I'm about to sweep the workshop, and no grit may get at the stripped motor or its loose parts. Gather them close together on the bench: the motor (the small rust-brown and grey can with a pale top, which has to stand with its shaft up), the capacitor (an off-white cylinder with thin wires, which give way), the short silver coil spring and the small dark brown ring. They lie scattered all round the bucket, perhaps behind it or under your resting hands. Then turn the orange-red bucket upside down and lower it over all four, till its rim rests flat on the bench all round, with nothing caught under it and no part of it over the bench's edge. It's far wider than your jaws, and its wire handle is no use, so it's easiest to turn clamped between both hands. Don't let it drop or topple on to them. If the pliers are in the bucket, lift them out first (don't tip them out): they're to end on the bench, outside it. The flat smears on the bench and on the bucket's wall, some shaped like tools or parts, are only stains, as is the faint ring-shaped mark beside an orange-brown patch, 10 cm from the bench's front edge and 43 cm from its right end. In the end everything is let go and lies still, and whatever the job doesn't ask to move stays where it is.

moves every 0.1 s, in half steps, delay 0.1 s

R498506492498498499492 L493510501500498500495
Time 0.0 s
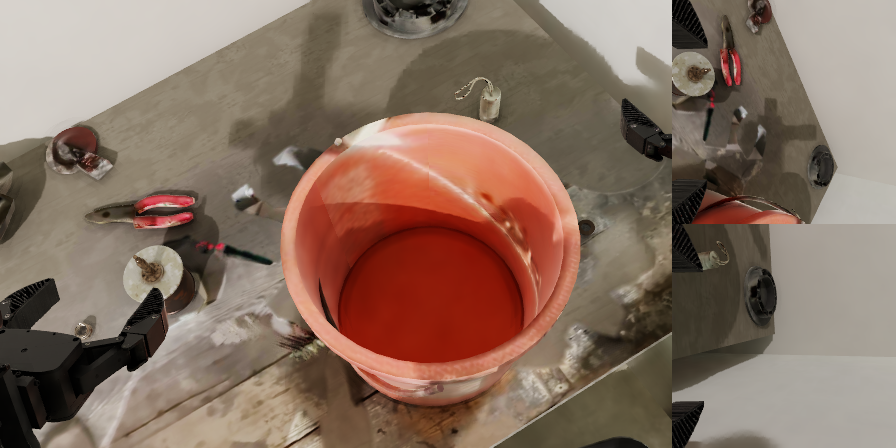C562 R572679383463526589592500539106e622673246 L420647309511558581599500487105e442638192

R493512483496496498492 L485520503500496500495
R490520472495494497480e546486495 L470542504500490500483
R487526466492492498483e558482497 L462556507501488498485
R491522475493492496488 L476544503499492497489
R489520474493494496478 L474546502499492497479
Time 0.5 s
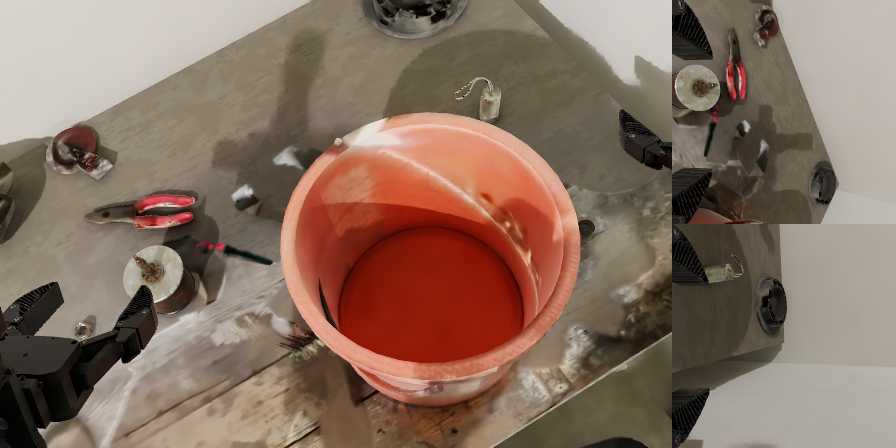C562 R570683378459530586590500543087e629670245 L414654310505558582600501493090e444640192

R487524466493492496482 L463552505500490500483
R485528460493490496486e544480494 L459566505499488497487
R484532457491490495481e547478498 L460562506501488498480
R483534455489490492485 L460562506501486498484
R482534454488490493489 L462560507500486500489
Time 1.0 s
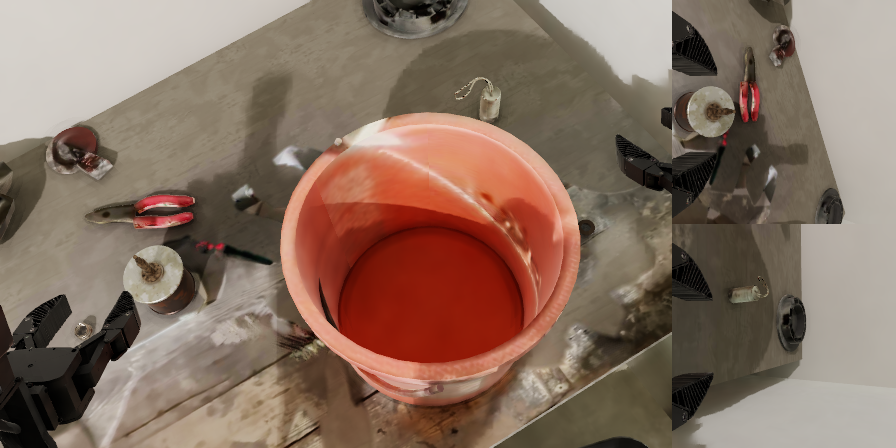C562 R567689369455537581587499549062e637667243 L404668312497557582600501503064e446643192

R483532457489490494490 L460560506500488500488
R482536454488490493493 L460560503501488498491
R482536454486490492495 L458560502499486497494
R483532457488492493500 L458560502499486497500
R482532458488492493500 L458558502500488500500
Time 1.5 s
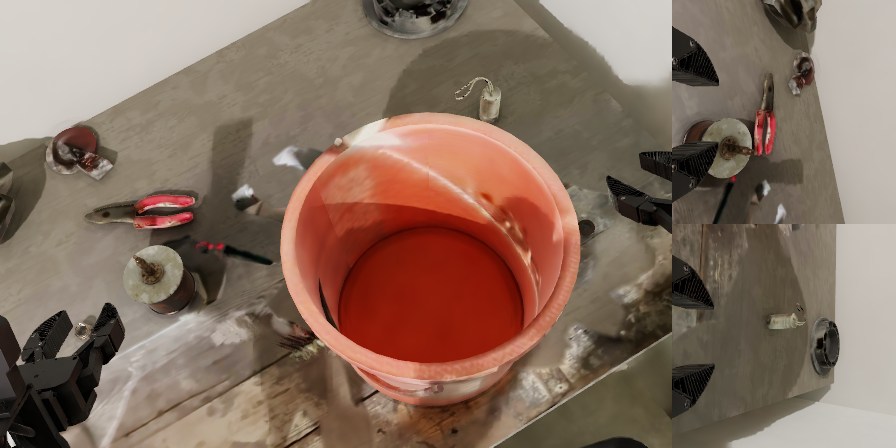C562 R563698359451549572583500556049e640665242 L393682313487557581599500515050e448647194

R483534459489492492500e512494507 L457560500500488500500
R483530468490492493500 L459558501498486499500
R480530473492492494500 L457560500498486499500
R482528479492494494500 L461556502501488498500
R484528487493496496500 L463556505499488497500
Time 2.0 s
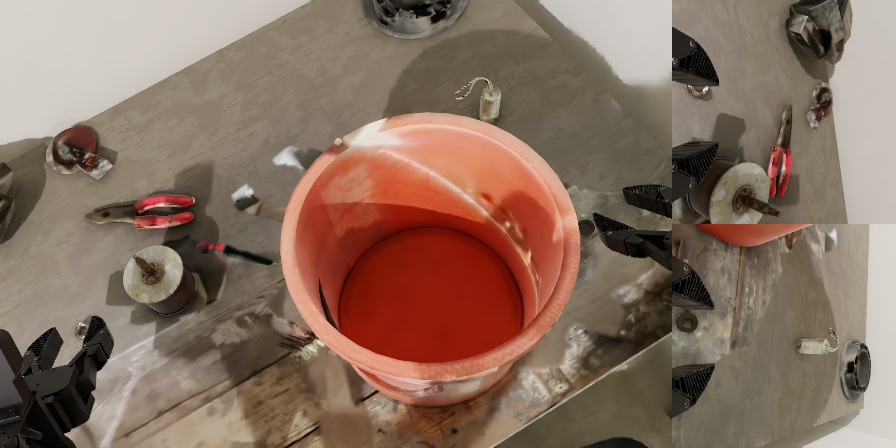C562 R559706350450558564579500561049e642664244 L382697313478558579596501526050e449651199

R485520499 L469548511498492499500
R488518501498498499500 L475538512500494500500
R491512500 L482526508
R492510502 L487522511
R493512505499500497500 L491520513500498500500
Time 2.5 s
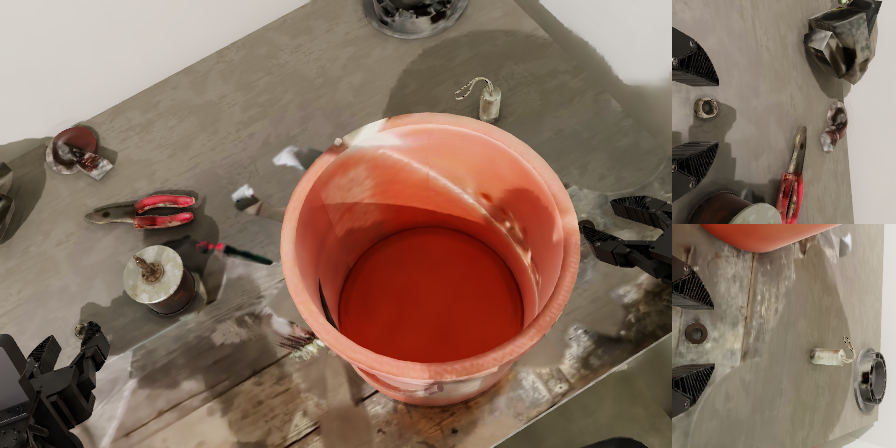C562 R556710349450561562578500563049e640666246 L375707315474558577595500532050e448654205

R494510503 L492516514
R494506503 L493512512
R495506502 L494510508
R496504503 L494508506
R495506504 L496506507
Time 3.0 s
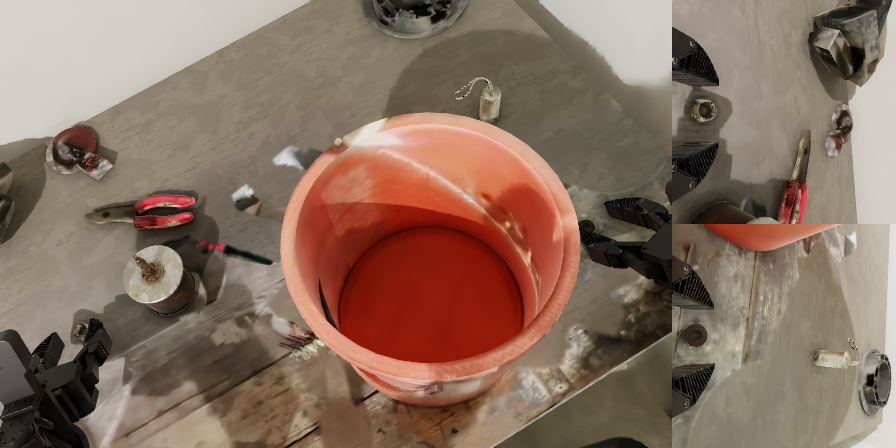C562 R555712350451561561578500563049e639666247 L373711317473558577594500533050e447655208

R494506506 L497506510
R494506506 L497506510
R495504504 L496504507
L498502504
hold
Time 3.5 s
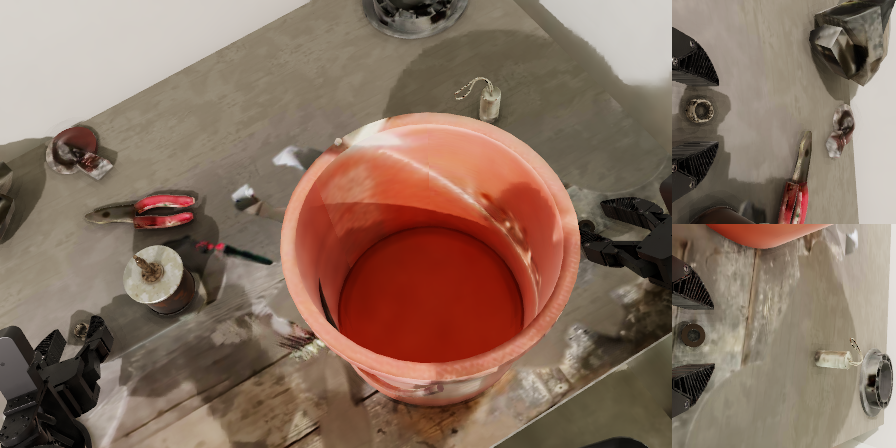C562 R554714351451562561578500563049e639667248 L373713318473558577594500533050e447656211

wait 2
R497508505 L494504506
R494514506 L491508509
R494516506 L491514513500498500500
R493514505 L490516515
R495508504497498501475 L495512513
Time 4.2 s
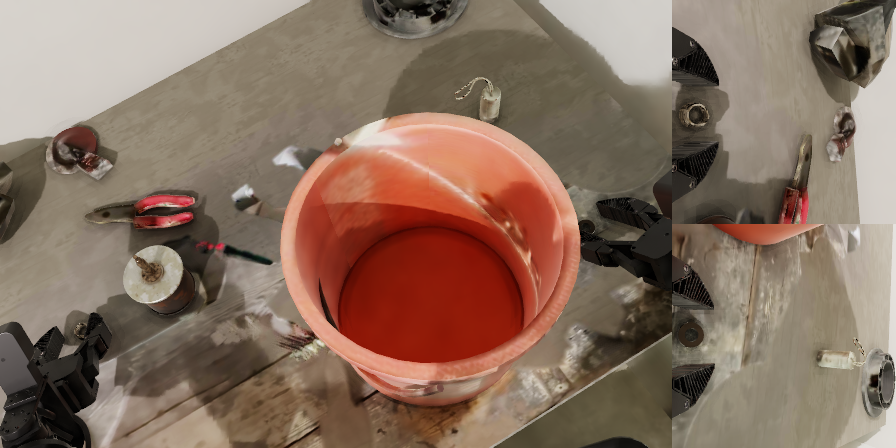C562 R554716352451561562578500563049e638668249 L371714320473558576594500534050e446656213

R496504503497498501475 L498510508
R501502503500500500467 L500506504500500500463
R502502501500500500479 L502504501500500500463
R503502499500500500488 L503502499500500500472
R501502498500500500489 L503502499500500500490
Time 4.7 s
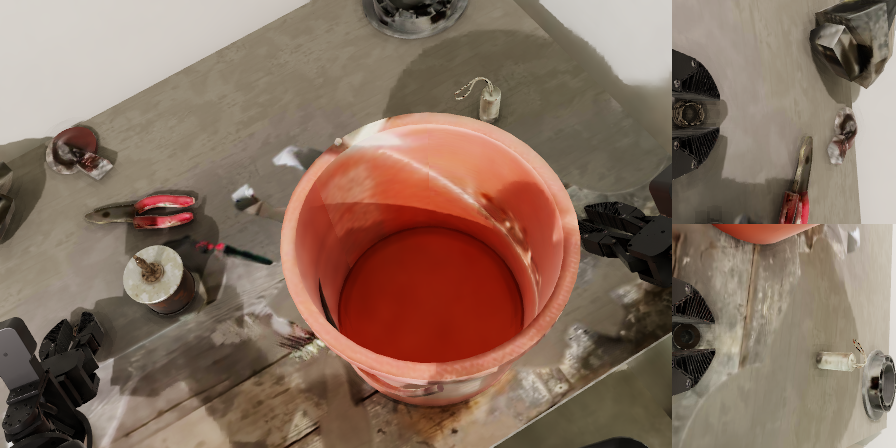C562 R553717353450561561577500563022e637668250 L370716322472558576594501534024e446656215

R501498498500500500489 L503502499501500498490
R501492498500500500489 L503502499501500498490
R501476498 L501482498
R500460500 L501462498
R500452504 L497446501
R499450506 L495444502
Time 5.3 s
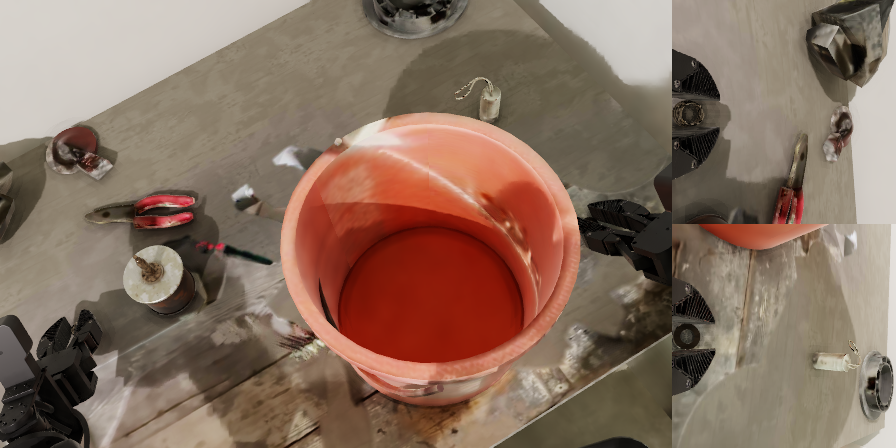C562 R553713352450562560577500563022e637668250 L371713322473558576594499534023e446656214

R499468506 L497466501
R497486505 L498486499
R499496502
R499496502
R499496502
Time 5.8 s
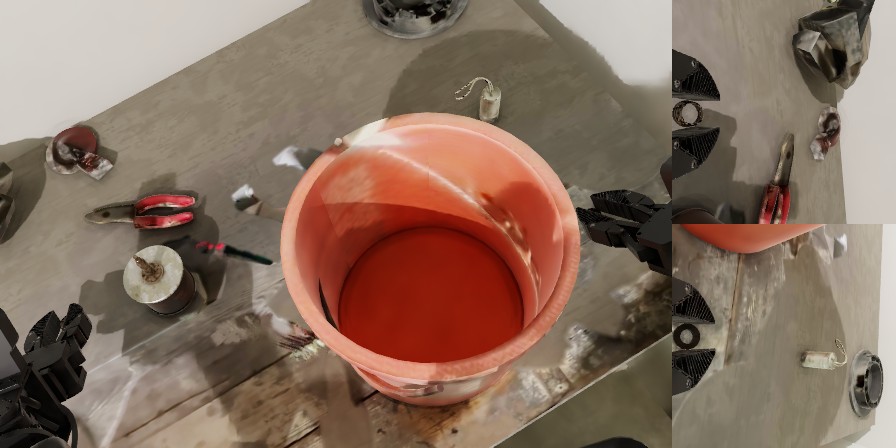C562 R553708352450562561577500563022e637669251 L371706322473558577594500534023e445654213

R499496502
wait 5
R491498509498498499490 L508494511500504500490
R483496516499494497490 L515490522500508500490
R469494524499490497490 L527480542500514500490
R461496527496488498490 L536474556500518500490
R468492526498490499490 L529476547502514501490
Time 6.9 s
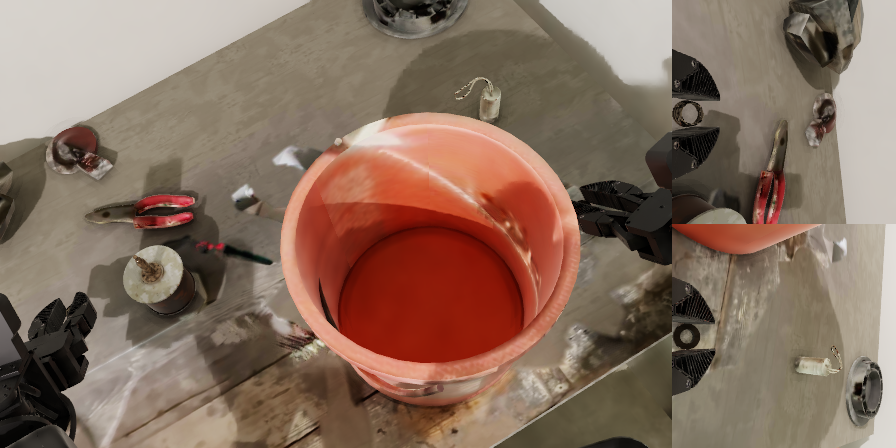C562 R550707355449563559575500566022e635670257 L373704325477559578596500529023e443653214

R467492528499490497490 L532476547502514501490
R460496528497486496490 L538476552500518500490
R456492535498486499490 L540468560502520501490
R473494524498492499490 L525480538502512501490
R472496523497490496490 L523484537500512500490
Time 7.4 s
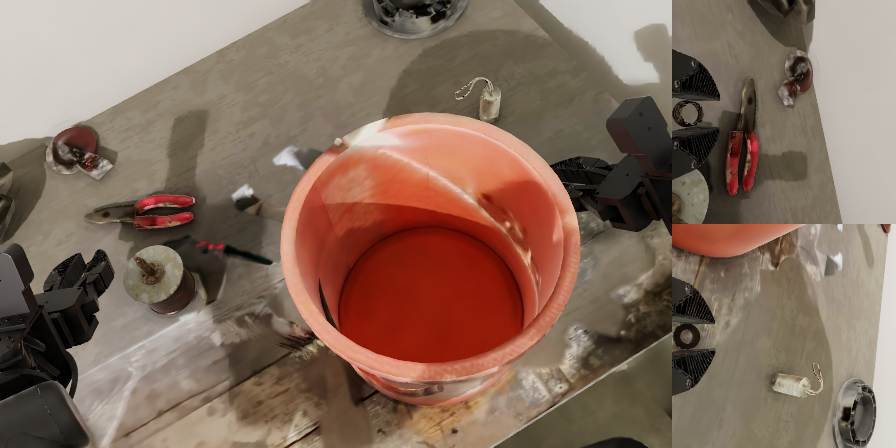C562 R540705363444565552568500573022e629672274 L383697339489557581599500513023e438650221

R460496528497486496490 L533478549500518500490
R454490539499484497490 L537468558501520503490
R471494525499490497490 L521482536499512502490
R471494525499490497490 L523484537500512500490
R459498530497486496490 L533482548500516500490
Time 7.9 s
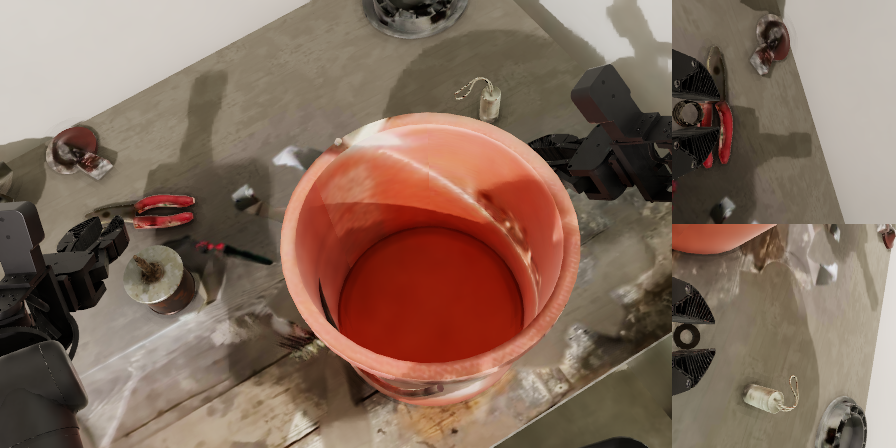C562 R532703370441567546561500579022e625670287 L390692349499557582600500501024e435647227

R453492541498486495490 L541472559502518501490
R451490540498484495490 L546480554501518503490
R448492538497482496490 L553492549501518503490
R453494536499486497490 L556498544500518500490
R456498526501486498490 L560508537500516500490
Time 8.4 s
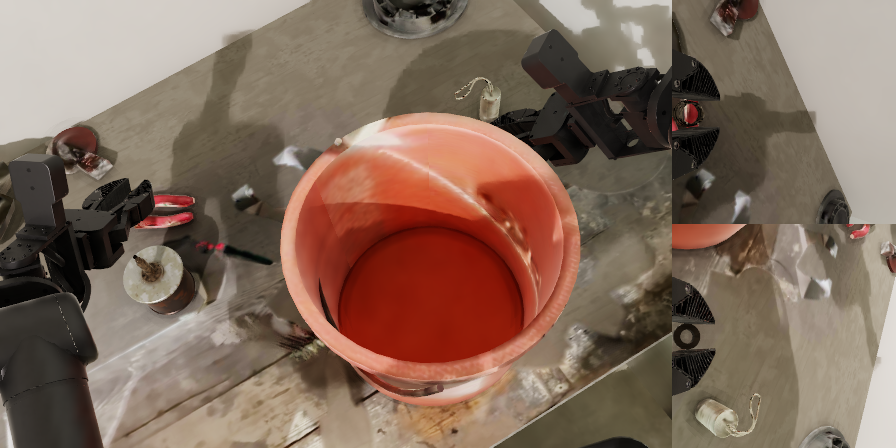C562 R520702379437570534549501587022e618663304 L402688362513557581599500484024e434645237

R455502517501482498490e483468545 L561514535500514500490
R455504517501482498490 L569522532500516500490
R475502512501490498490 L543512521500510500490
R475506505500490500490 L542512518500510500490
R462510498502484501490 L555516525500512500490
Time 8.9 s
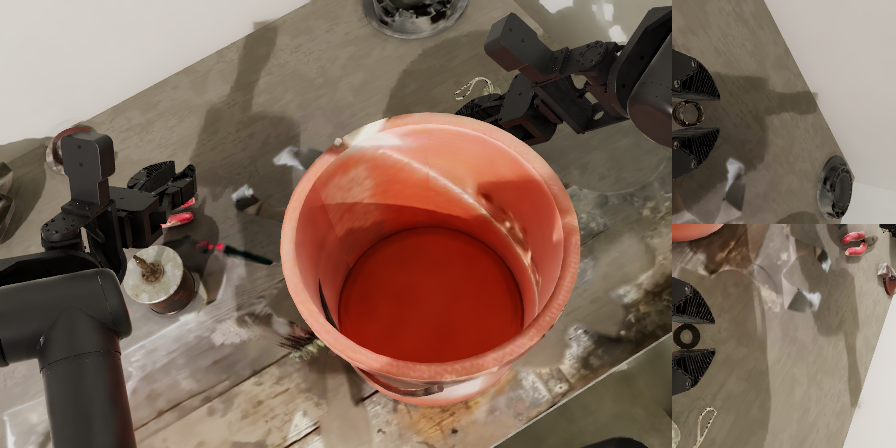C562 R510701383433570527538500592022e613657313 L414691368522557579596500474024e436647242

R454510500502482501490 L570524531500514500490
R473508499500488500490 L546516520500510500490
R474510497501488503490 L544514519500510500490
R463512494503484504490 L555516525499512502490
R456516490501482503490 L572522530500516500490
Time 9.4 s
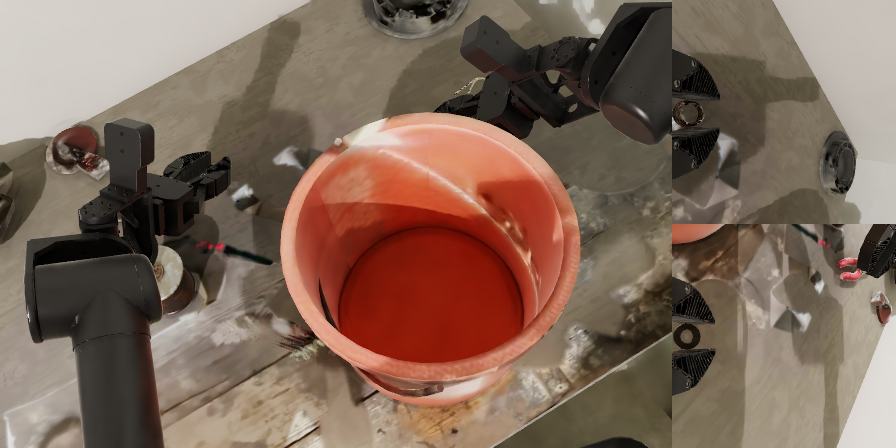C562 R501702383428567519526500597022e609654317 L426694373529558577594500465024e438649246

R472512492499488502490 L546514520502510501490
R475512496501488503490 L542514518500510500490
R465514493501484503490 L555518525499512502490
R457516488501482503490 L572522532500514500490
R474512493501490503490 L546512520500510500490
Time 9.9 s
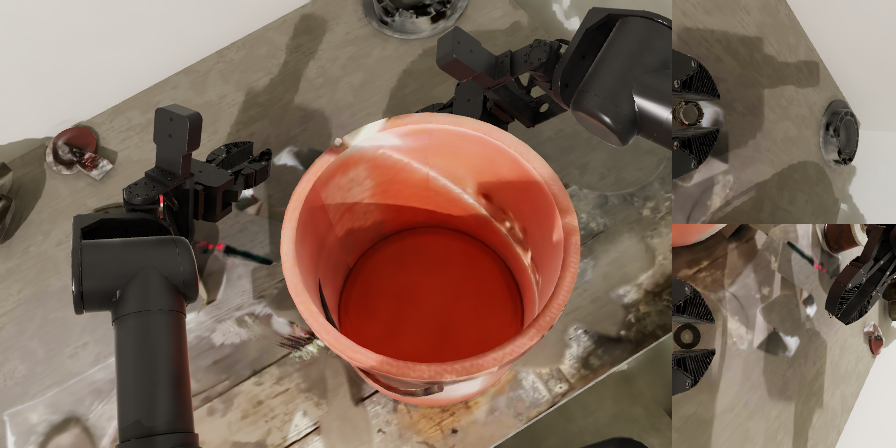C562 R490704380424564508511500599022e601651320 L442700379537558572589500454024e443651253

R484520496500492500490e485486510 L542514518500510500490
R480528496500490500490e477482513 L555520525501512503490
R476530494502488501490 L571526529500514500490
R487520495500494500490 L542514518500510500490
R496522498498496499490 L527518512500506500490
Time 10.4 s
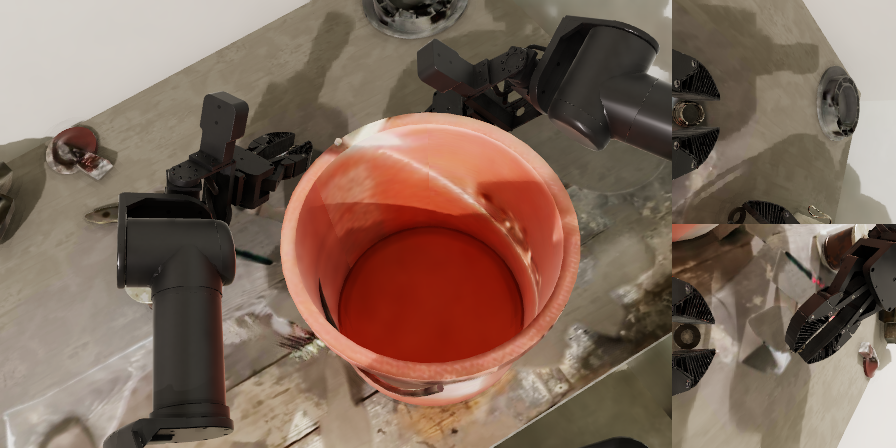C562 R484708379421562502502500600022e595648321 L455704385544558568584500446024e448653260

R496524500 L526526514499506502490
R495528497500496500490 L536532513500508500490
R496520495 L527520512502506501490
R499518497 L515522506
R501514498e496490507 L509520505
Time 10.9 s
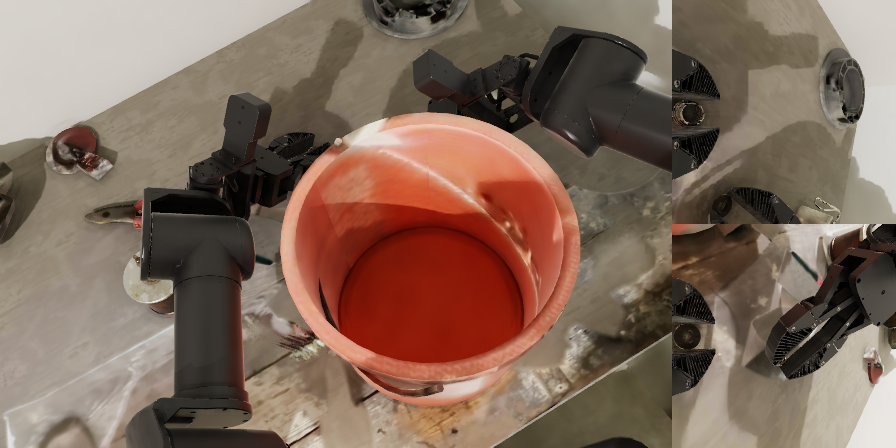C562 R482713379421561499500500600022e590648321 L460710387547558566581500442024e451654264

R501514498e496488507 L505520503
R505514503 L507514504
R504512500 L507512504
R501510498 L507512504500502500490
R501508498 L505508503
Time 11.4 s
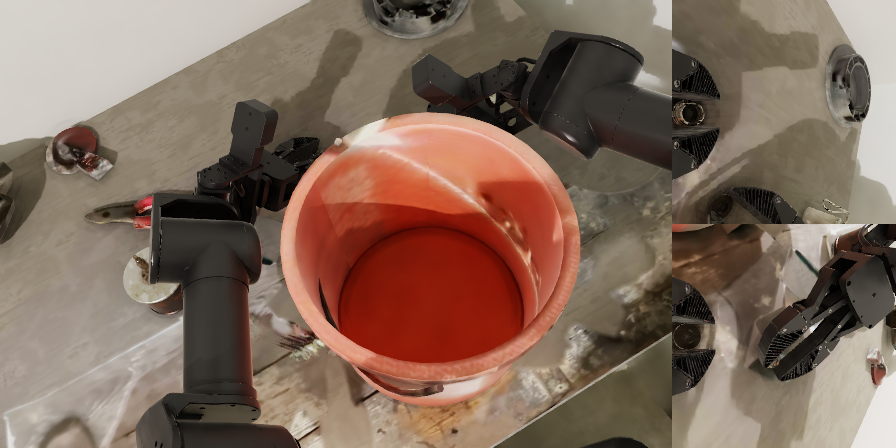C562 R482715379421561499499500600022e589646322 L461714387548558566581500442024e453654265

R501510498501498498504 L503506504
R501510498 L503508504
R503508499 L504508502
R503506499500500500515 L506504501499502502515
R504504497500500500515 L505500503499502502515
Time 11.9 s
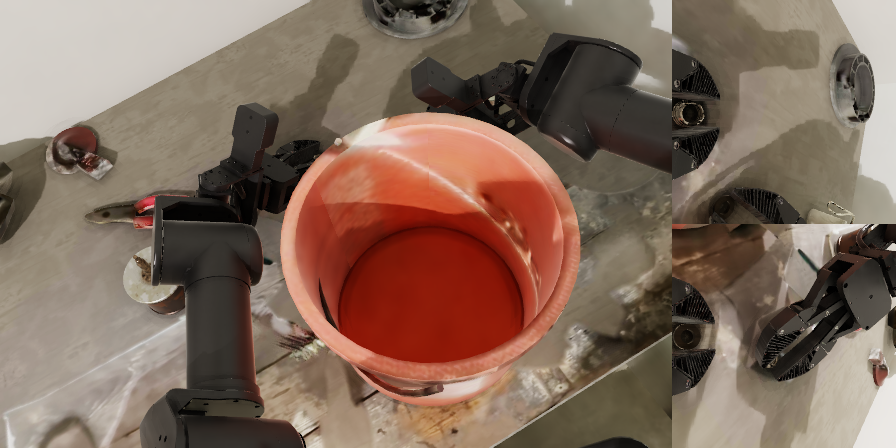C562 R481716379421561499499500600023e588646321 L461716387548558566581500441024e454654266

R504506497498500499511e502494505 L505500503500502500512
R504506497e502492505 L504500502502502501505
R505504503 L504500502
hold
hold
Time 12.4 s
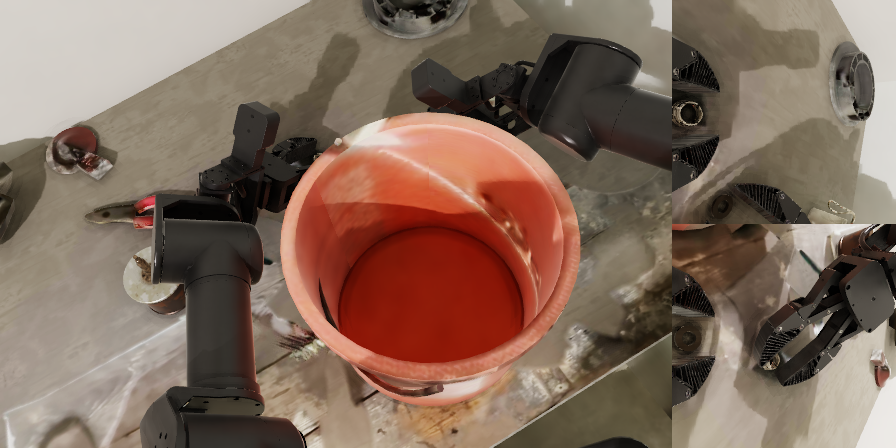C562 R482717378421562499499500600035e589646322 L461716388548558566581500441037e454654267

hold
hold
hold
hold
hold
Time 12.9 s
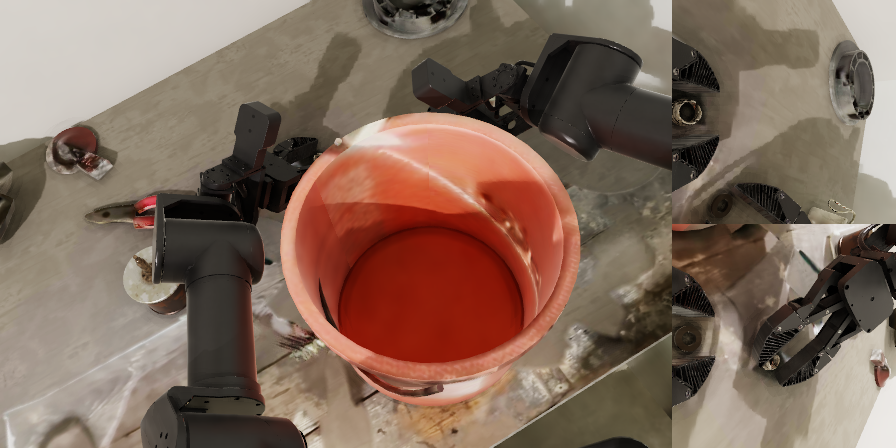C562 R482717378421562499499501600035e589646322 L462716388548558566580500441037e454654267

hold
R502486501 L499486497
R504472500 L497472496
R507444504502502501500 L488446489
R508424506 L482428483
R513414518503512504506 L462426473497500501512
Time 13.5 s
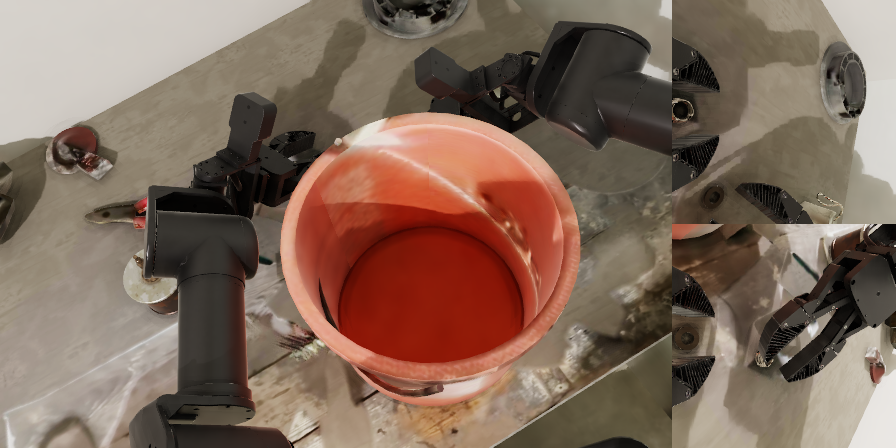C562 R483712378422562499500501600035e593645324 L462710387548559565580500440037e451654264

R518416526503522504506 L448434461496500503512
R517436523500524504511 L440454456495500504526
R514456521500522504509 L442474455495502504520
R516468520498522504506 L441484454495502502513
R511480513499514502500 L462490470497500501505
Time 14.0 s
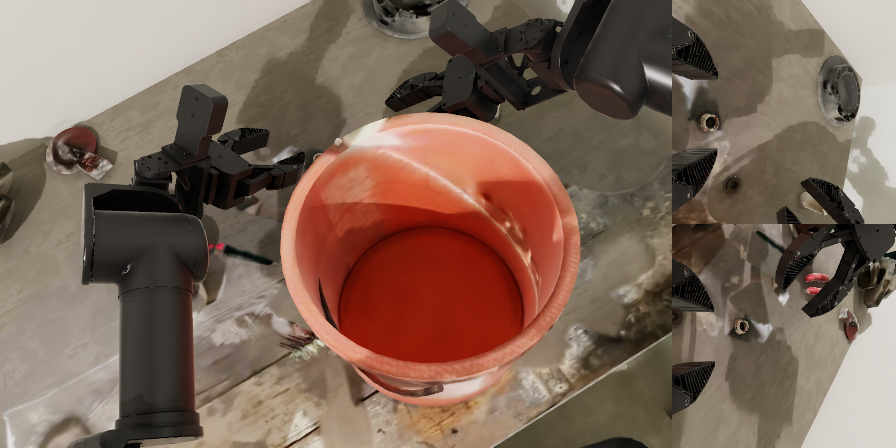C562 R488694386422560516520500598046e604644325 L449696377548562562579500439063e441648256

R509478512501514503507 L461488472496498503519
R515474519501520503507 L453486461496502503518
R517468523498524504505 L435482456495500504513
R510478515499516502500 L459490471496500503505
R509480512501514503507 L462490468496500503516
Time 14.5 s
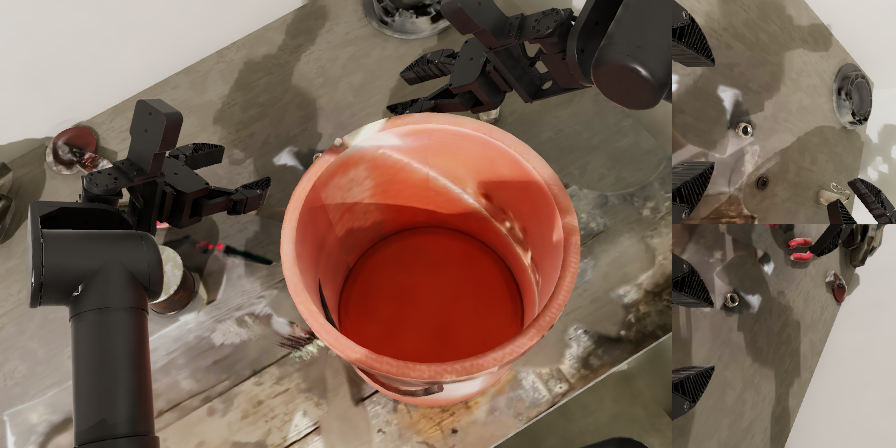C562 R492687391425559530536500593052e607646324 L437693368546565560579501438083e436644250

R515478515501520503507e507506495 L452488458496500503515
R520476518500524504505e508510493 L437484452495500504512
R514484512499514502500 L460490469497500501505
R520500504499514502500 L461496468496500503507
R529506504501522503500 L457498454494502503506
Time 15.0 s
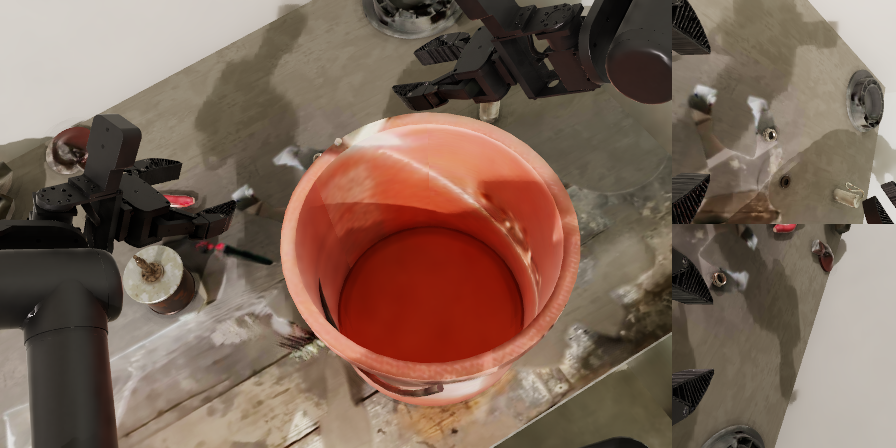C562 R496682396430557542551499586058e608648322 L427690360545568557578501437099e432640245

R535512498500524504500 L443494445494500503505
R522508496500514504500 L463496464
R529518493501514503500 L464500462496500503500
R542528493501520503500 L459502450495502504500
R549540485500522504500 L445500441493500505500
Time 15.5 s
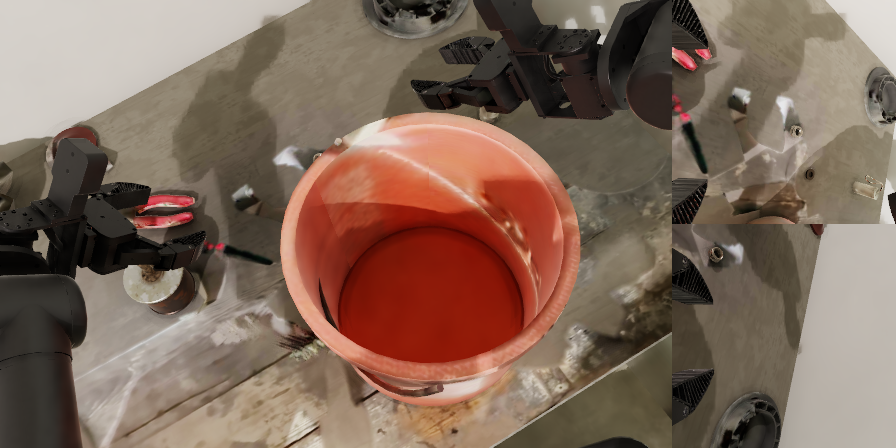C562 R504684397437554555566499575058e611654316 L417690349544572553577500436104e429637240

R532528488501514503500 L467500460494500503500
R534528487501514503500 L466500461495500504500
R545528492503522504500 L461502450495502504500
R553542485501524503500 L448502440493500505500
R533530486499514502500 L466502461
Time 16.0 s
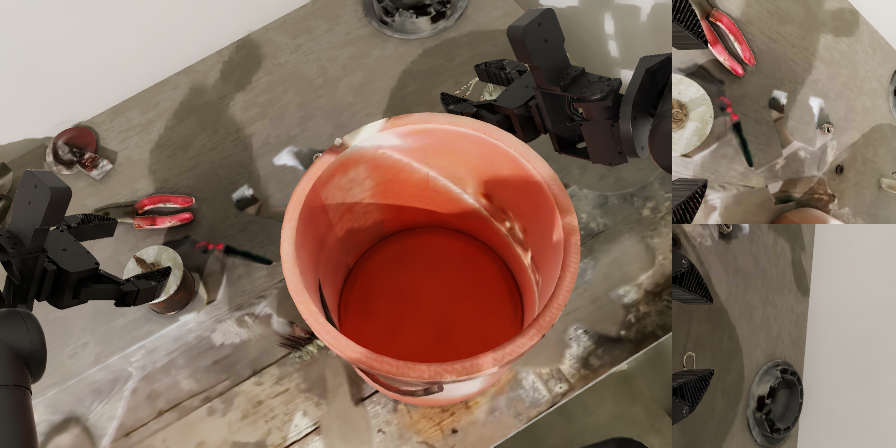C562 R515691395446551567578500562058e617662305 L407690337541577549576500435104e426632234

R538532489502516501500 L472506467496500503500
R553536494505526503500 L469512461496502503500
R546544486501522503500 L467512464495500504500
R532544495499516502500 L483524484
R524536511502516501500 L499534497
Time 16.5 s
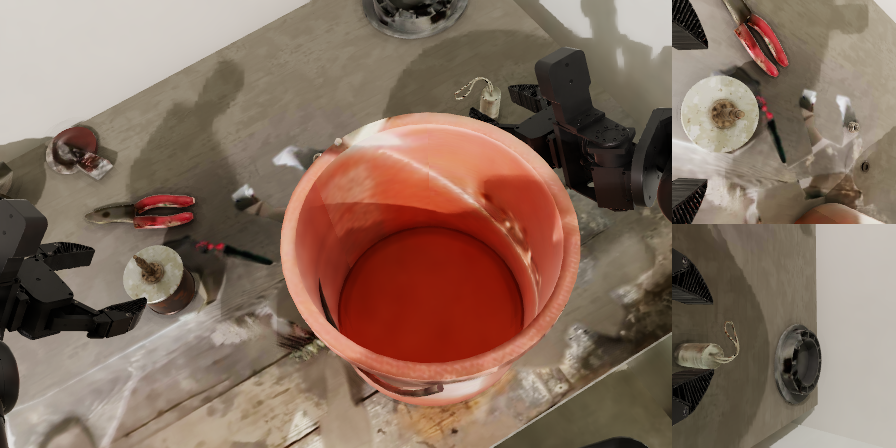C562 R525700393458549577588500548058e620668295 L399693329539580546575501434104e426630231

R519534508500512500500 L504532500
R502528508 L507526504
R495522513 L507522508
R492516514 L510520510
R493510512502502501500 L507516508
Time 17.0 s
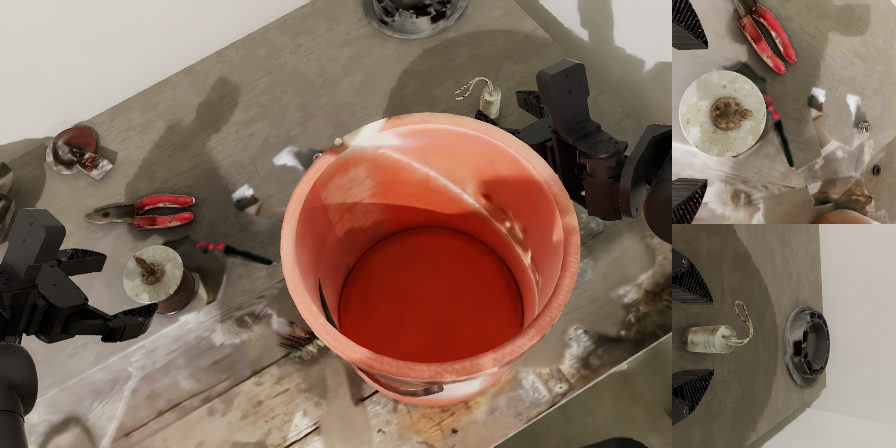C562 R528706396463548580591500542058e618669293 L401700330539580546576500434104e427633233

R494508511 L505512507
R495508504e499494511 L503508506
R496504507e501494514 L503508504
R497506510 L503510504
R494508508 L504510505
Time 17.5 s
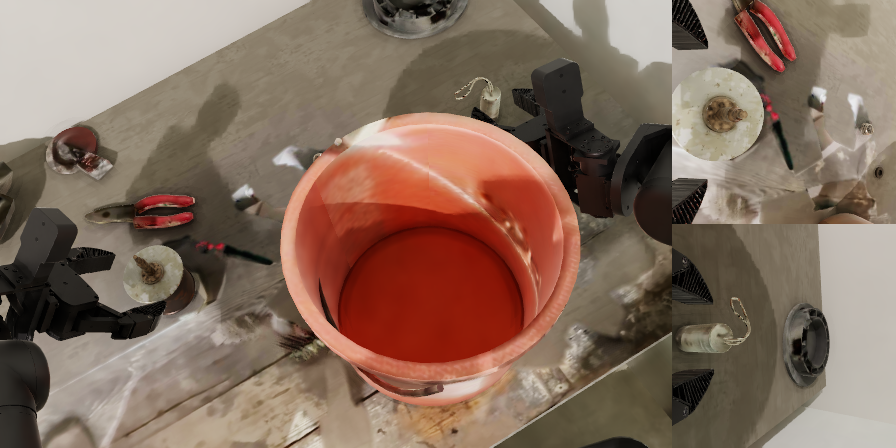C562 R527708399464547580591500541058e616669295 L402703331539580546576501434104e428635234

R492506507 L504508505
R494502503 L501504503
hold
hold
hold
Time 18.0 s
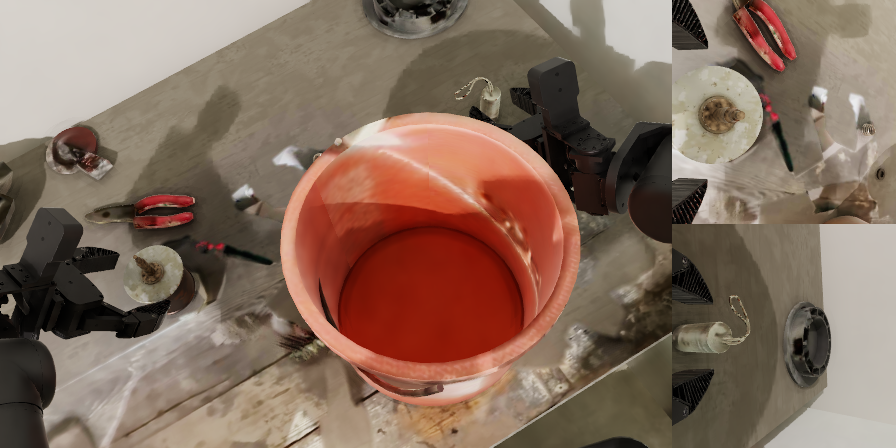C562 R526709400464548580591500541058e615668296 L403704332539580546576501435104e428636235

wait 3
R499506506 L506512506497500501500
R497512514 L512524511
R496518520 L519536519
R494518524 L520542522
R495514518 L516532517
R497510510 L509520509
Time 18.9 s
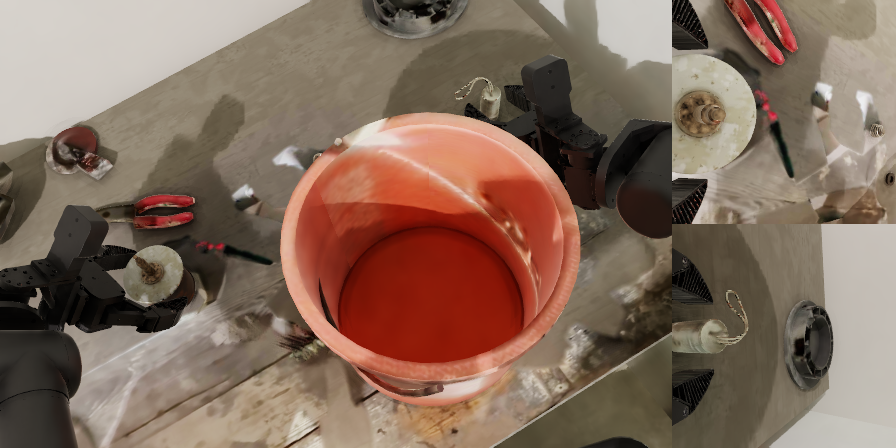C562 R525713404464547580591500541058e612668298 L406712336539580545575500434104e431640239

R498504504500500500460e504492514 L500508504500500500460
R500502500498500499460e509492514 L501502503500500500460
R504500502501500498466 L500498500500500500460
R502500501500500500484 L500500500500500500476
R502502501500500500488 L500500500500500500481
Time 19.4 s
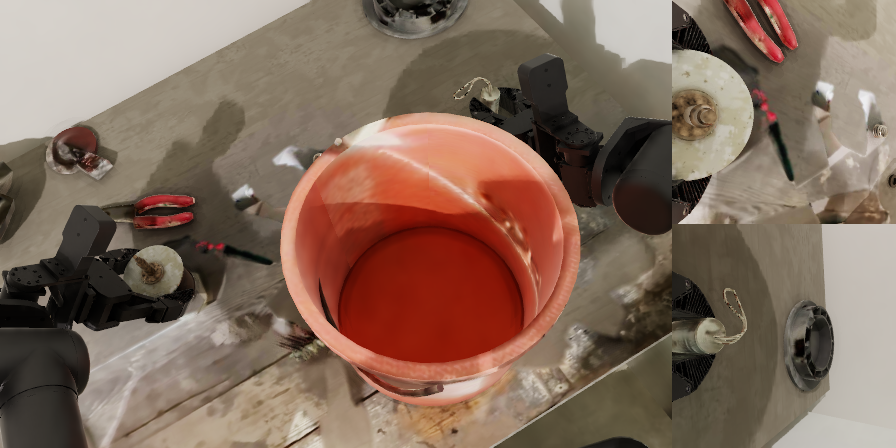C562 R524713405464547580591500541029e612667300 L407713337539580545575500434080e431641240

R504502500500500500488 L500498500500500500481
R503482499500500500488 L500478500500500500481
R502462501 L500460500
R499446502e516488517 L498442504
R500442504e515486519 L496430512
R498464504 L496450512
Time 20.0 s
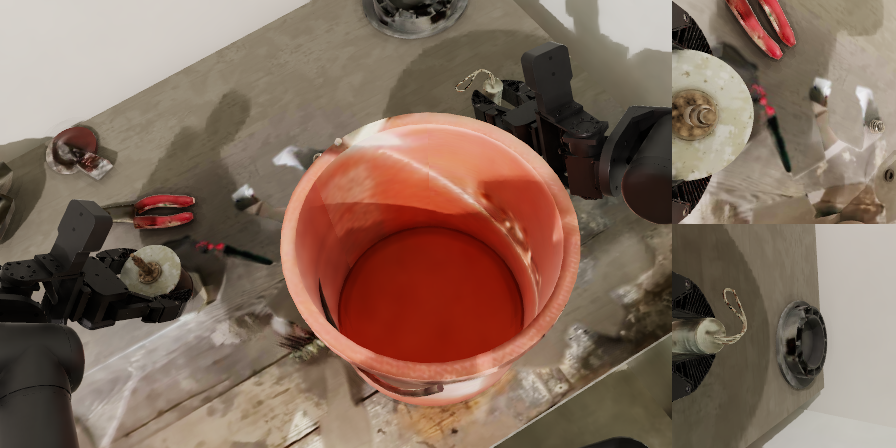C562 R525707405464548580591500541029e614666301 L407709335539582543575498434080e430639238

R496486503 L497474510
L496484507
L495484509
L497484510
L497482510
L497482510
L496488507
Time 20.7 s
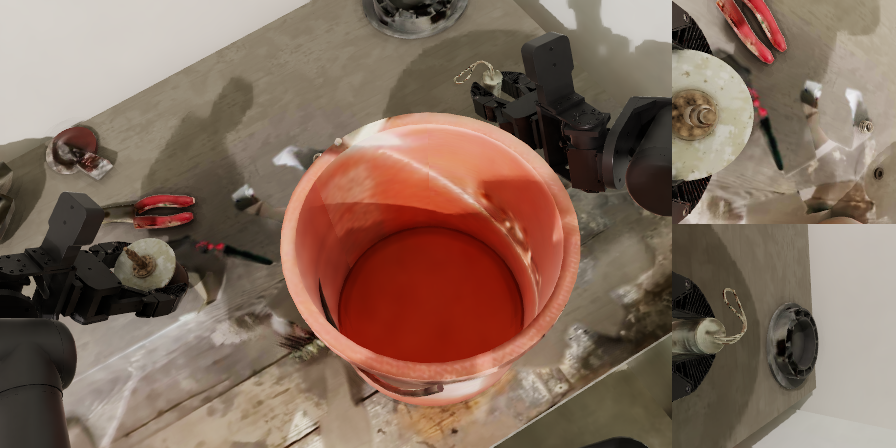C562 R524703405463547580591500541029e615665303 L407705336539581544575499434080e429638237

L498494504
hold
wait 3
R490502501498496499490 L510500507
R478502504498492499490 L517500514
R449502507496482498490 L538502527500504500490
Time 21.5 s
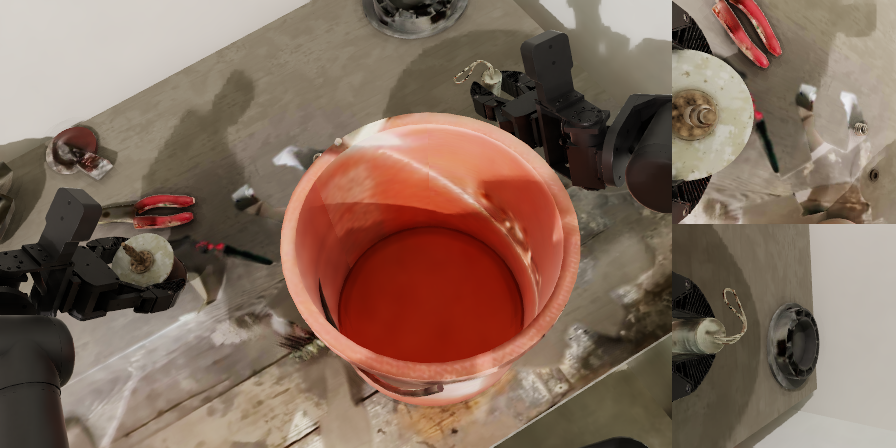C562 R523704406463548579590500543029e614664304 L408704337539581545576500435080e429637238

R430508508495474497490 L553504537500506500490
R455500508498484499490 L540504526
R457502509497484496490 L540504526500506500490
R437510507496476495490 L546506534
R435502511497476496490 L559504538498506499490
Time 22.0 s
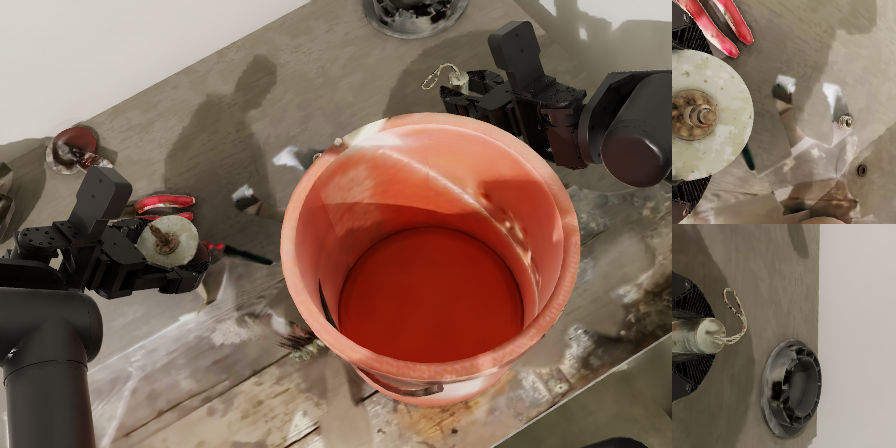C562 R510706407450552569581501558029e608660311 L417704344540581544574500432080e431640241

R439502508497476496490 L559504538500508500490
R436504504497474496490 L558504540500506500490
R442502503499478497490 L557502538500506500490
R449498493501478498490 L560500537500506500490
R450500480503474499490e480474521 L563500539499506502490
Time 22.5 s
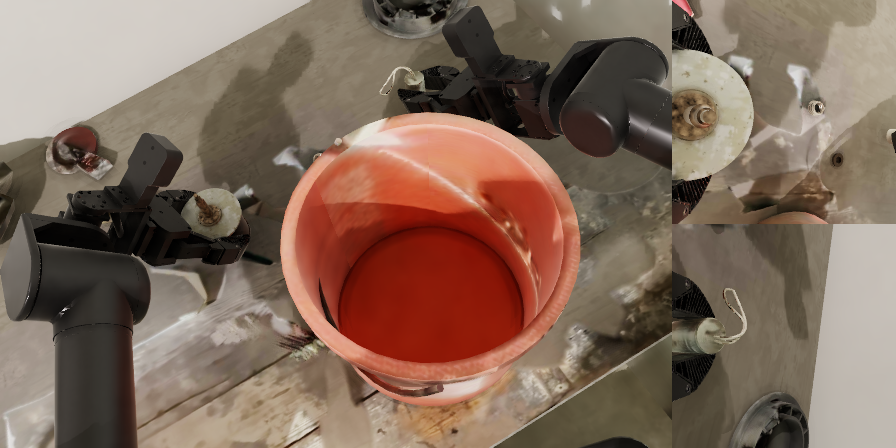C562 R494706408437555556567501574029e598652318 L430704353543580542570500429080e434643248

R455498478503476499490 L562502536500508500490
R459498467503476499490 L562502536500508500490
R458494455504472505490 L562504536
R465496456504476505490 L557502533500504500490
R467500455503476504490 L560506532500508500490
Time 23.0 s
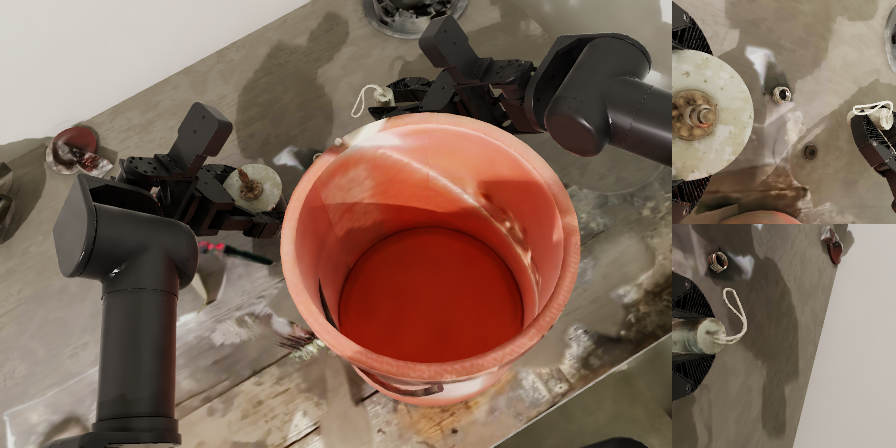C562 R483705400425552541548501588029e594648321 L445704362544580540567499426080e439645255

R460498451502472505490 L554514531499506502490
R470498463503480504490 L545514522
R477512472504484502490 L531520514
R480520473502486501490 L522524514499502502490
R482524474500488500490 L526524512
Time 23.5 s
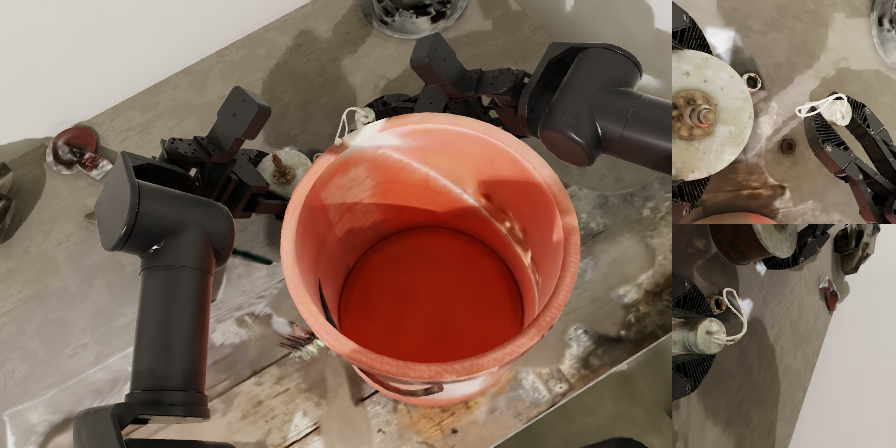C562 R476705390417548527531500595029e592648321 L454707368545580538565500424080e443647261

R490514485500492500490 L519514508
R497516494 L509512505
R497516496e492494502 L505514503
R497520494e491494504 L508514502
R498518495503498499490 L508514502
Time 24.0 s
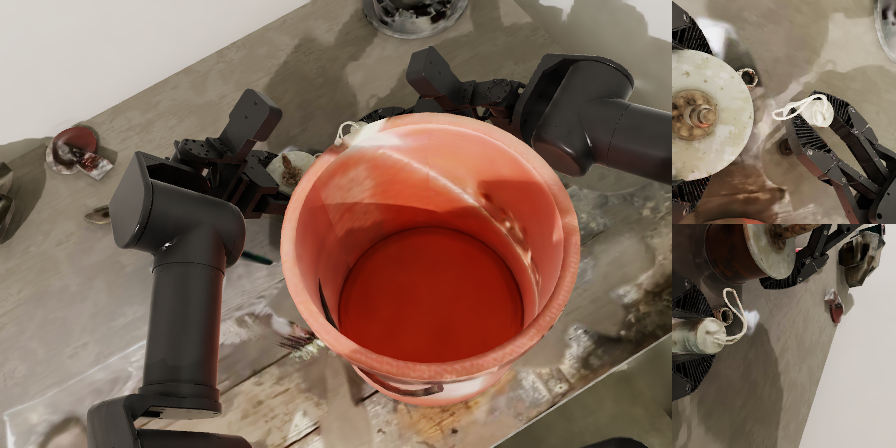C562 R474709388416548524528501596029e589648320 L456710369546580538565500424080e445648262

R498514495 L509516500
R497512494 L509514500
R498516492 L509514500
R499518493 L507516499
R499516493 L507512499
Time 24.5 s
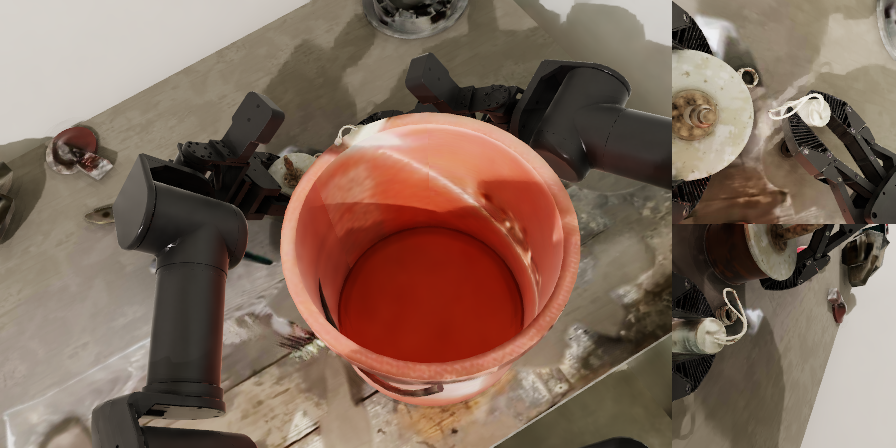C562 R473711388415547524528500596029e587648320 L457712370546580538565500424080e445649263

R499510493498498499522 L508508498500502500526
R499506493500496500522 L510506499500502500526
R498504495500498500518 L506510497497502501522
R500504496500500500508 L504516493497500501510
R498504495 L501512494
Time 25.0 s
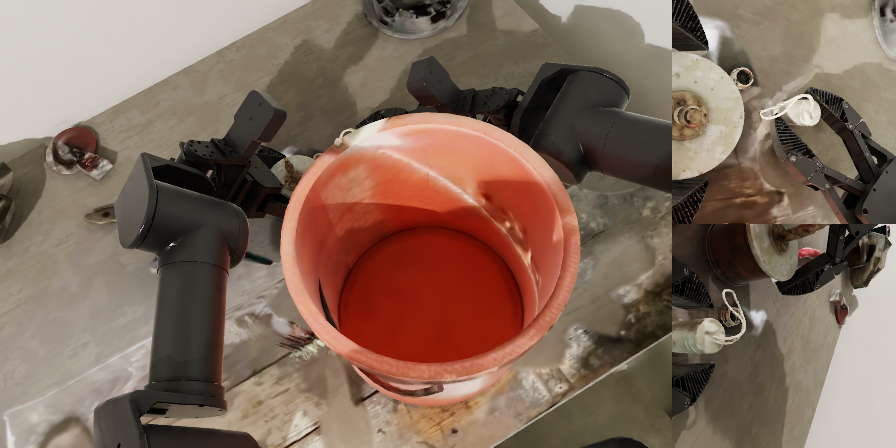C562 R473712388415547524527500596048e586648320 L457712370546580539564501423104e446649263

R500504496 L501510494
R501504498 L499504497
R501502498 L499504497
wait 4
R505488498 L497488496
R511474497 L494474494
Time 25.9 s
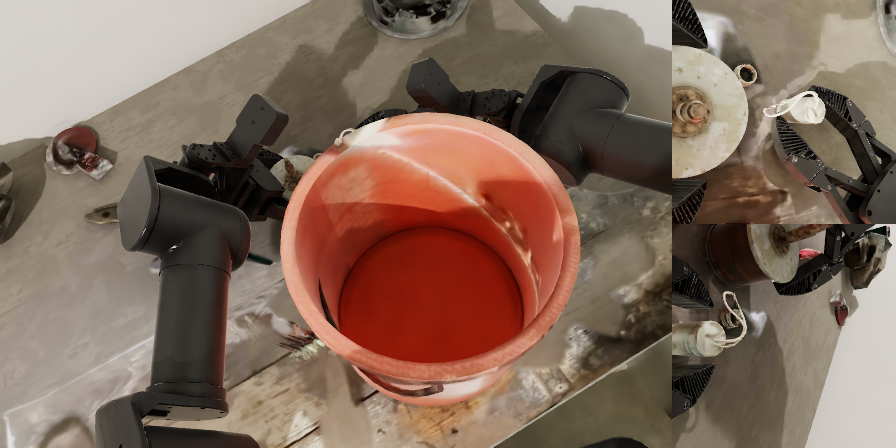C562 R473713387415547523527500596050e588648320 L458713369546580538564500423105e445649262

R522446496 L484446491
R532422492 L479424489
R536414497495504502500 L475408487
R534416500490508501500 L475402484502498496500
R528432508486514501500 L476418481502492492500
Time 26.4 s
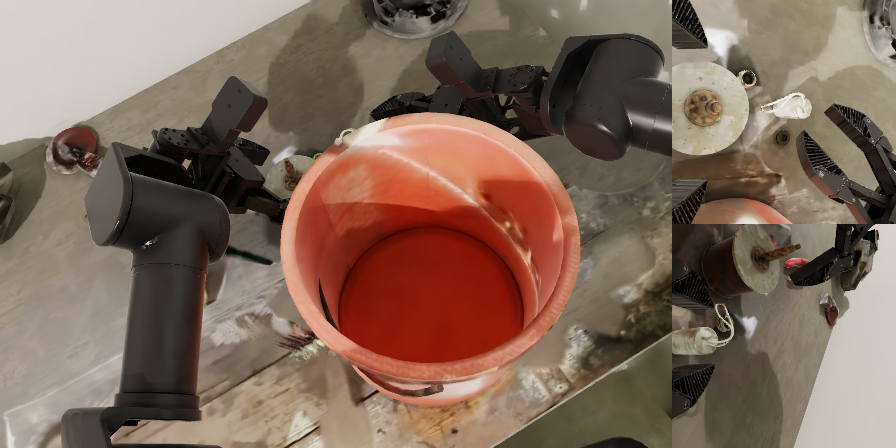C562 R480701385416549523528503596050e602647323 L454701366546581537564499423105e441646259

R525452513480518503500 L477436479503488490500
R524468515476522503508 L484464471502482483491
R526476519473524504508 L488482468502478479491
R525478518473526504509 L488498464500476475487
R525478518473526504506 L488500464501476473491
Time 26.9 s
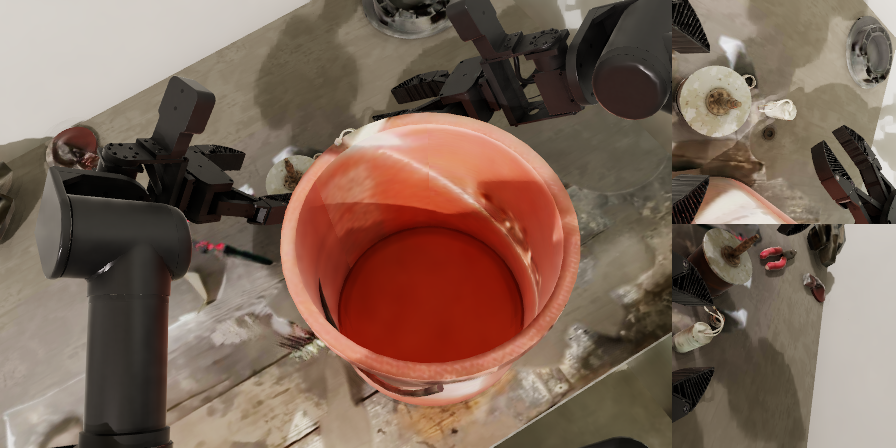C562 R488690388420553528546524586056e608645324 L450687359551573545574490433098e437646250

R522478514473526504507 L485502465501476473489
R523480517473526504505 L489502465501476473492
R521478516472526505506 L489502465502476471489
R525480518472528505505 L489502465500478470492
R524482515474528506507 L488502464500478470490
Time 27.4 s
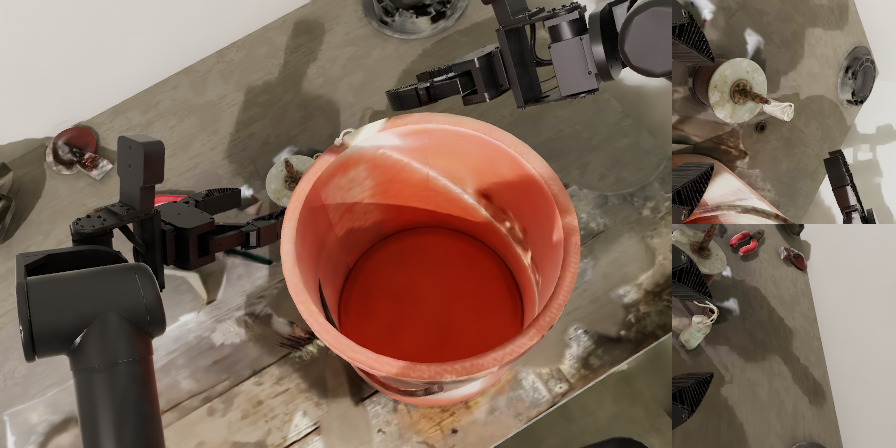C562 R494686392426559532563545564065e607647323 L447688350557560557581470450082e440653238

R525482513474526506505 L488500467502478471493
R526482503475526512506 L491502466500478470491
R528480499478526515505 L494500465500478470493
R531486485480522521506 L498498465502478471491
R533484481481522526505 L501500464502478471494
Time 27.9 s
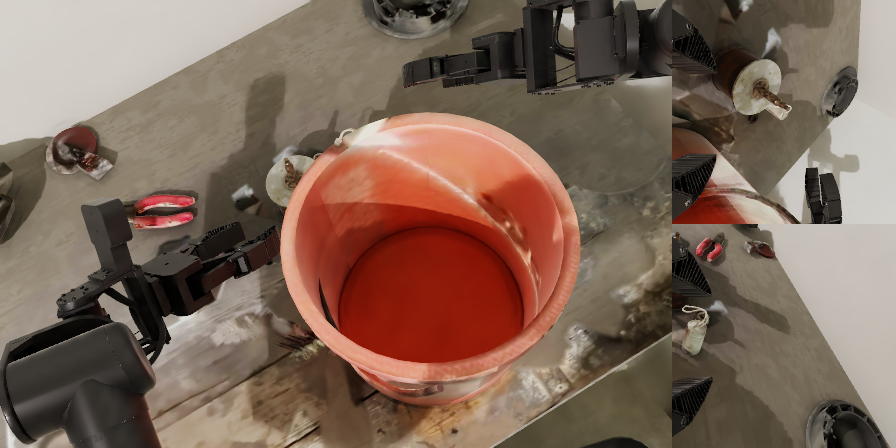C562 R500681392428559536569563536073e609653318 L446689341559544568579449466070e448660229

R537488477480520528506 L503500465500478470492
R537488474480520528505e542538448 L503498465499476472494
R537486477479520527506e540534447 L503496465502478471492
R538488472480516525505 L504496463504480472494
R537486474480516528506 L501500464504478472492
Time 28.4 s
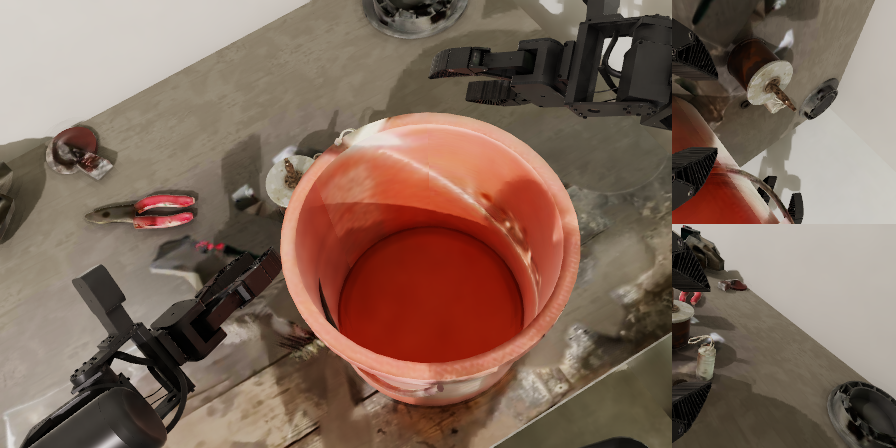C562 R508676386421546540555583512080e618663304 L447689332554529579568429480059e461668222

R538488475480516528505 L503498465504480471494
R537488474478516529506 L504498463503482470492
R537486474478514529505 L502498462504482471494e542508468
R535486473479512530506 L501498464504482471492e539504462
R537486474479512530505 L498506461504482472494
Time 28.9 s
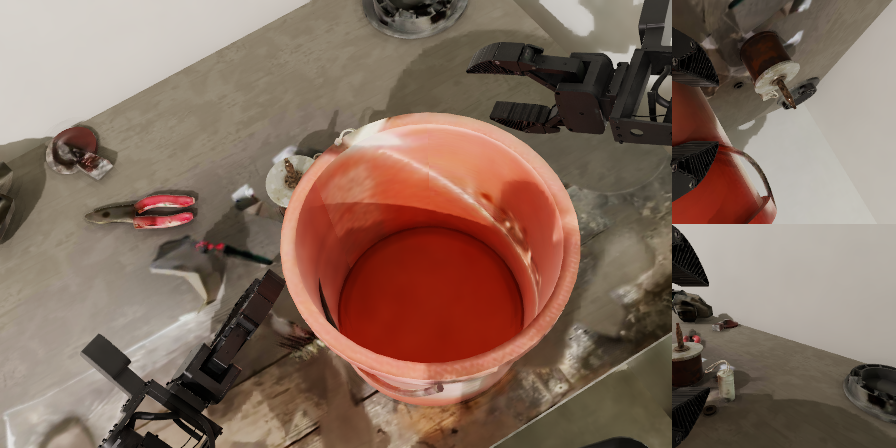C562 R517672380416533543531594489088e623670289 L449689323546513588549414487048e474673217

R534502457486504526507 L502504462504484471492
R534514446492496523505e545500445 L505502462504486471494
R529530438499490515506e551492457 L505500469503488474491e523496469
R522536439506486510500 L507500474501492478493e512492465
R518540437509484509500 L510506473497496480495
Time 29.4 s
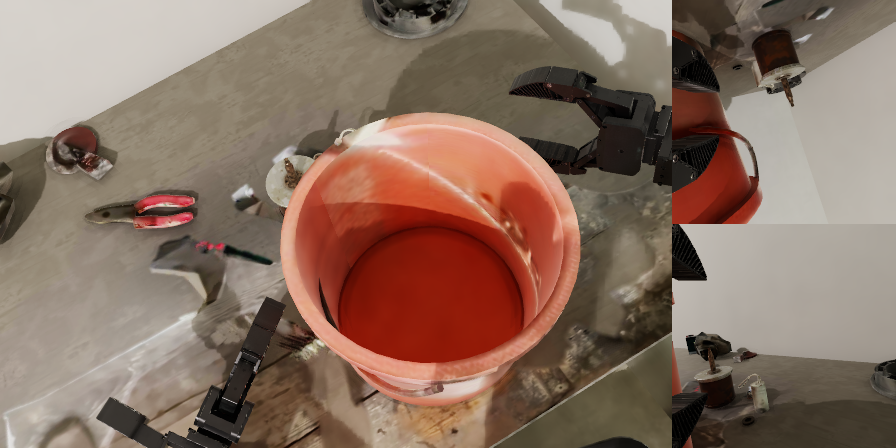C562 R524673367409517539511598483096e631671276 L451689315537500593528405488037e484674211

R521542441509486509505 L512502477495498479492
R519542440507486508500 L514498478495498479493
R519542440507486508500 L512494482497498480495e506494480
R515530460504490505500 L506494489498498487500e496490470
R511526467503492504500 L509506487494500490493
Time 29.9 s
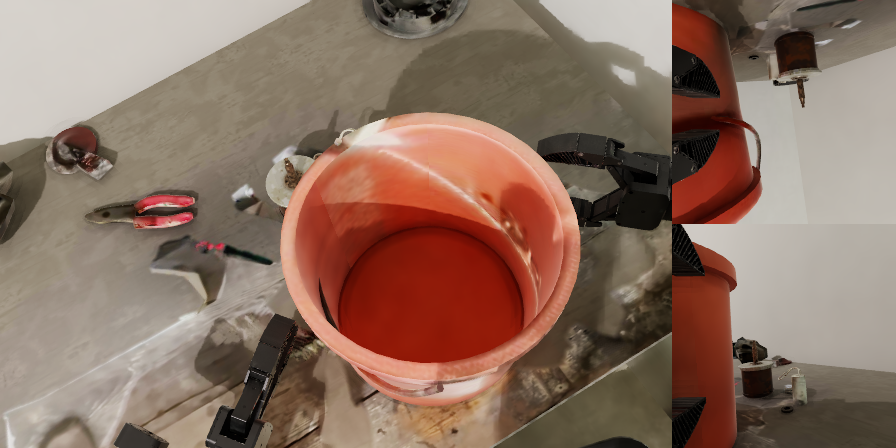C562 R528681351404505527503600492101e638669270 L455689310536497593511401492028e487673208

R509518466505492507500 L513502489495500488493
R509524466504492505500 L510498490497500489495
R508520472503494504500 L504496493499500490500e488488471
R505516478501494503500 L503496495499500493500e483482459
R503514481 L507508490494500494500
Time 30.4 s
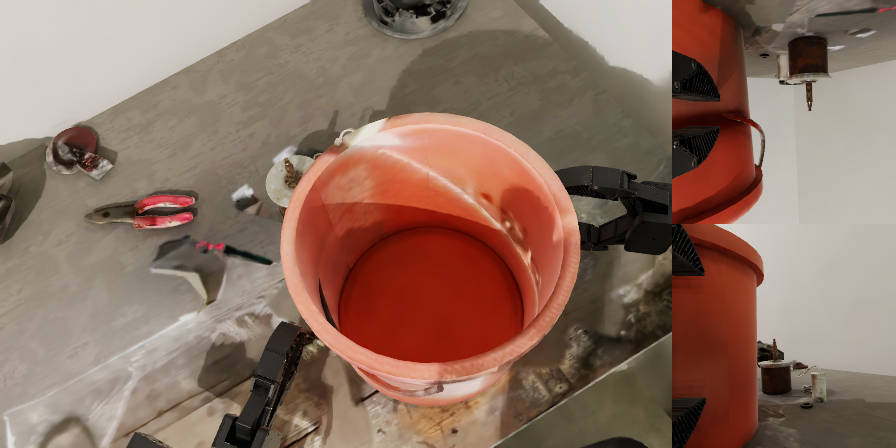C562 R530686344402499521498600496101e640668269 L458688308536496593502400495022e487672204

R502510488502496501500 L505502496
R504506488 L502498496500500496500e486486472
R503506490502498501500 L502498496e479480464
R503506490501498503500 L507506495497502496500
R503508490501498503500 L506502497497502496500
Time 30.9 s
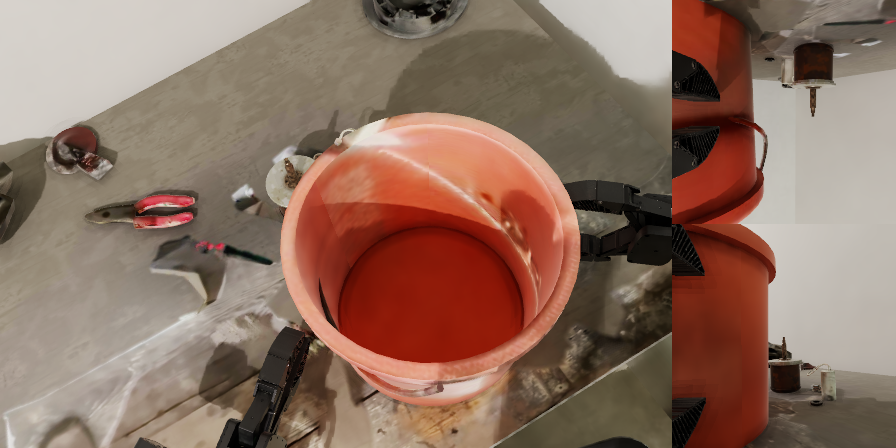C562 R530687340402497518497600498101e641667268 L459689306536497593498400498022e484668198

R501508489502498501500 L502500496497500496500e482482474
R502506492 Le484482475
R502502496 L505504496
hold
L499496502
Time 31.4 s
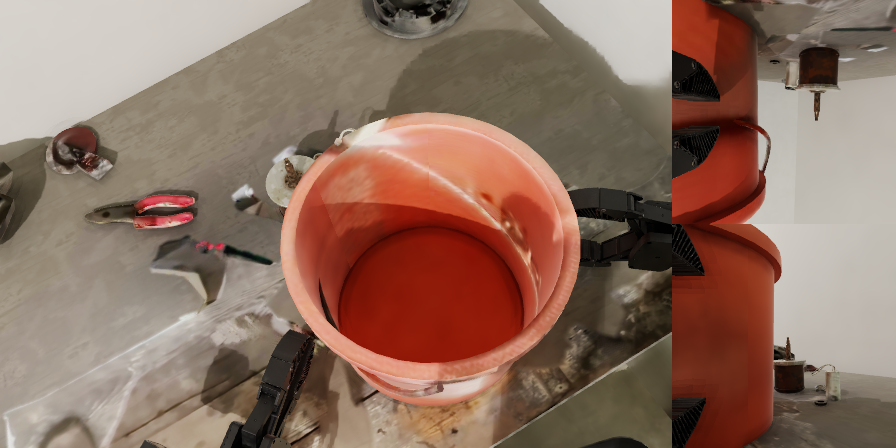C562 R531688339402496517496600498101e641667268 L460690306536498593496400499022e482666194

L497496501
hold
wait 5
R490500497 L509500505
R481500492 L518500509
R476500489 L524500511e497488480
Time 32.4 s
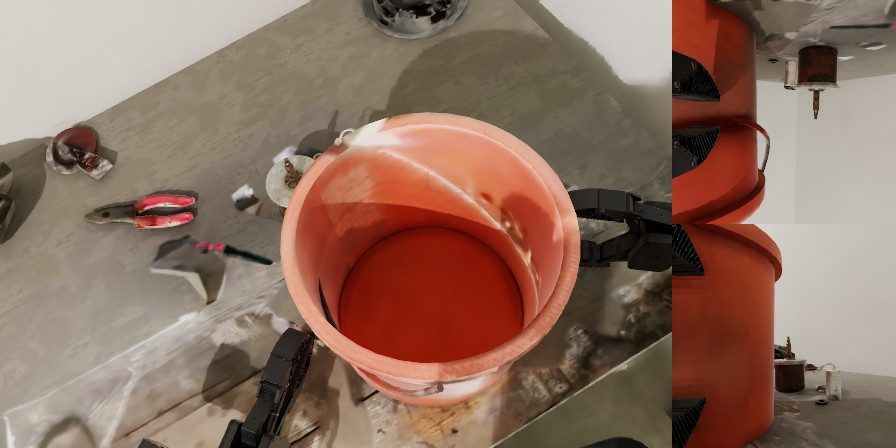C562 R530688339402497517496600498101e640667268 L460689306536498593497400499022e482666194

R476502489 L524500511e491482475
R479502489 L528504504
R482500488499498502500 L526502503501504498500
R487500486499496502500 L521500502
R486500483 L522502501499504497500e483486484
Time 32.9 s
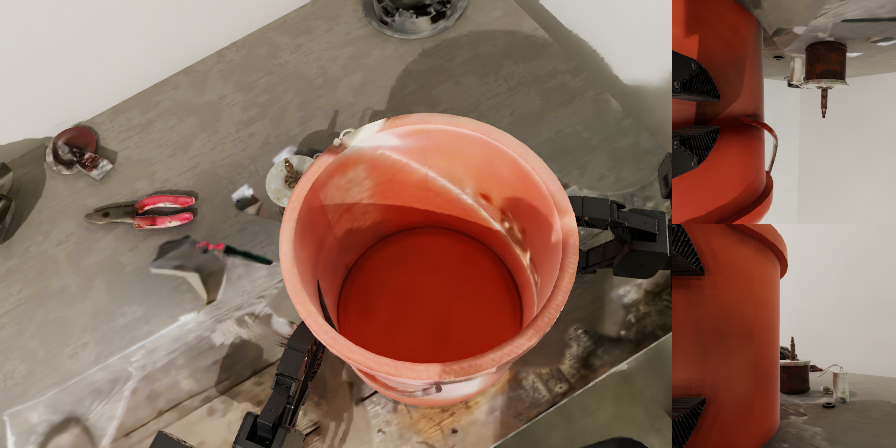C562 R526689337402496517496600498101e638669266 L464689308536497593497400498022e482664191

R485500481500494500500 L527502501499506497500e478482481
R485498478499494502500 L533502497499508497500
R486496479499494502500 L530498498500508496500
R486492479499494502500 L530496500502508496500
R485486481499494502500 L530490500502508496500e487490491
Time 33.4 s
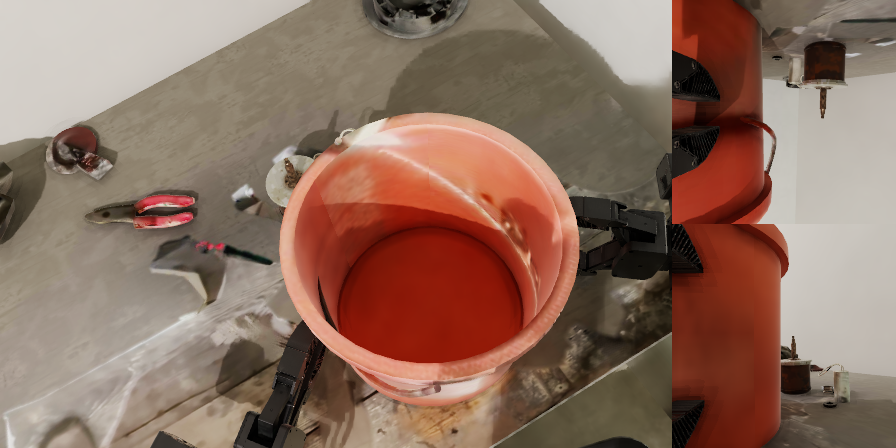C562 R526689336401496517496600498104e638669267 L464689308535497594496400499022e479662188

R485480481501494503500 L528484499502508496500e484486487
R488470480501494503500 L530476498501508498500
R488466480 L530470498501508498500
R486462479501494503500 L528464499501508498500
R486462479501494503500 L528464499501506498500
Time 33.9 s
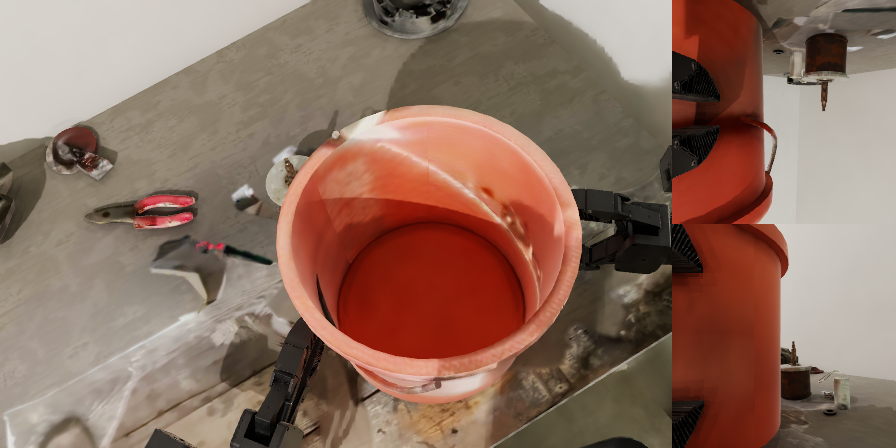C562 R526684337401497516497600498105e639668266 L464685308536497593496400499022e477659186

R488474480 L528476499504508497500
R488488480500496504514 L528488499504508497500e492492494
R488494480 L528496499501508498500e493494496
R488494480 L528496499501506498500
R487492482 L528494499501506498500
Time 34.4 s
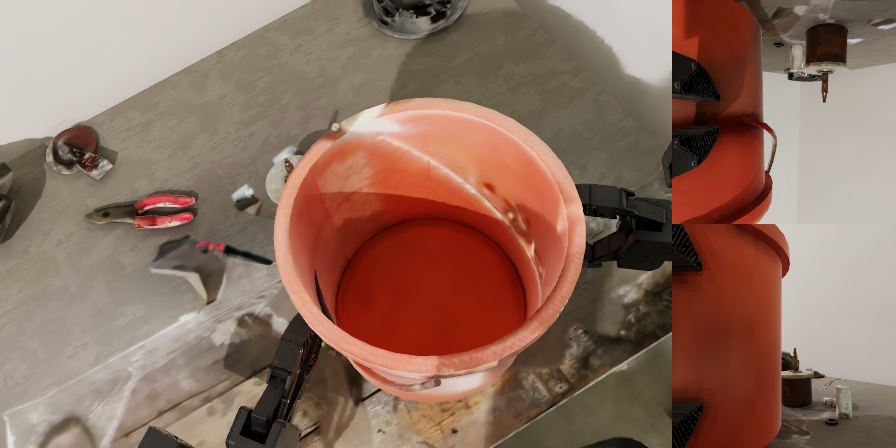C562 R525681336401496516496600498107e639668266 L464682308536497593496400498022e476658185

R487492482 L526494498502506496500
R487492482 L526494498502506496500
R487492482 L525494500502506496500
R487492482 L525494500502508496500
R487492482 L525494500501508498500
R487492482 L525494500501506498500
R487492482 L525494500502506496500
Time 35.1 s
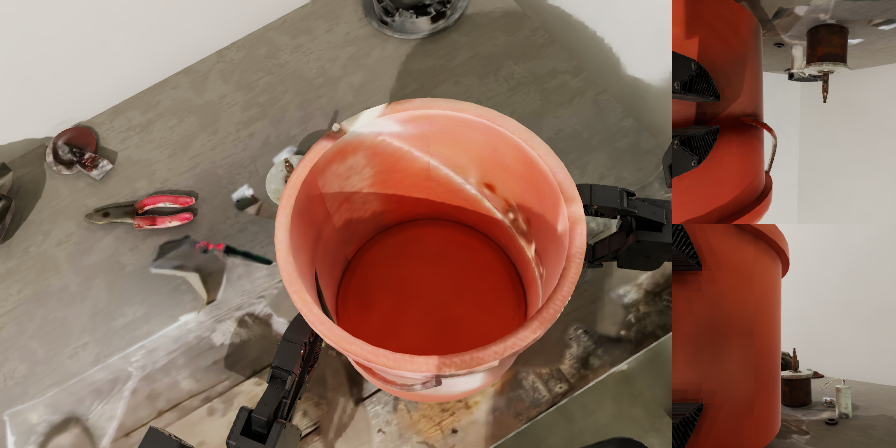C562 R525681336401496517496600498107e639668266 L464682308536497593496400499022e476658184

R487492482 L526494498502506496500
R487492482 L526494498502506496500
R487492482 L526494498502506496500
R487492482 L525494500501506498500
R487492482 L525494500501508498500
R483482484503494504500 L526484503505508498500
R480470487506492506500 L528474504509508500500
R473454495511490508500 L523458508514510503500
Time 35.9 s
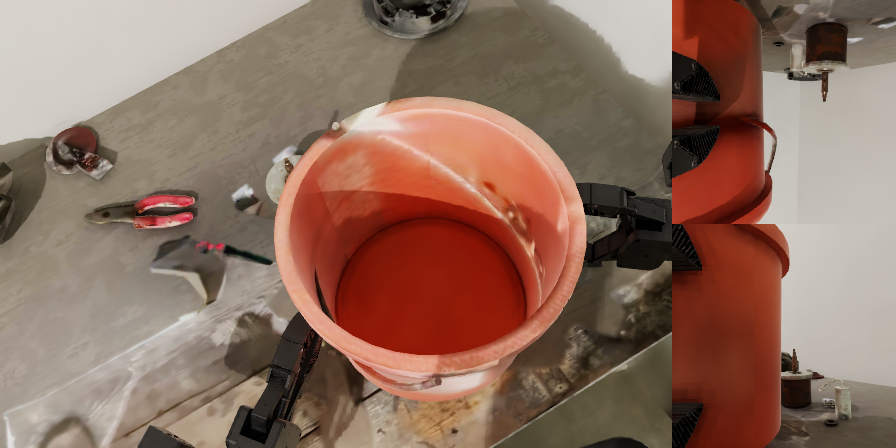C562 R525681337401496516496600499107e639668267 L464681309536496593497400498021e475658185

R471442498515490510500 L520446513518512505500
R466428504520490513500 L516432517522514510500
R462418507525488513500 L512422520526514512500
R460414510528486515500 L509418521528516515500
R460418510529486518500 L510420519529518518500
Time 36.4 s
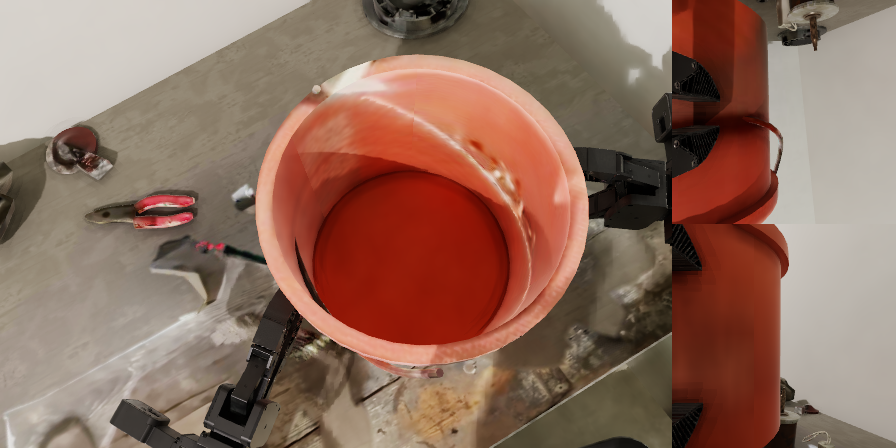C562 R521666343402486511488598516107e636669275 L462666313541484590505402480021e471659189

R460426506527488517500 L507428520528518520500
R462434502527488517500 L506436519525518520500
R462442498527490517500 L506446519525520520500
R462448498527490517500 L504452518524520522500
R463458496525492516500 L505462521523518521500
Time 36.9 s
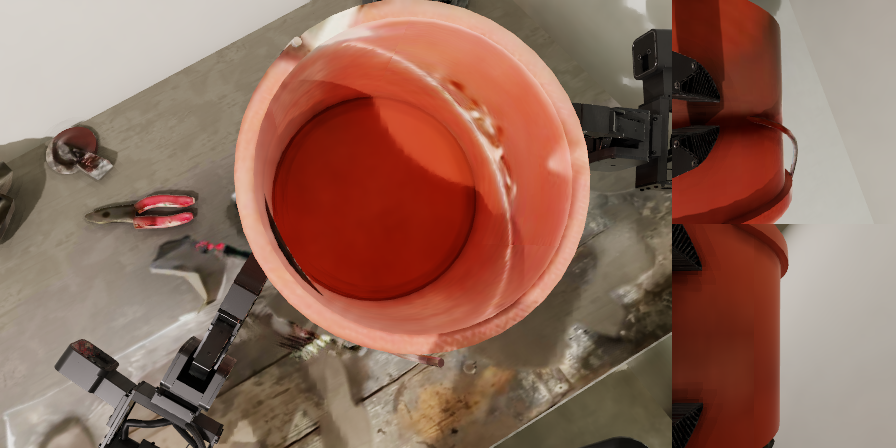C562 R516650350404471501474588540107e628668288 L458650317555473579520412456021e459659199

R464462494525492516500 L503466520523518521500
R466470491526492514500 L504474518522518523500
R465474488526492514500 L505476516522518523500
R465478488526490512500 L503482515519518524500
R465482486527490510500 L503484515518518526500
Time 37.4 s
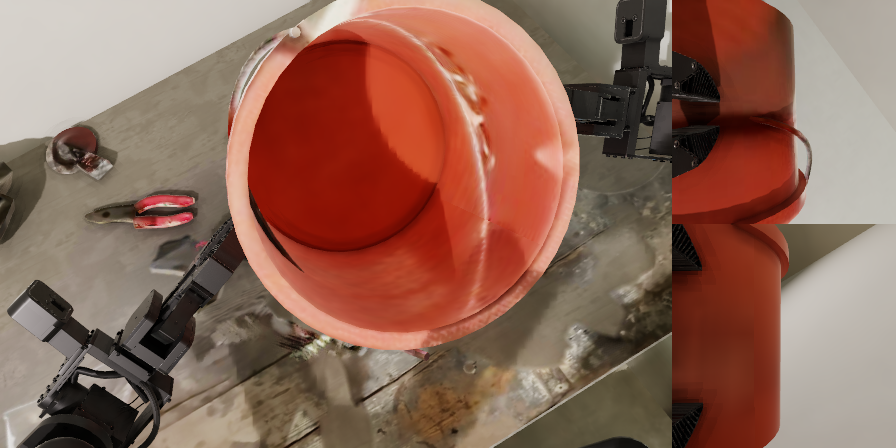C562 R512642354408460492464573558107e622667295 L455643321568471567530427438021e449656208

R466482484528490511500 L504484514520516527500
R466484484529488509500 L504486514518516526500
R466486484528488506500 L505488512518516526500
R467484482530488507500 L505488512518514526500
R467486480530490507500 L505488512517514527500
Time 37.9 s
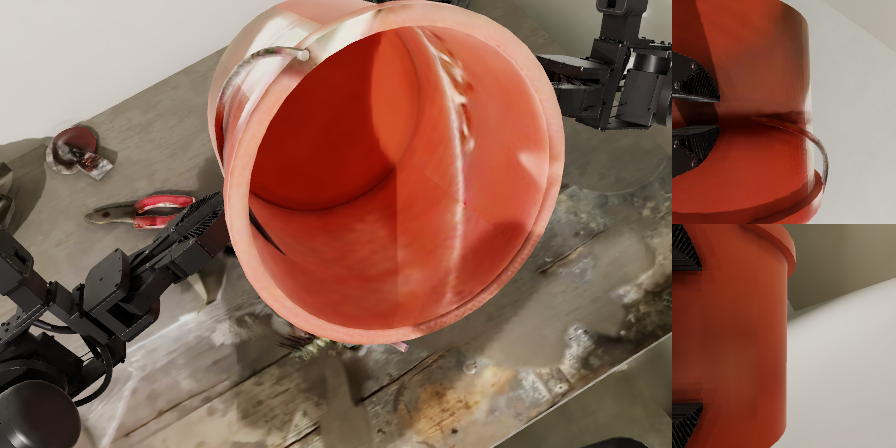C562 R508639356412457478456553573107e616664304 L451639324582480554538448423021e439650217

R465486481531490505500 L505490512519514528500
R465488481531490505500 L505490512519512528500
R467486482531490505500 L506490510517510527500
R467486480531492505500e471476532 L504490509517510527500
R467484482530492507500e472474530 L503492511518510530500
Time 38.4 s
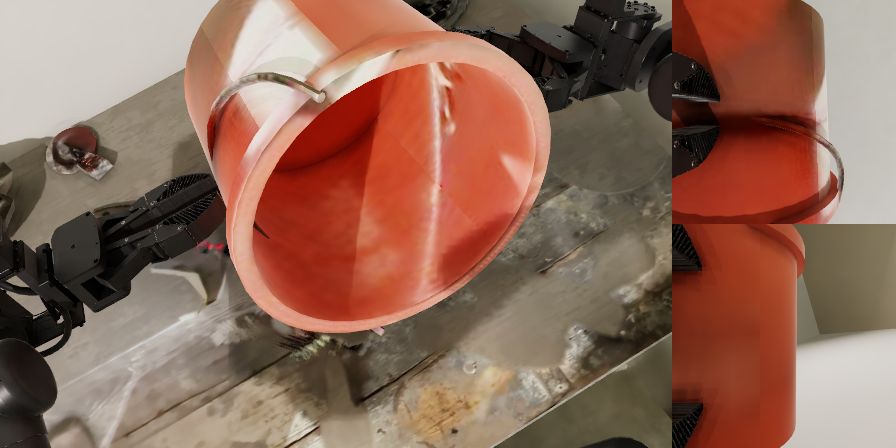C562 R505636357415462462451526583107e609658312 L449636327590497544542475413021e433644225

R468488483531492505500 L505494512518508530500
R468486483533494506500 L503492511519506528500
R468484483532494508500 L502490513519506528500e484472509
R470484484531496510500 L501490514519506528500e482470508
R470482484531498510500 L501494514517506527500
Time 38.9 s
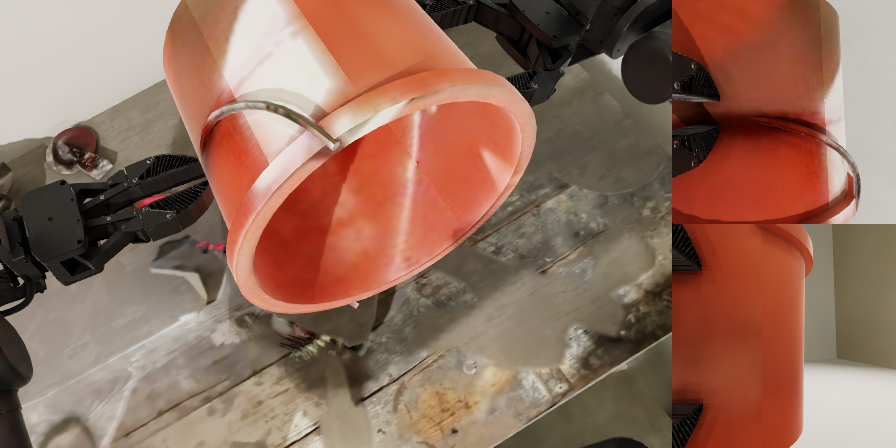C562 R502634359417470453451499587107e604653318 L446633330590514542542502409022e430638228

R471482482531498510500e475476521 L500496516517506527500
R471480482531500510500e480474521 L501492519519506528500
R471486482533500506500 L503490520522506527500
R471488482533502506500 L503490520522506526500e490480510
R471484482532502508500 L502490522522504526500e491478509
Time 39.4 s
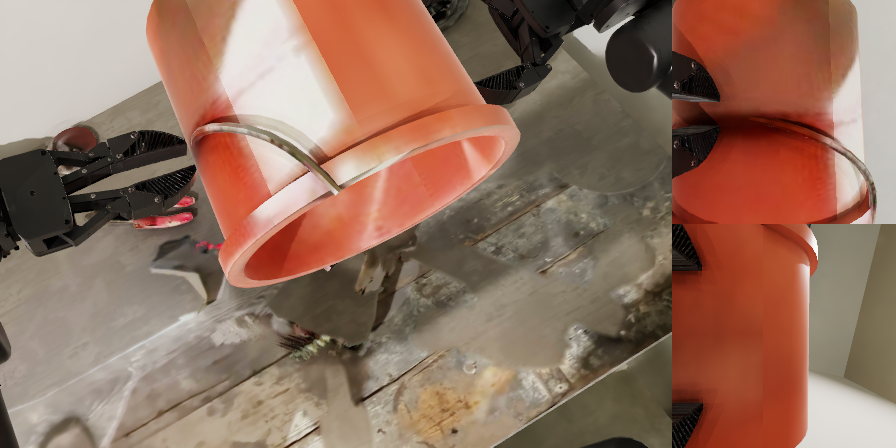C562 R500631361416477450457472586107e600648322 L442631334584530544536529411022e427634232

R472482480532504508500 L502492522522504526500
R475480480534504509500 L503492524522504526500
R476480481534504509500e493482512 L505490528525504525500
R475482482534506509500e497480514 L505488528526504523500
R475490482533506506500 L508490527527506521500e499496515
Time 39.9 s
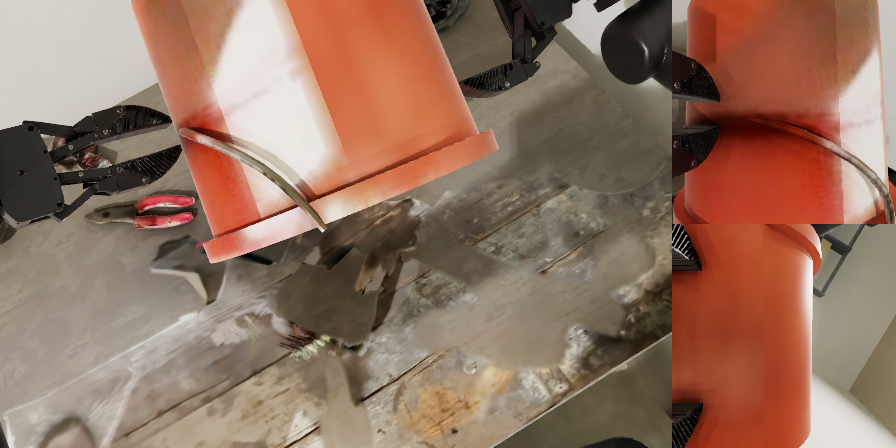C562 R498629362413485453468446578107e599646324 L438628340575542552525554420022e426631235

R475490482533508506500 L510490528528506520500e500496513
R474488481533508506500 L510494528527504521500
R476486481535506507500 L510494528528502520500
R478486481536508506500 L513494530531502519500
R477488483536508506500e510486510 L515492531532502517500
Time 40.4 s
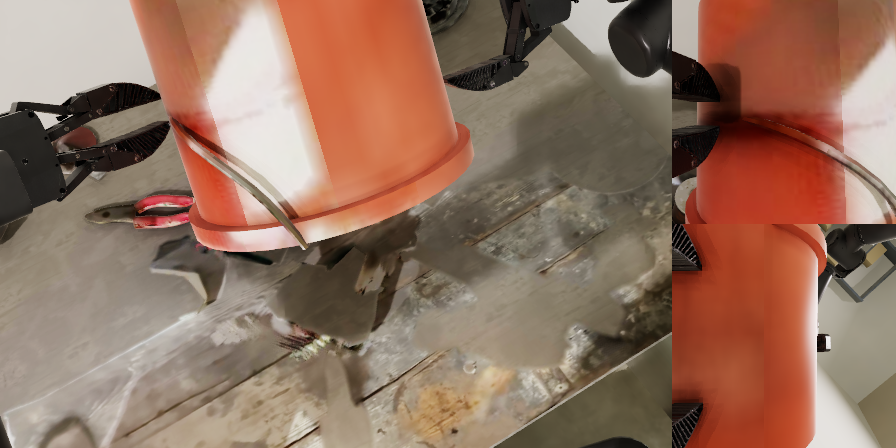C562 R496628364408493462480425563107e600644325 L434627347564543563512576436021e426631238

R480490482535506507500e509486509 L516492529533502515500
R477494483533506506500 L516498529533500515500
R479502484531508505500 L517506527531500514500
R481504485529506504500 L520510527530500512500
R483508484528504504500 L521514525529500509500
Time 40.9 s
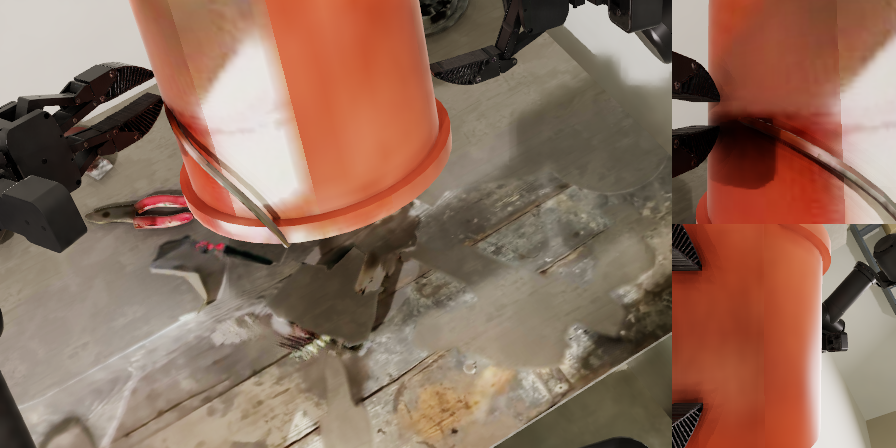C562 R495628367404498472490409541107e604642327 L431627355554534577502591459021e429637240

R483512486528506504500 L522516523528500508500
R484516487525506504500 L523520521526502507500
R485518485523504503500e511504497 L523522521525502504500
R484520487521504502500e514504496 L524526522523502503500
R485522485520504501500 L523528521520502504500
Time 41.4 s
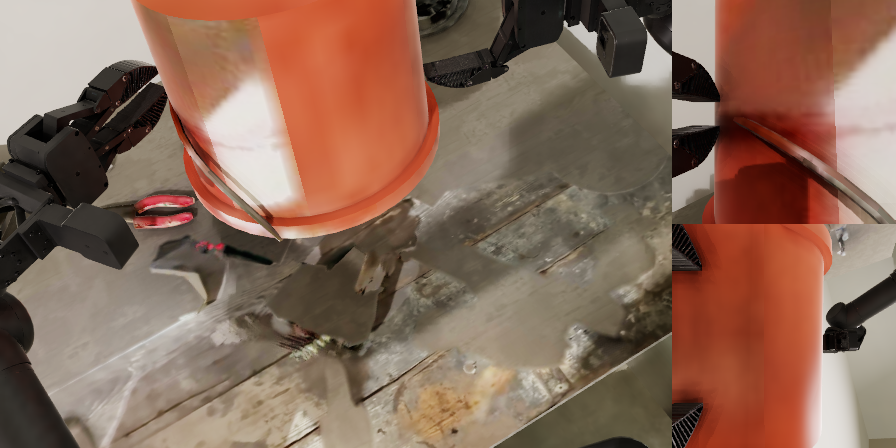C562 R494633369402501482495402521107e607643326 L430632361547520586497598479021e434644244

R486522483520504501500 L524528519520502501500
R487522486517504502500 L525526520520502501500
R488520489514504503500 L526524519518504501500
R489516487510502503500 L528518515513504500500
R489510487508500502500 L528514511511506501500
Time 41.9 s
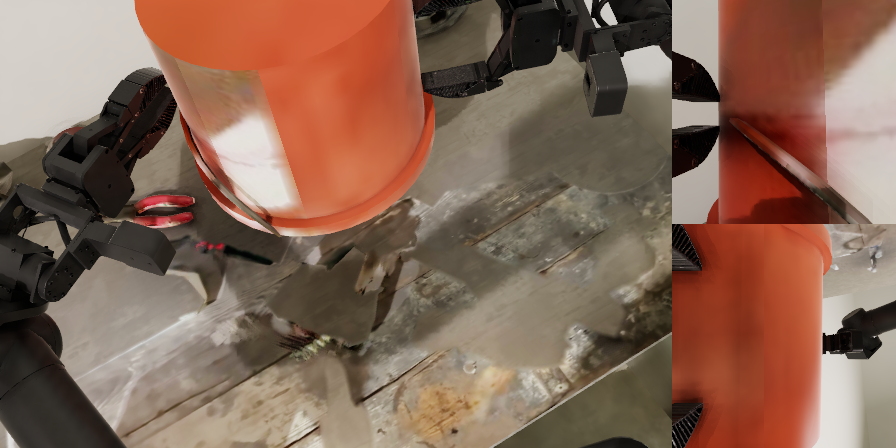C562 R493640370401503489496400508107e609646323 L428640366542509590496600492021e440650248

R489502487 L529506504506508501500
R489500487504498502500 L529506504504506500500
R489502487505500503500 L528506506507506499500
R489504487e507500499 L529510504507506499500
R489502487504498502500e505496503 L529508504506508501500
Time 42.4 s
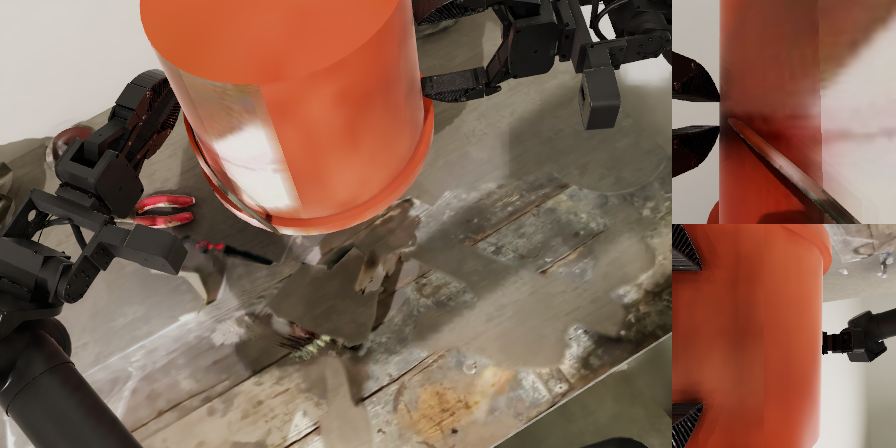C562 R493644370400503492497400503107e610648322 L428643369541504591496600498021e441651250

R489498487 L530506503504508502500
R488496484504498500500 L528504504503506499500
R489500487 L529506504504506500500
R488500484 L529508504504506500500e499500497
R488498484 L529504502503508499500e497498496
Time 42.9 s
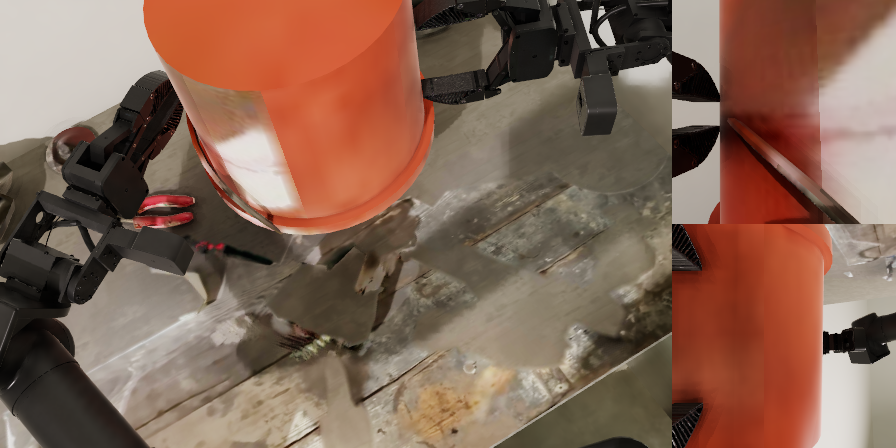C562 R494645371400504494496400501107e612648322 L428645370540501592496600500021e442652251

R488498484 L530504500499508502500
R488496484 L530502500500508500500
R488494484 L530500500502508501500
R488494484 L528500499502508501500
R488494484 L528500499502508501500
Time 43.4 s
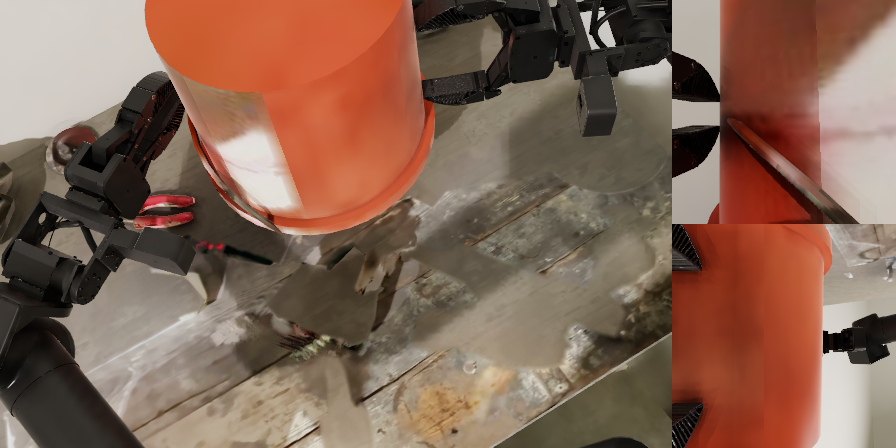C562 R494646371400504494496400501107e612648322 L428645370540501592496600500021e441651250

R488494484 L528500499502508501500
R488494484 L530500500500508500500
R488494484 L530500500500506500500
R488494484 L528500499502506501500
R488494484 L528500499502508501500
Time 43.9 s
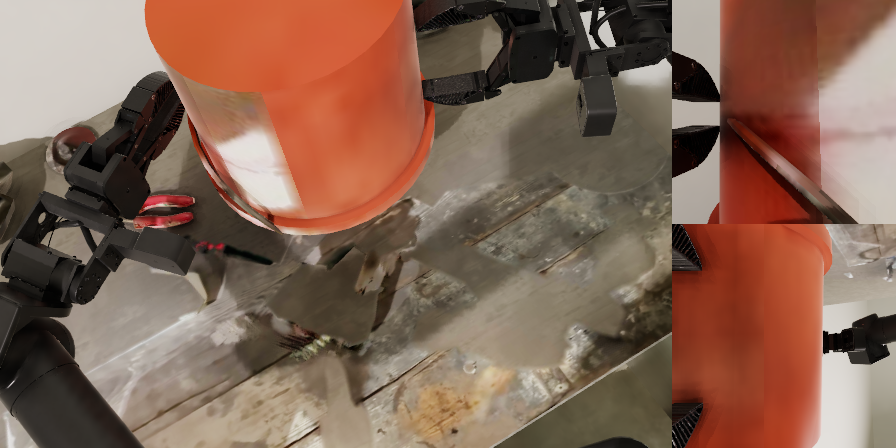C562 R494646371400504494496400501107e612648322 L428645370540501592496600500021e441651250

R488494484 L530500500502508501500
R488494484 L530500500502508501500
R488494484 L528500499502508501500
R488502484 L528508499500508500500
R488512484 L528518499499508502500
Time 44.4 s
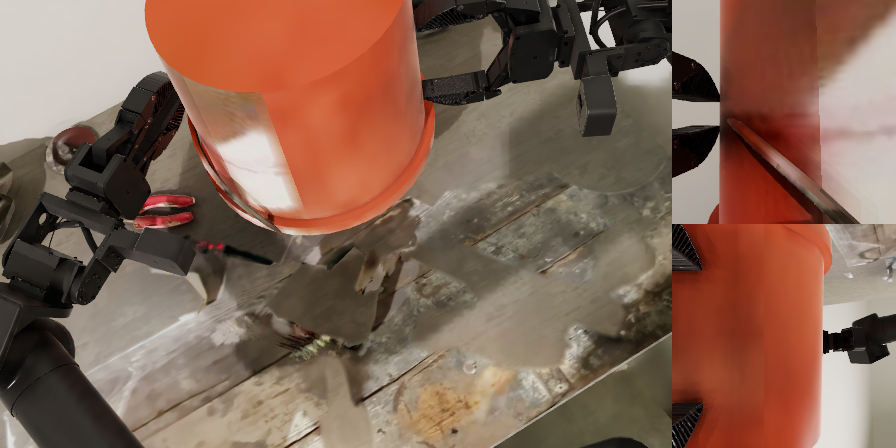C562 R494646371400504494496400501107e612648322 L428645370540501591496600501021e441651250

R488530484 L528538499499506502500
R488542484 L528550499500506500500
R488558484 L528568499501508498500
R487564486501496503500 L528574499499508497500
R487540486 L528550499498508499500
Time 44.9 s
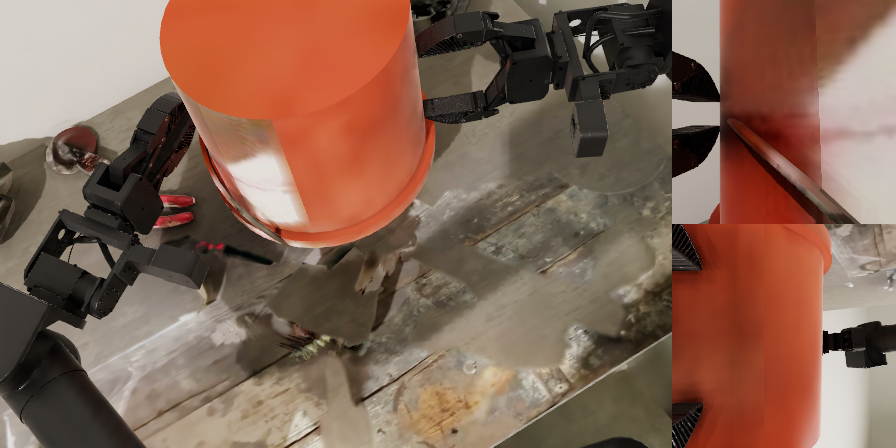C562 R494658371400504494496400500107e610649321 L428657370540501592496600501021e442651250

R485536485 L528548499498508499500e494494499
R485548485 L527560501501506498500e494492503
R485538485 L527556501496506500500
R484536487 L528554499496508498500
R482540488 L526556503501506498500
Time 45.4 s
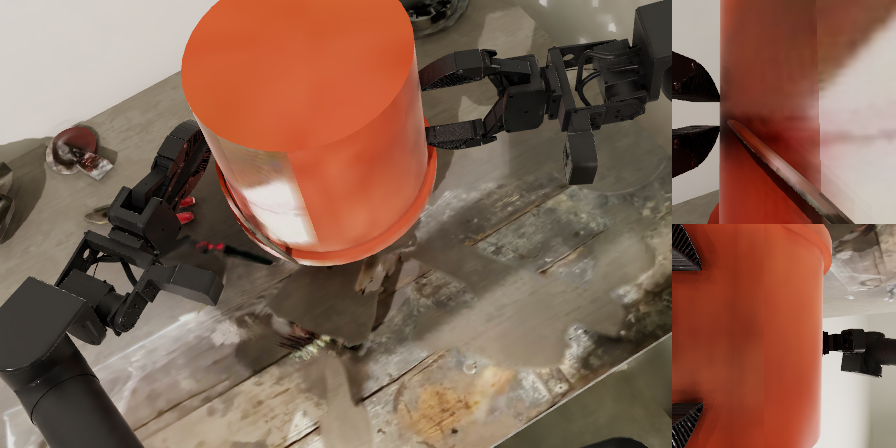C562 R494671371400503494496400501107e607649321 L429670370541501591496600501021e441650250

R483534486 L526552503498506499500
R483522489 L528540504499506497500
R482518491 L528536504499506497500
R482520488 L528538504496506498500
R483508489 L527526505499506497500
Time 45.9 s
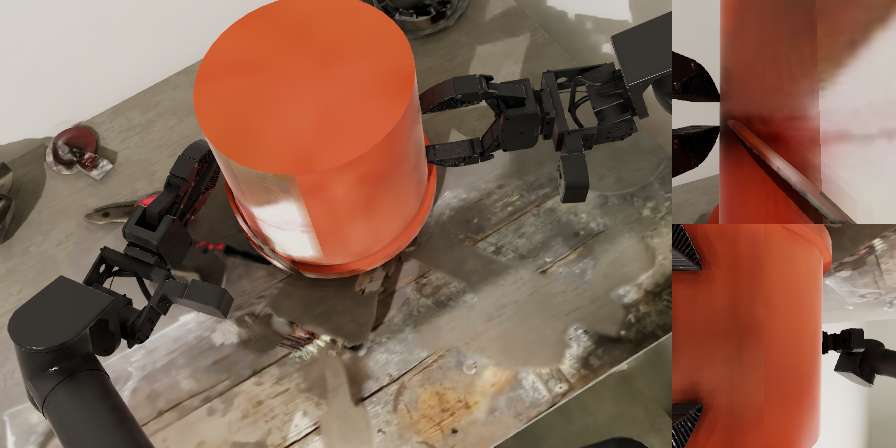C562 R494682370400504493496400501107e603648322 L429681369541501591496600500021e441649254

R481502490 L527520505501506498500
R481500490 L527520505499506497500
R481500490 L527518505499506497500
R481496490 L528514506499506497500
R481492490e494490508 L527510505
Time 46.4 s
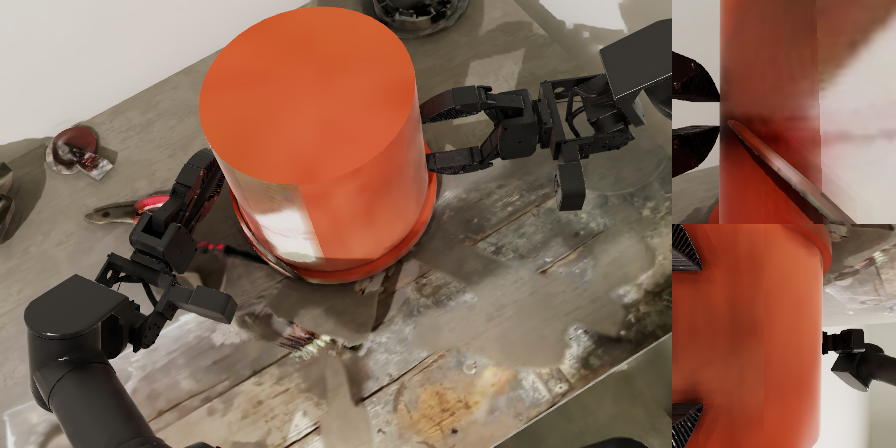C562 R494686370400504493496400501107e601647323 L428686369541501591496600500021e441647257

R483492489e496490507 L527510505
R487498486 L528516504
R490500490 L526516503498504499500
R489500492 L526516503e505508498
R487498491 L526518498496506498500
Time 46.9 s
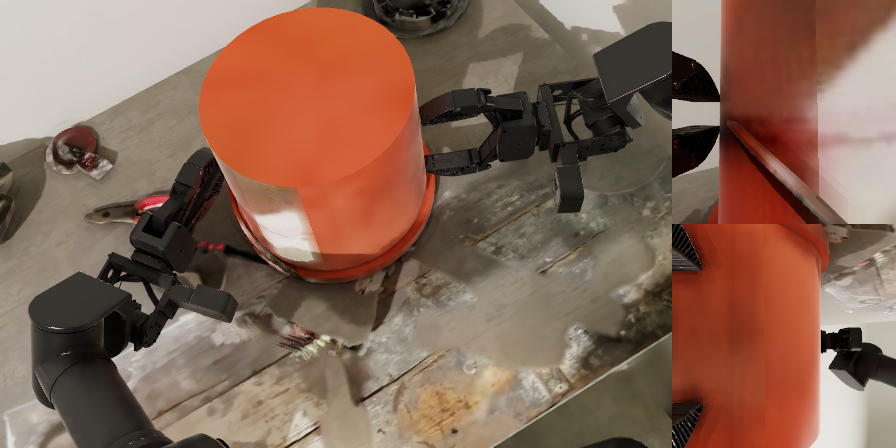C562 R493687370400503493497400501107e600646324 L428686370540500592496600502021e441646259

R487496491 L526518498496506500500
R487496491 L526516498496506500500
R487496491 L524516497496506500500
R487496491 L524516497496506500500
R486496488e501502498 L524516497496506500500
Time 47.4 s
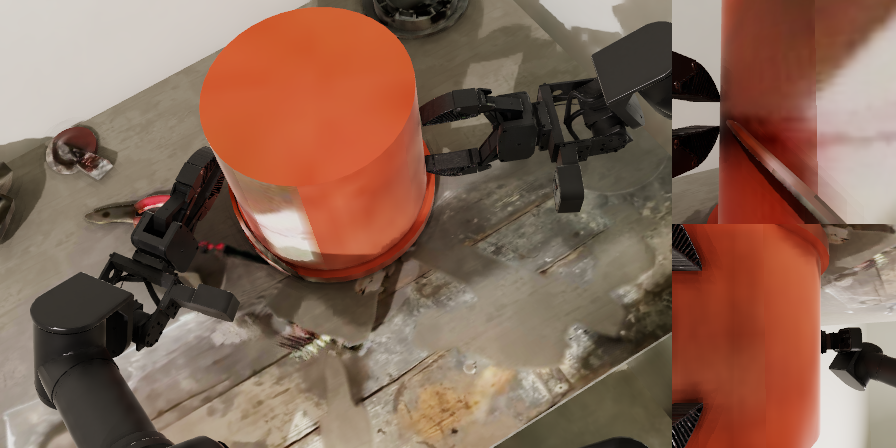C562 R493687370400503493497400501107e599645324 L428686370540500592496600502021e441646259

R486494488e503502499 L524516497496506500500
R488496489 L526516498496506500500
R488496489 L526516498496506500500
R488494489 L524516497496506498500
R486494488 L524516497496506498500
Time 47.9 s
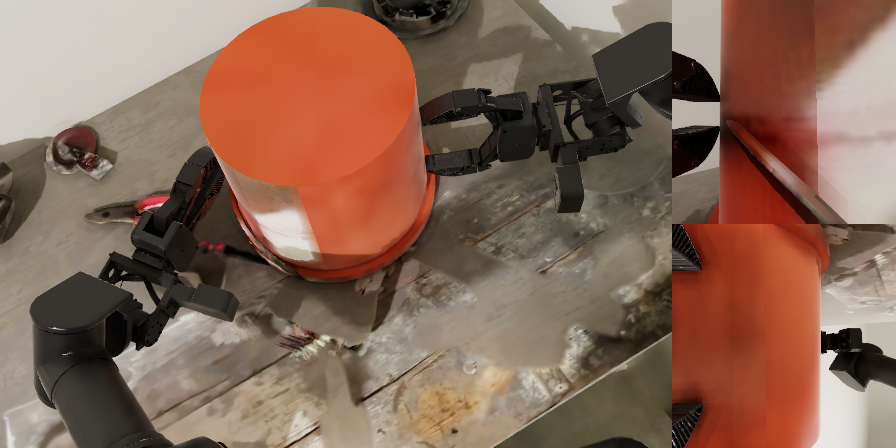C562 R493687371400503493497400500107e599645324 L428686370540500592496600502022e441646258

R486494488 L524516497496506500500
R487494491 L526516498496506500500
R487494491 L526516498496506498500
R488494489 L526516498496506498500
R488494489 L525516500494506499500
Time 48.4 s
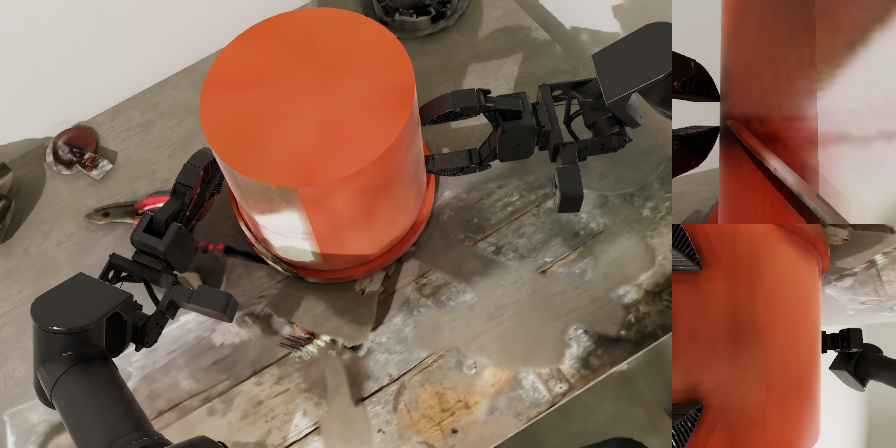C562 R493688370400503493497400500107e599645324 L428686370540500592496600502022e441646259

R488494489 L525516500496506500500
R488494489 L526514498496506498500
R488494489 L526514498496506498500
R490496490 L522514498496504500500
R493496492500498500500 L516514500
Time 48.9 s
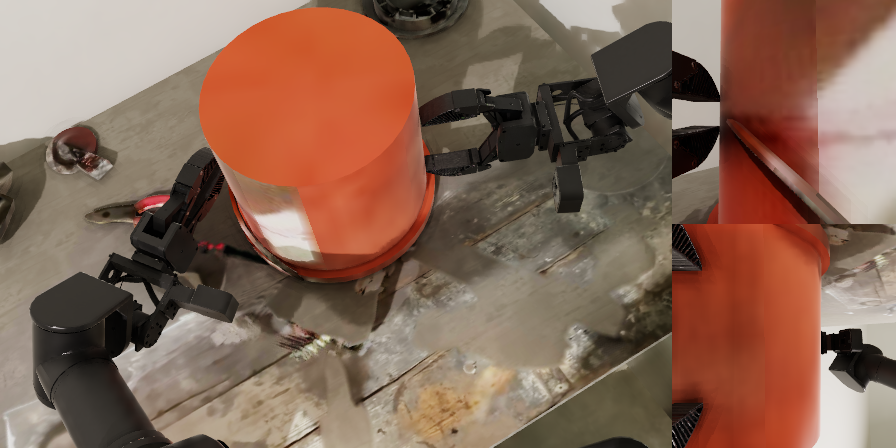C562 R493688370400503493497400500107e599645324 L428686370540500592496600502022e441646259

R501498494 L505512498497502501500
R507500495500500500500 L494510499
R519502499 L480504494497500501509
R529502502 L468494496499498502509
R527498501 L473488483499500502540
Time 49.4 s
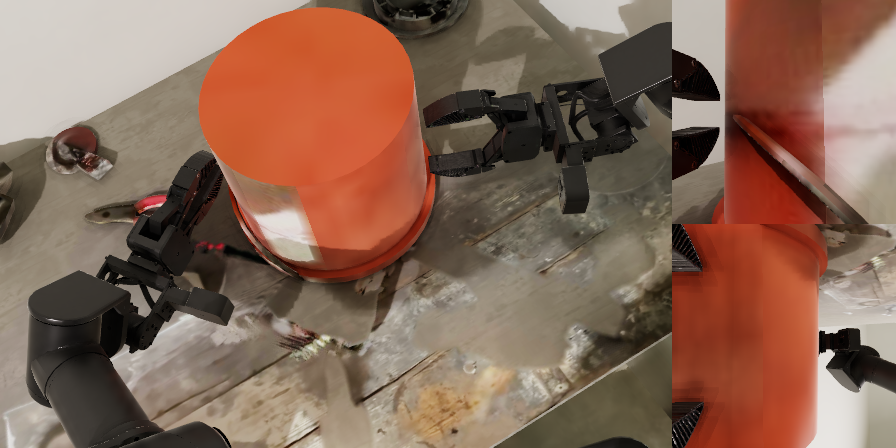C562 R496687370400503493497400500106e602646324 L426687369541501591496600500026e440644261

R521496500 L485486478500500500540
R514496499 L491488475500500500539
R512498499 L496496478498500499521
R508500498 L494492486500500500510
R507498499 L497496489500500500531
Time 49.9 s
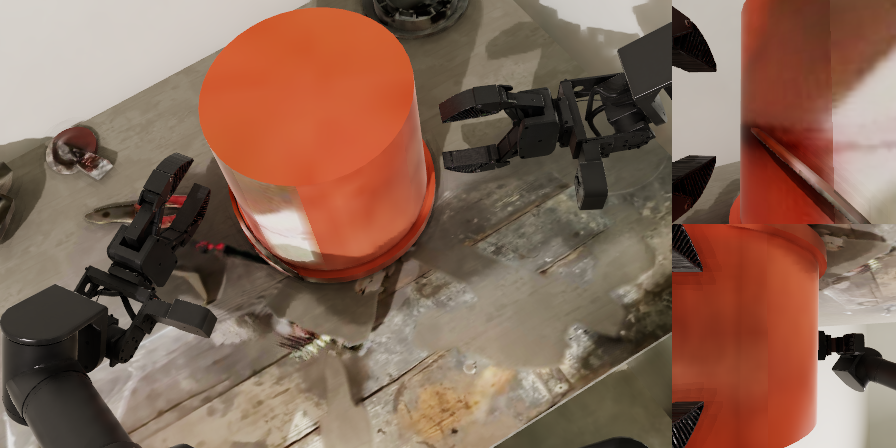C562 R500686371400503493497400500106e607646323 L422684365540502591496600500074e438644256

R505496498 L499494490500500500529
R505496498 L499496488500500500522
R505498498 L499496488500500500509
R507498499 L501496489
R507498499 L500496491
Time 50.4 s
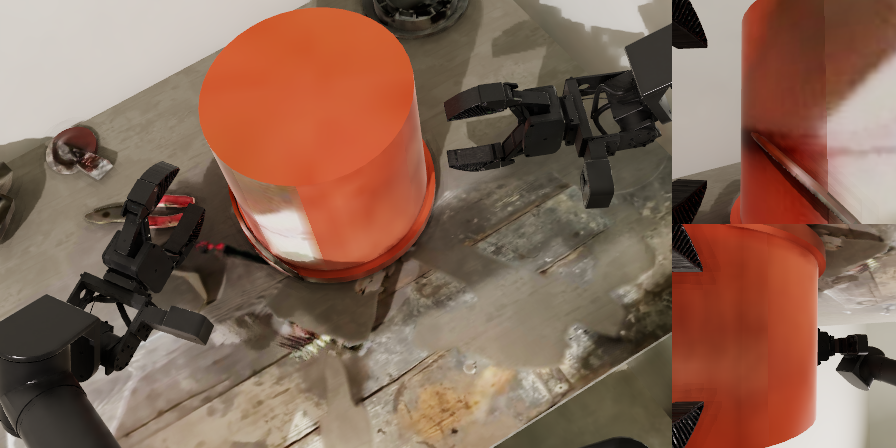C562 R502685371400503493497400500106e609647323 L422682362541501591496600500106e437645252

L498498495
hold
hold
hold
hold
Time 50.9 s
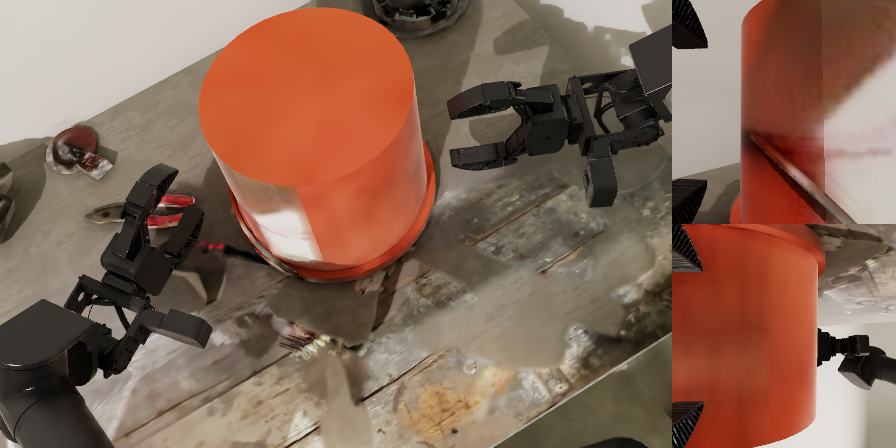C562 R502685371400503493497400500106e610647323 L422682361541502591496600500105e437646250

hold
hold
hold
hold
hold
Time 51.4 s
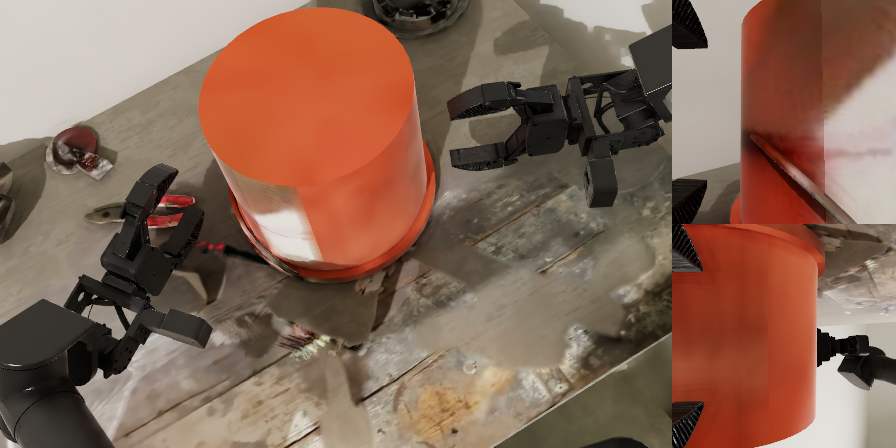C562 R502685370400503493497400500106e610647323 L422682361541502591496600500105e437646250

hold
hold
hold
hold
hold
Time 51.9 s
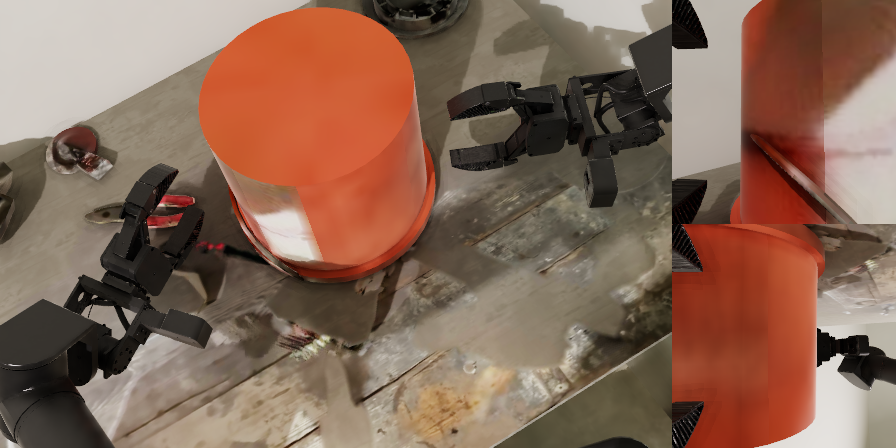C562 R502685370400503493496400500106e610647323 L422682361541502591496600500105e437646250

done
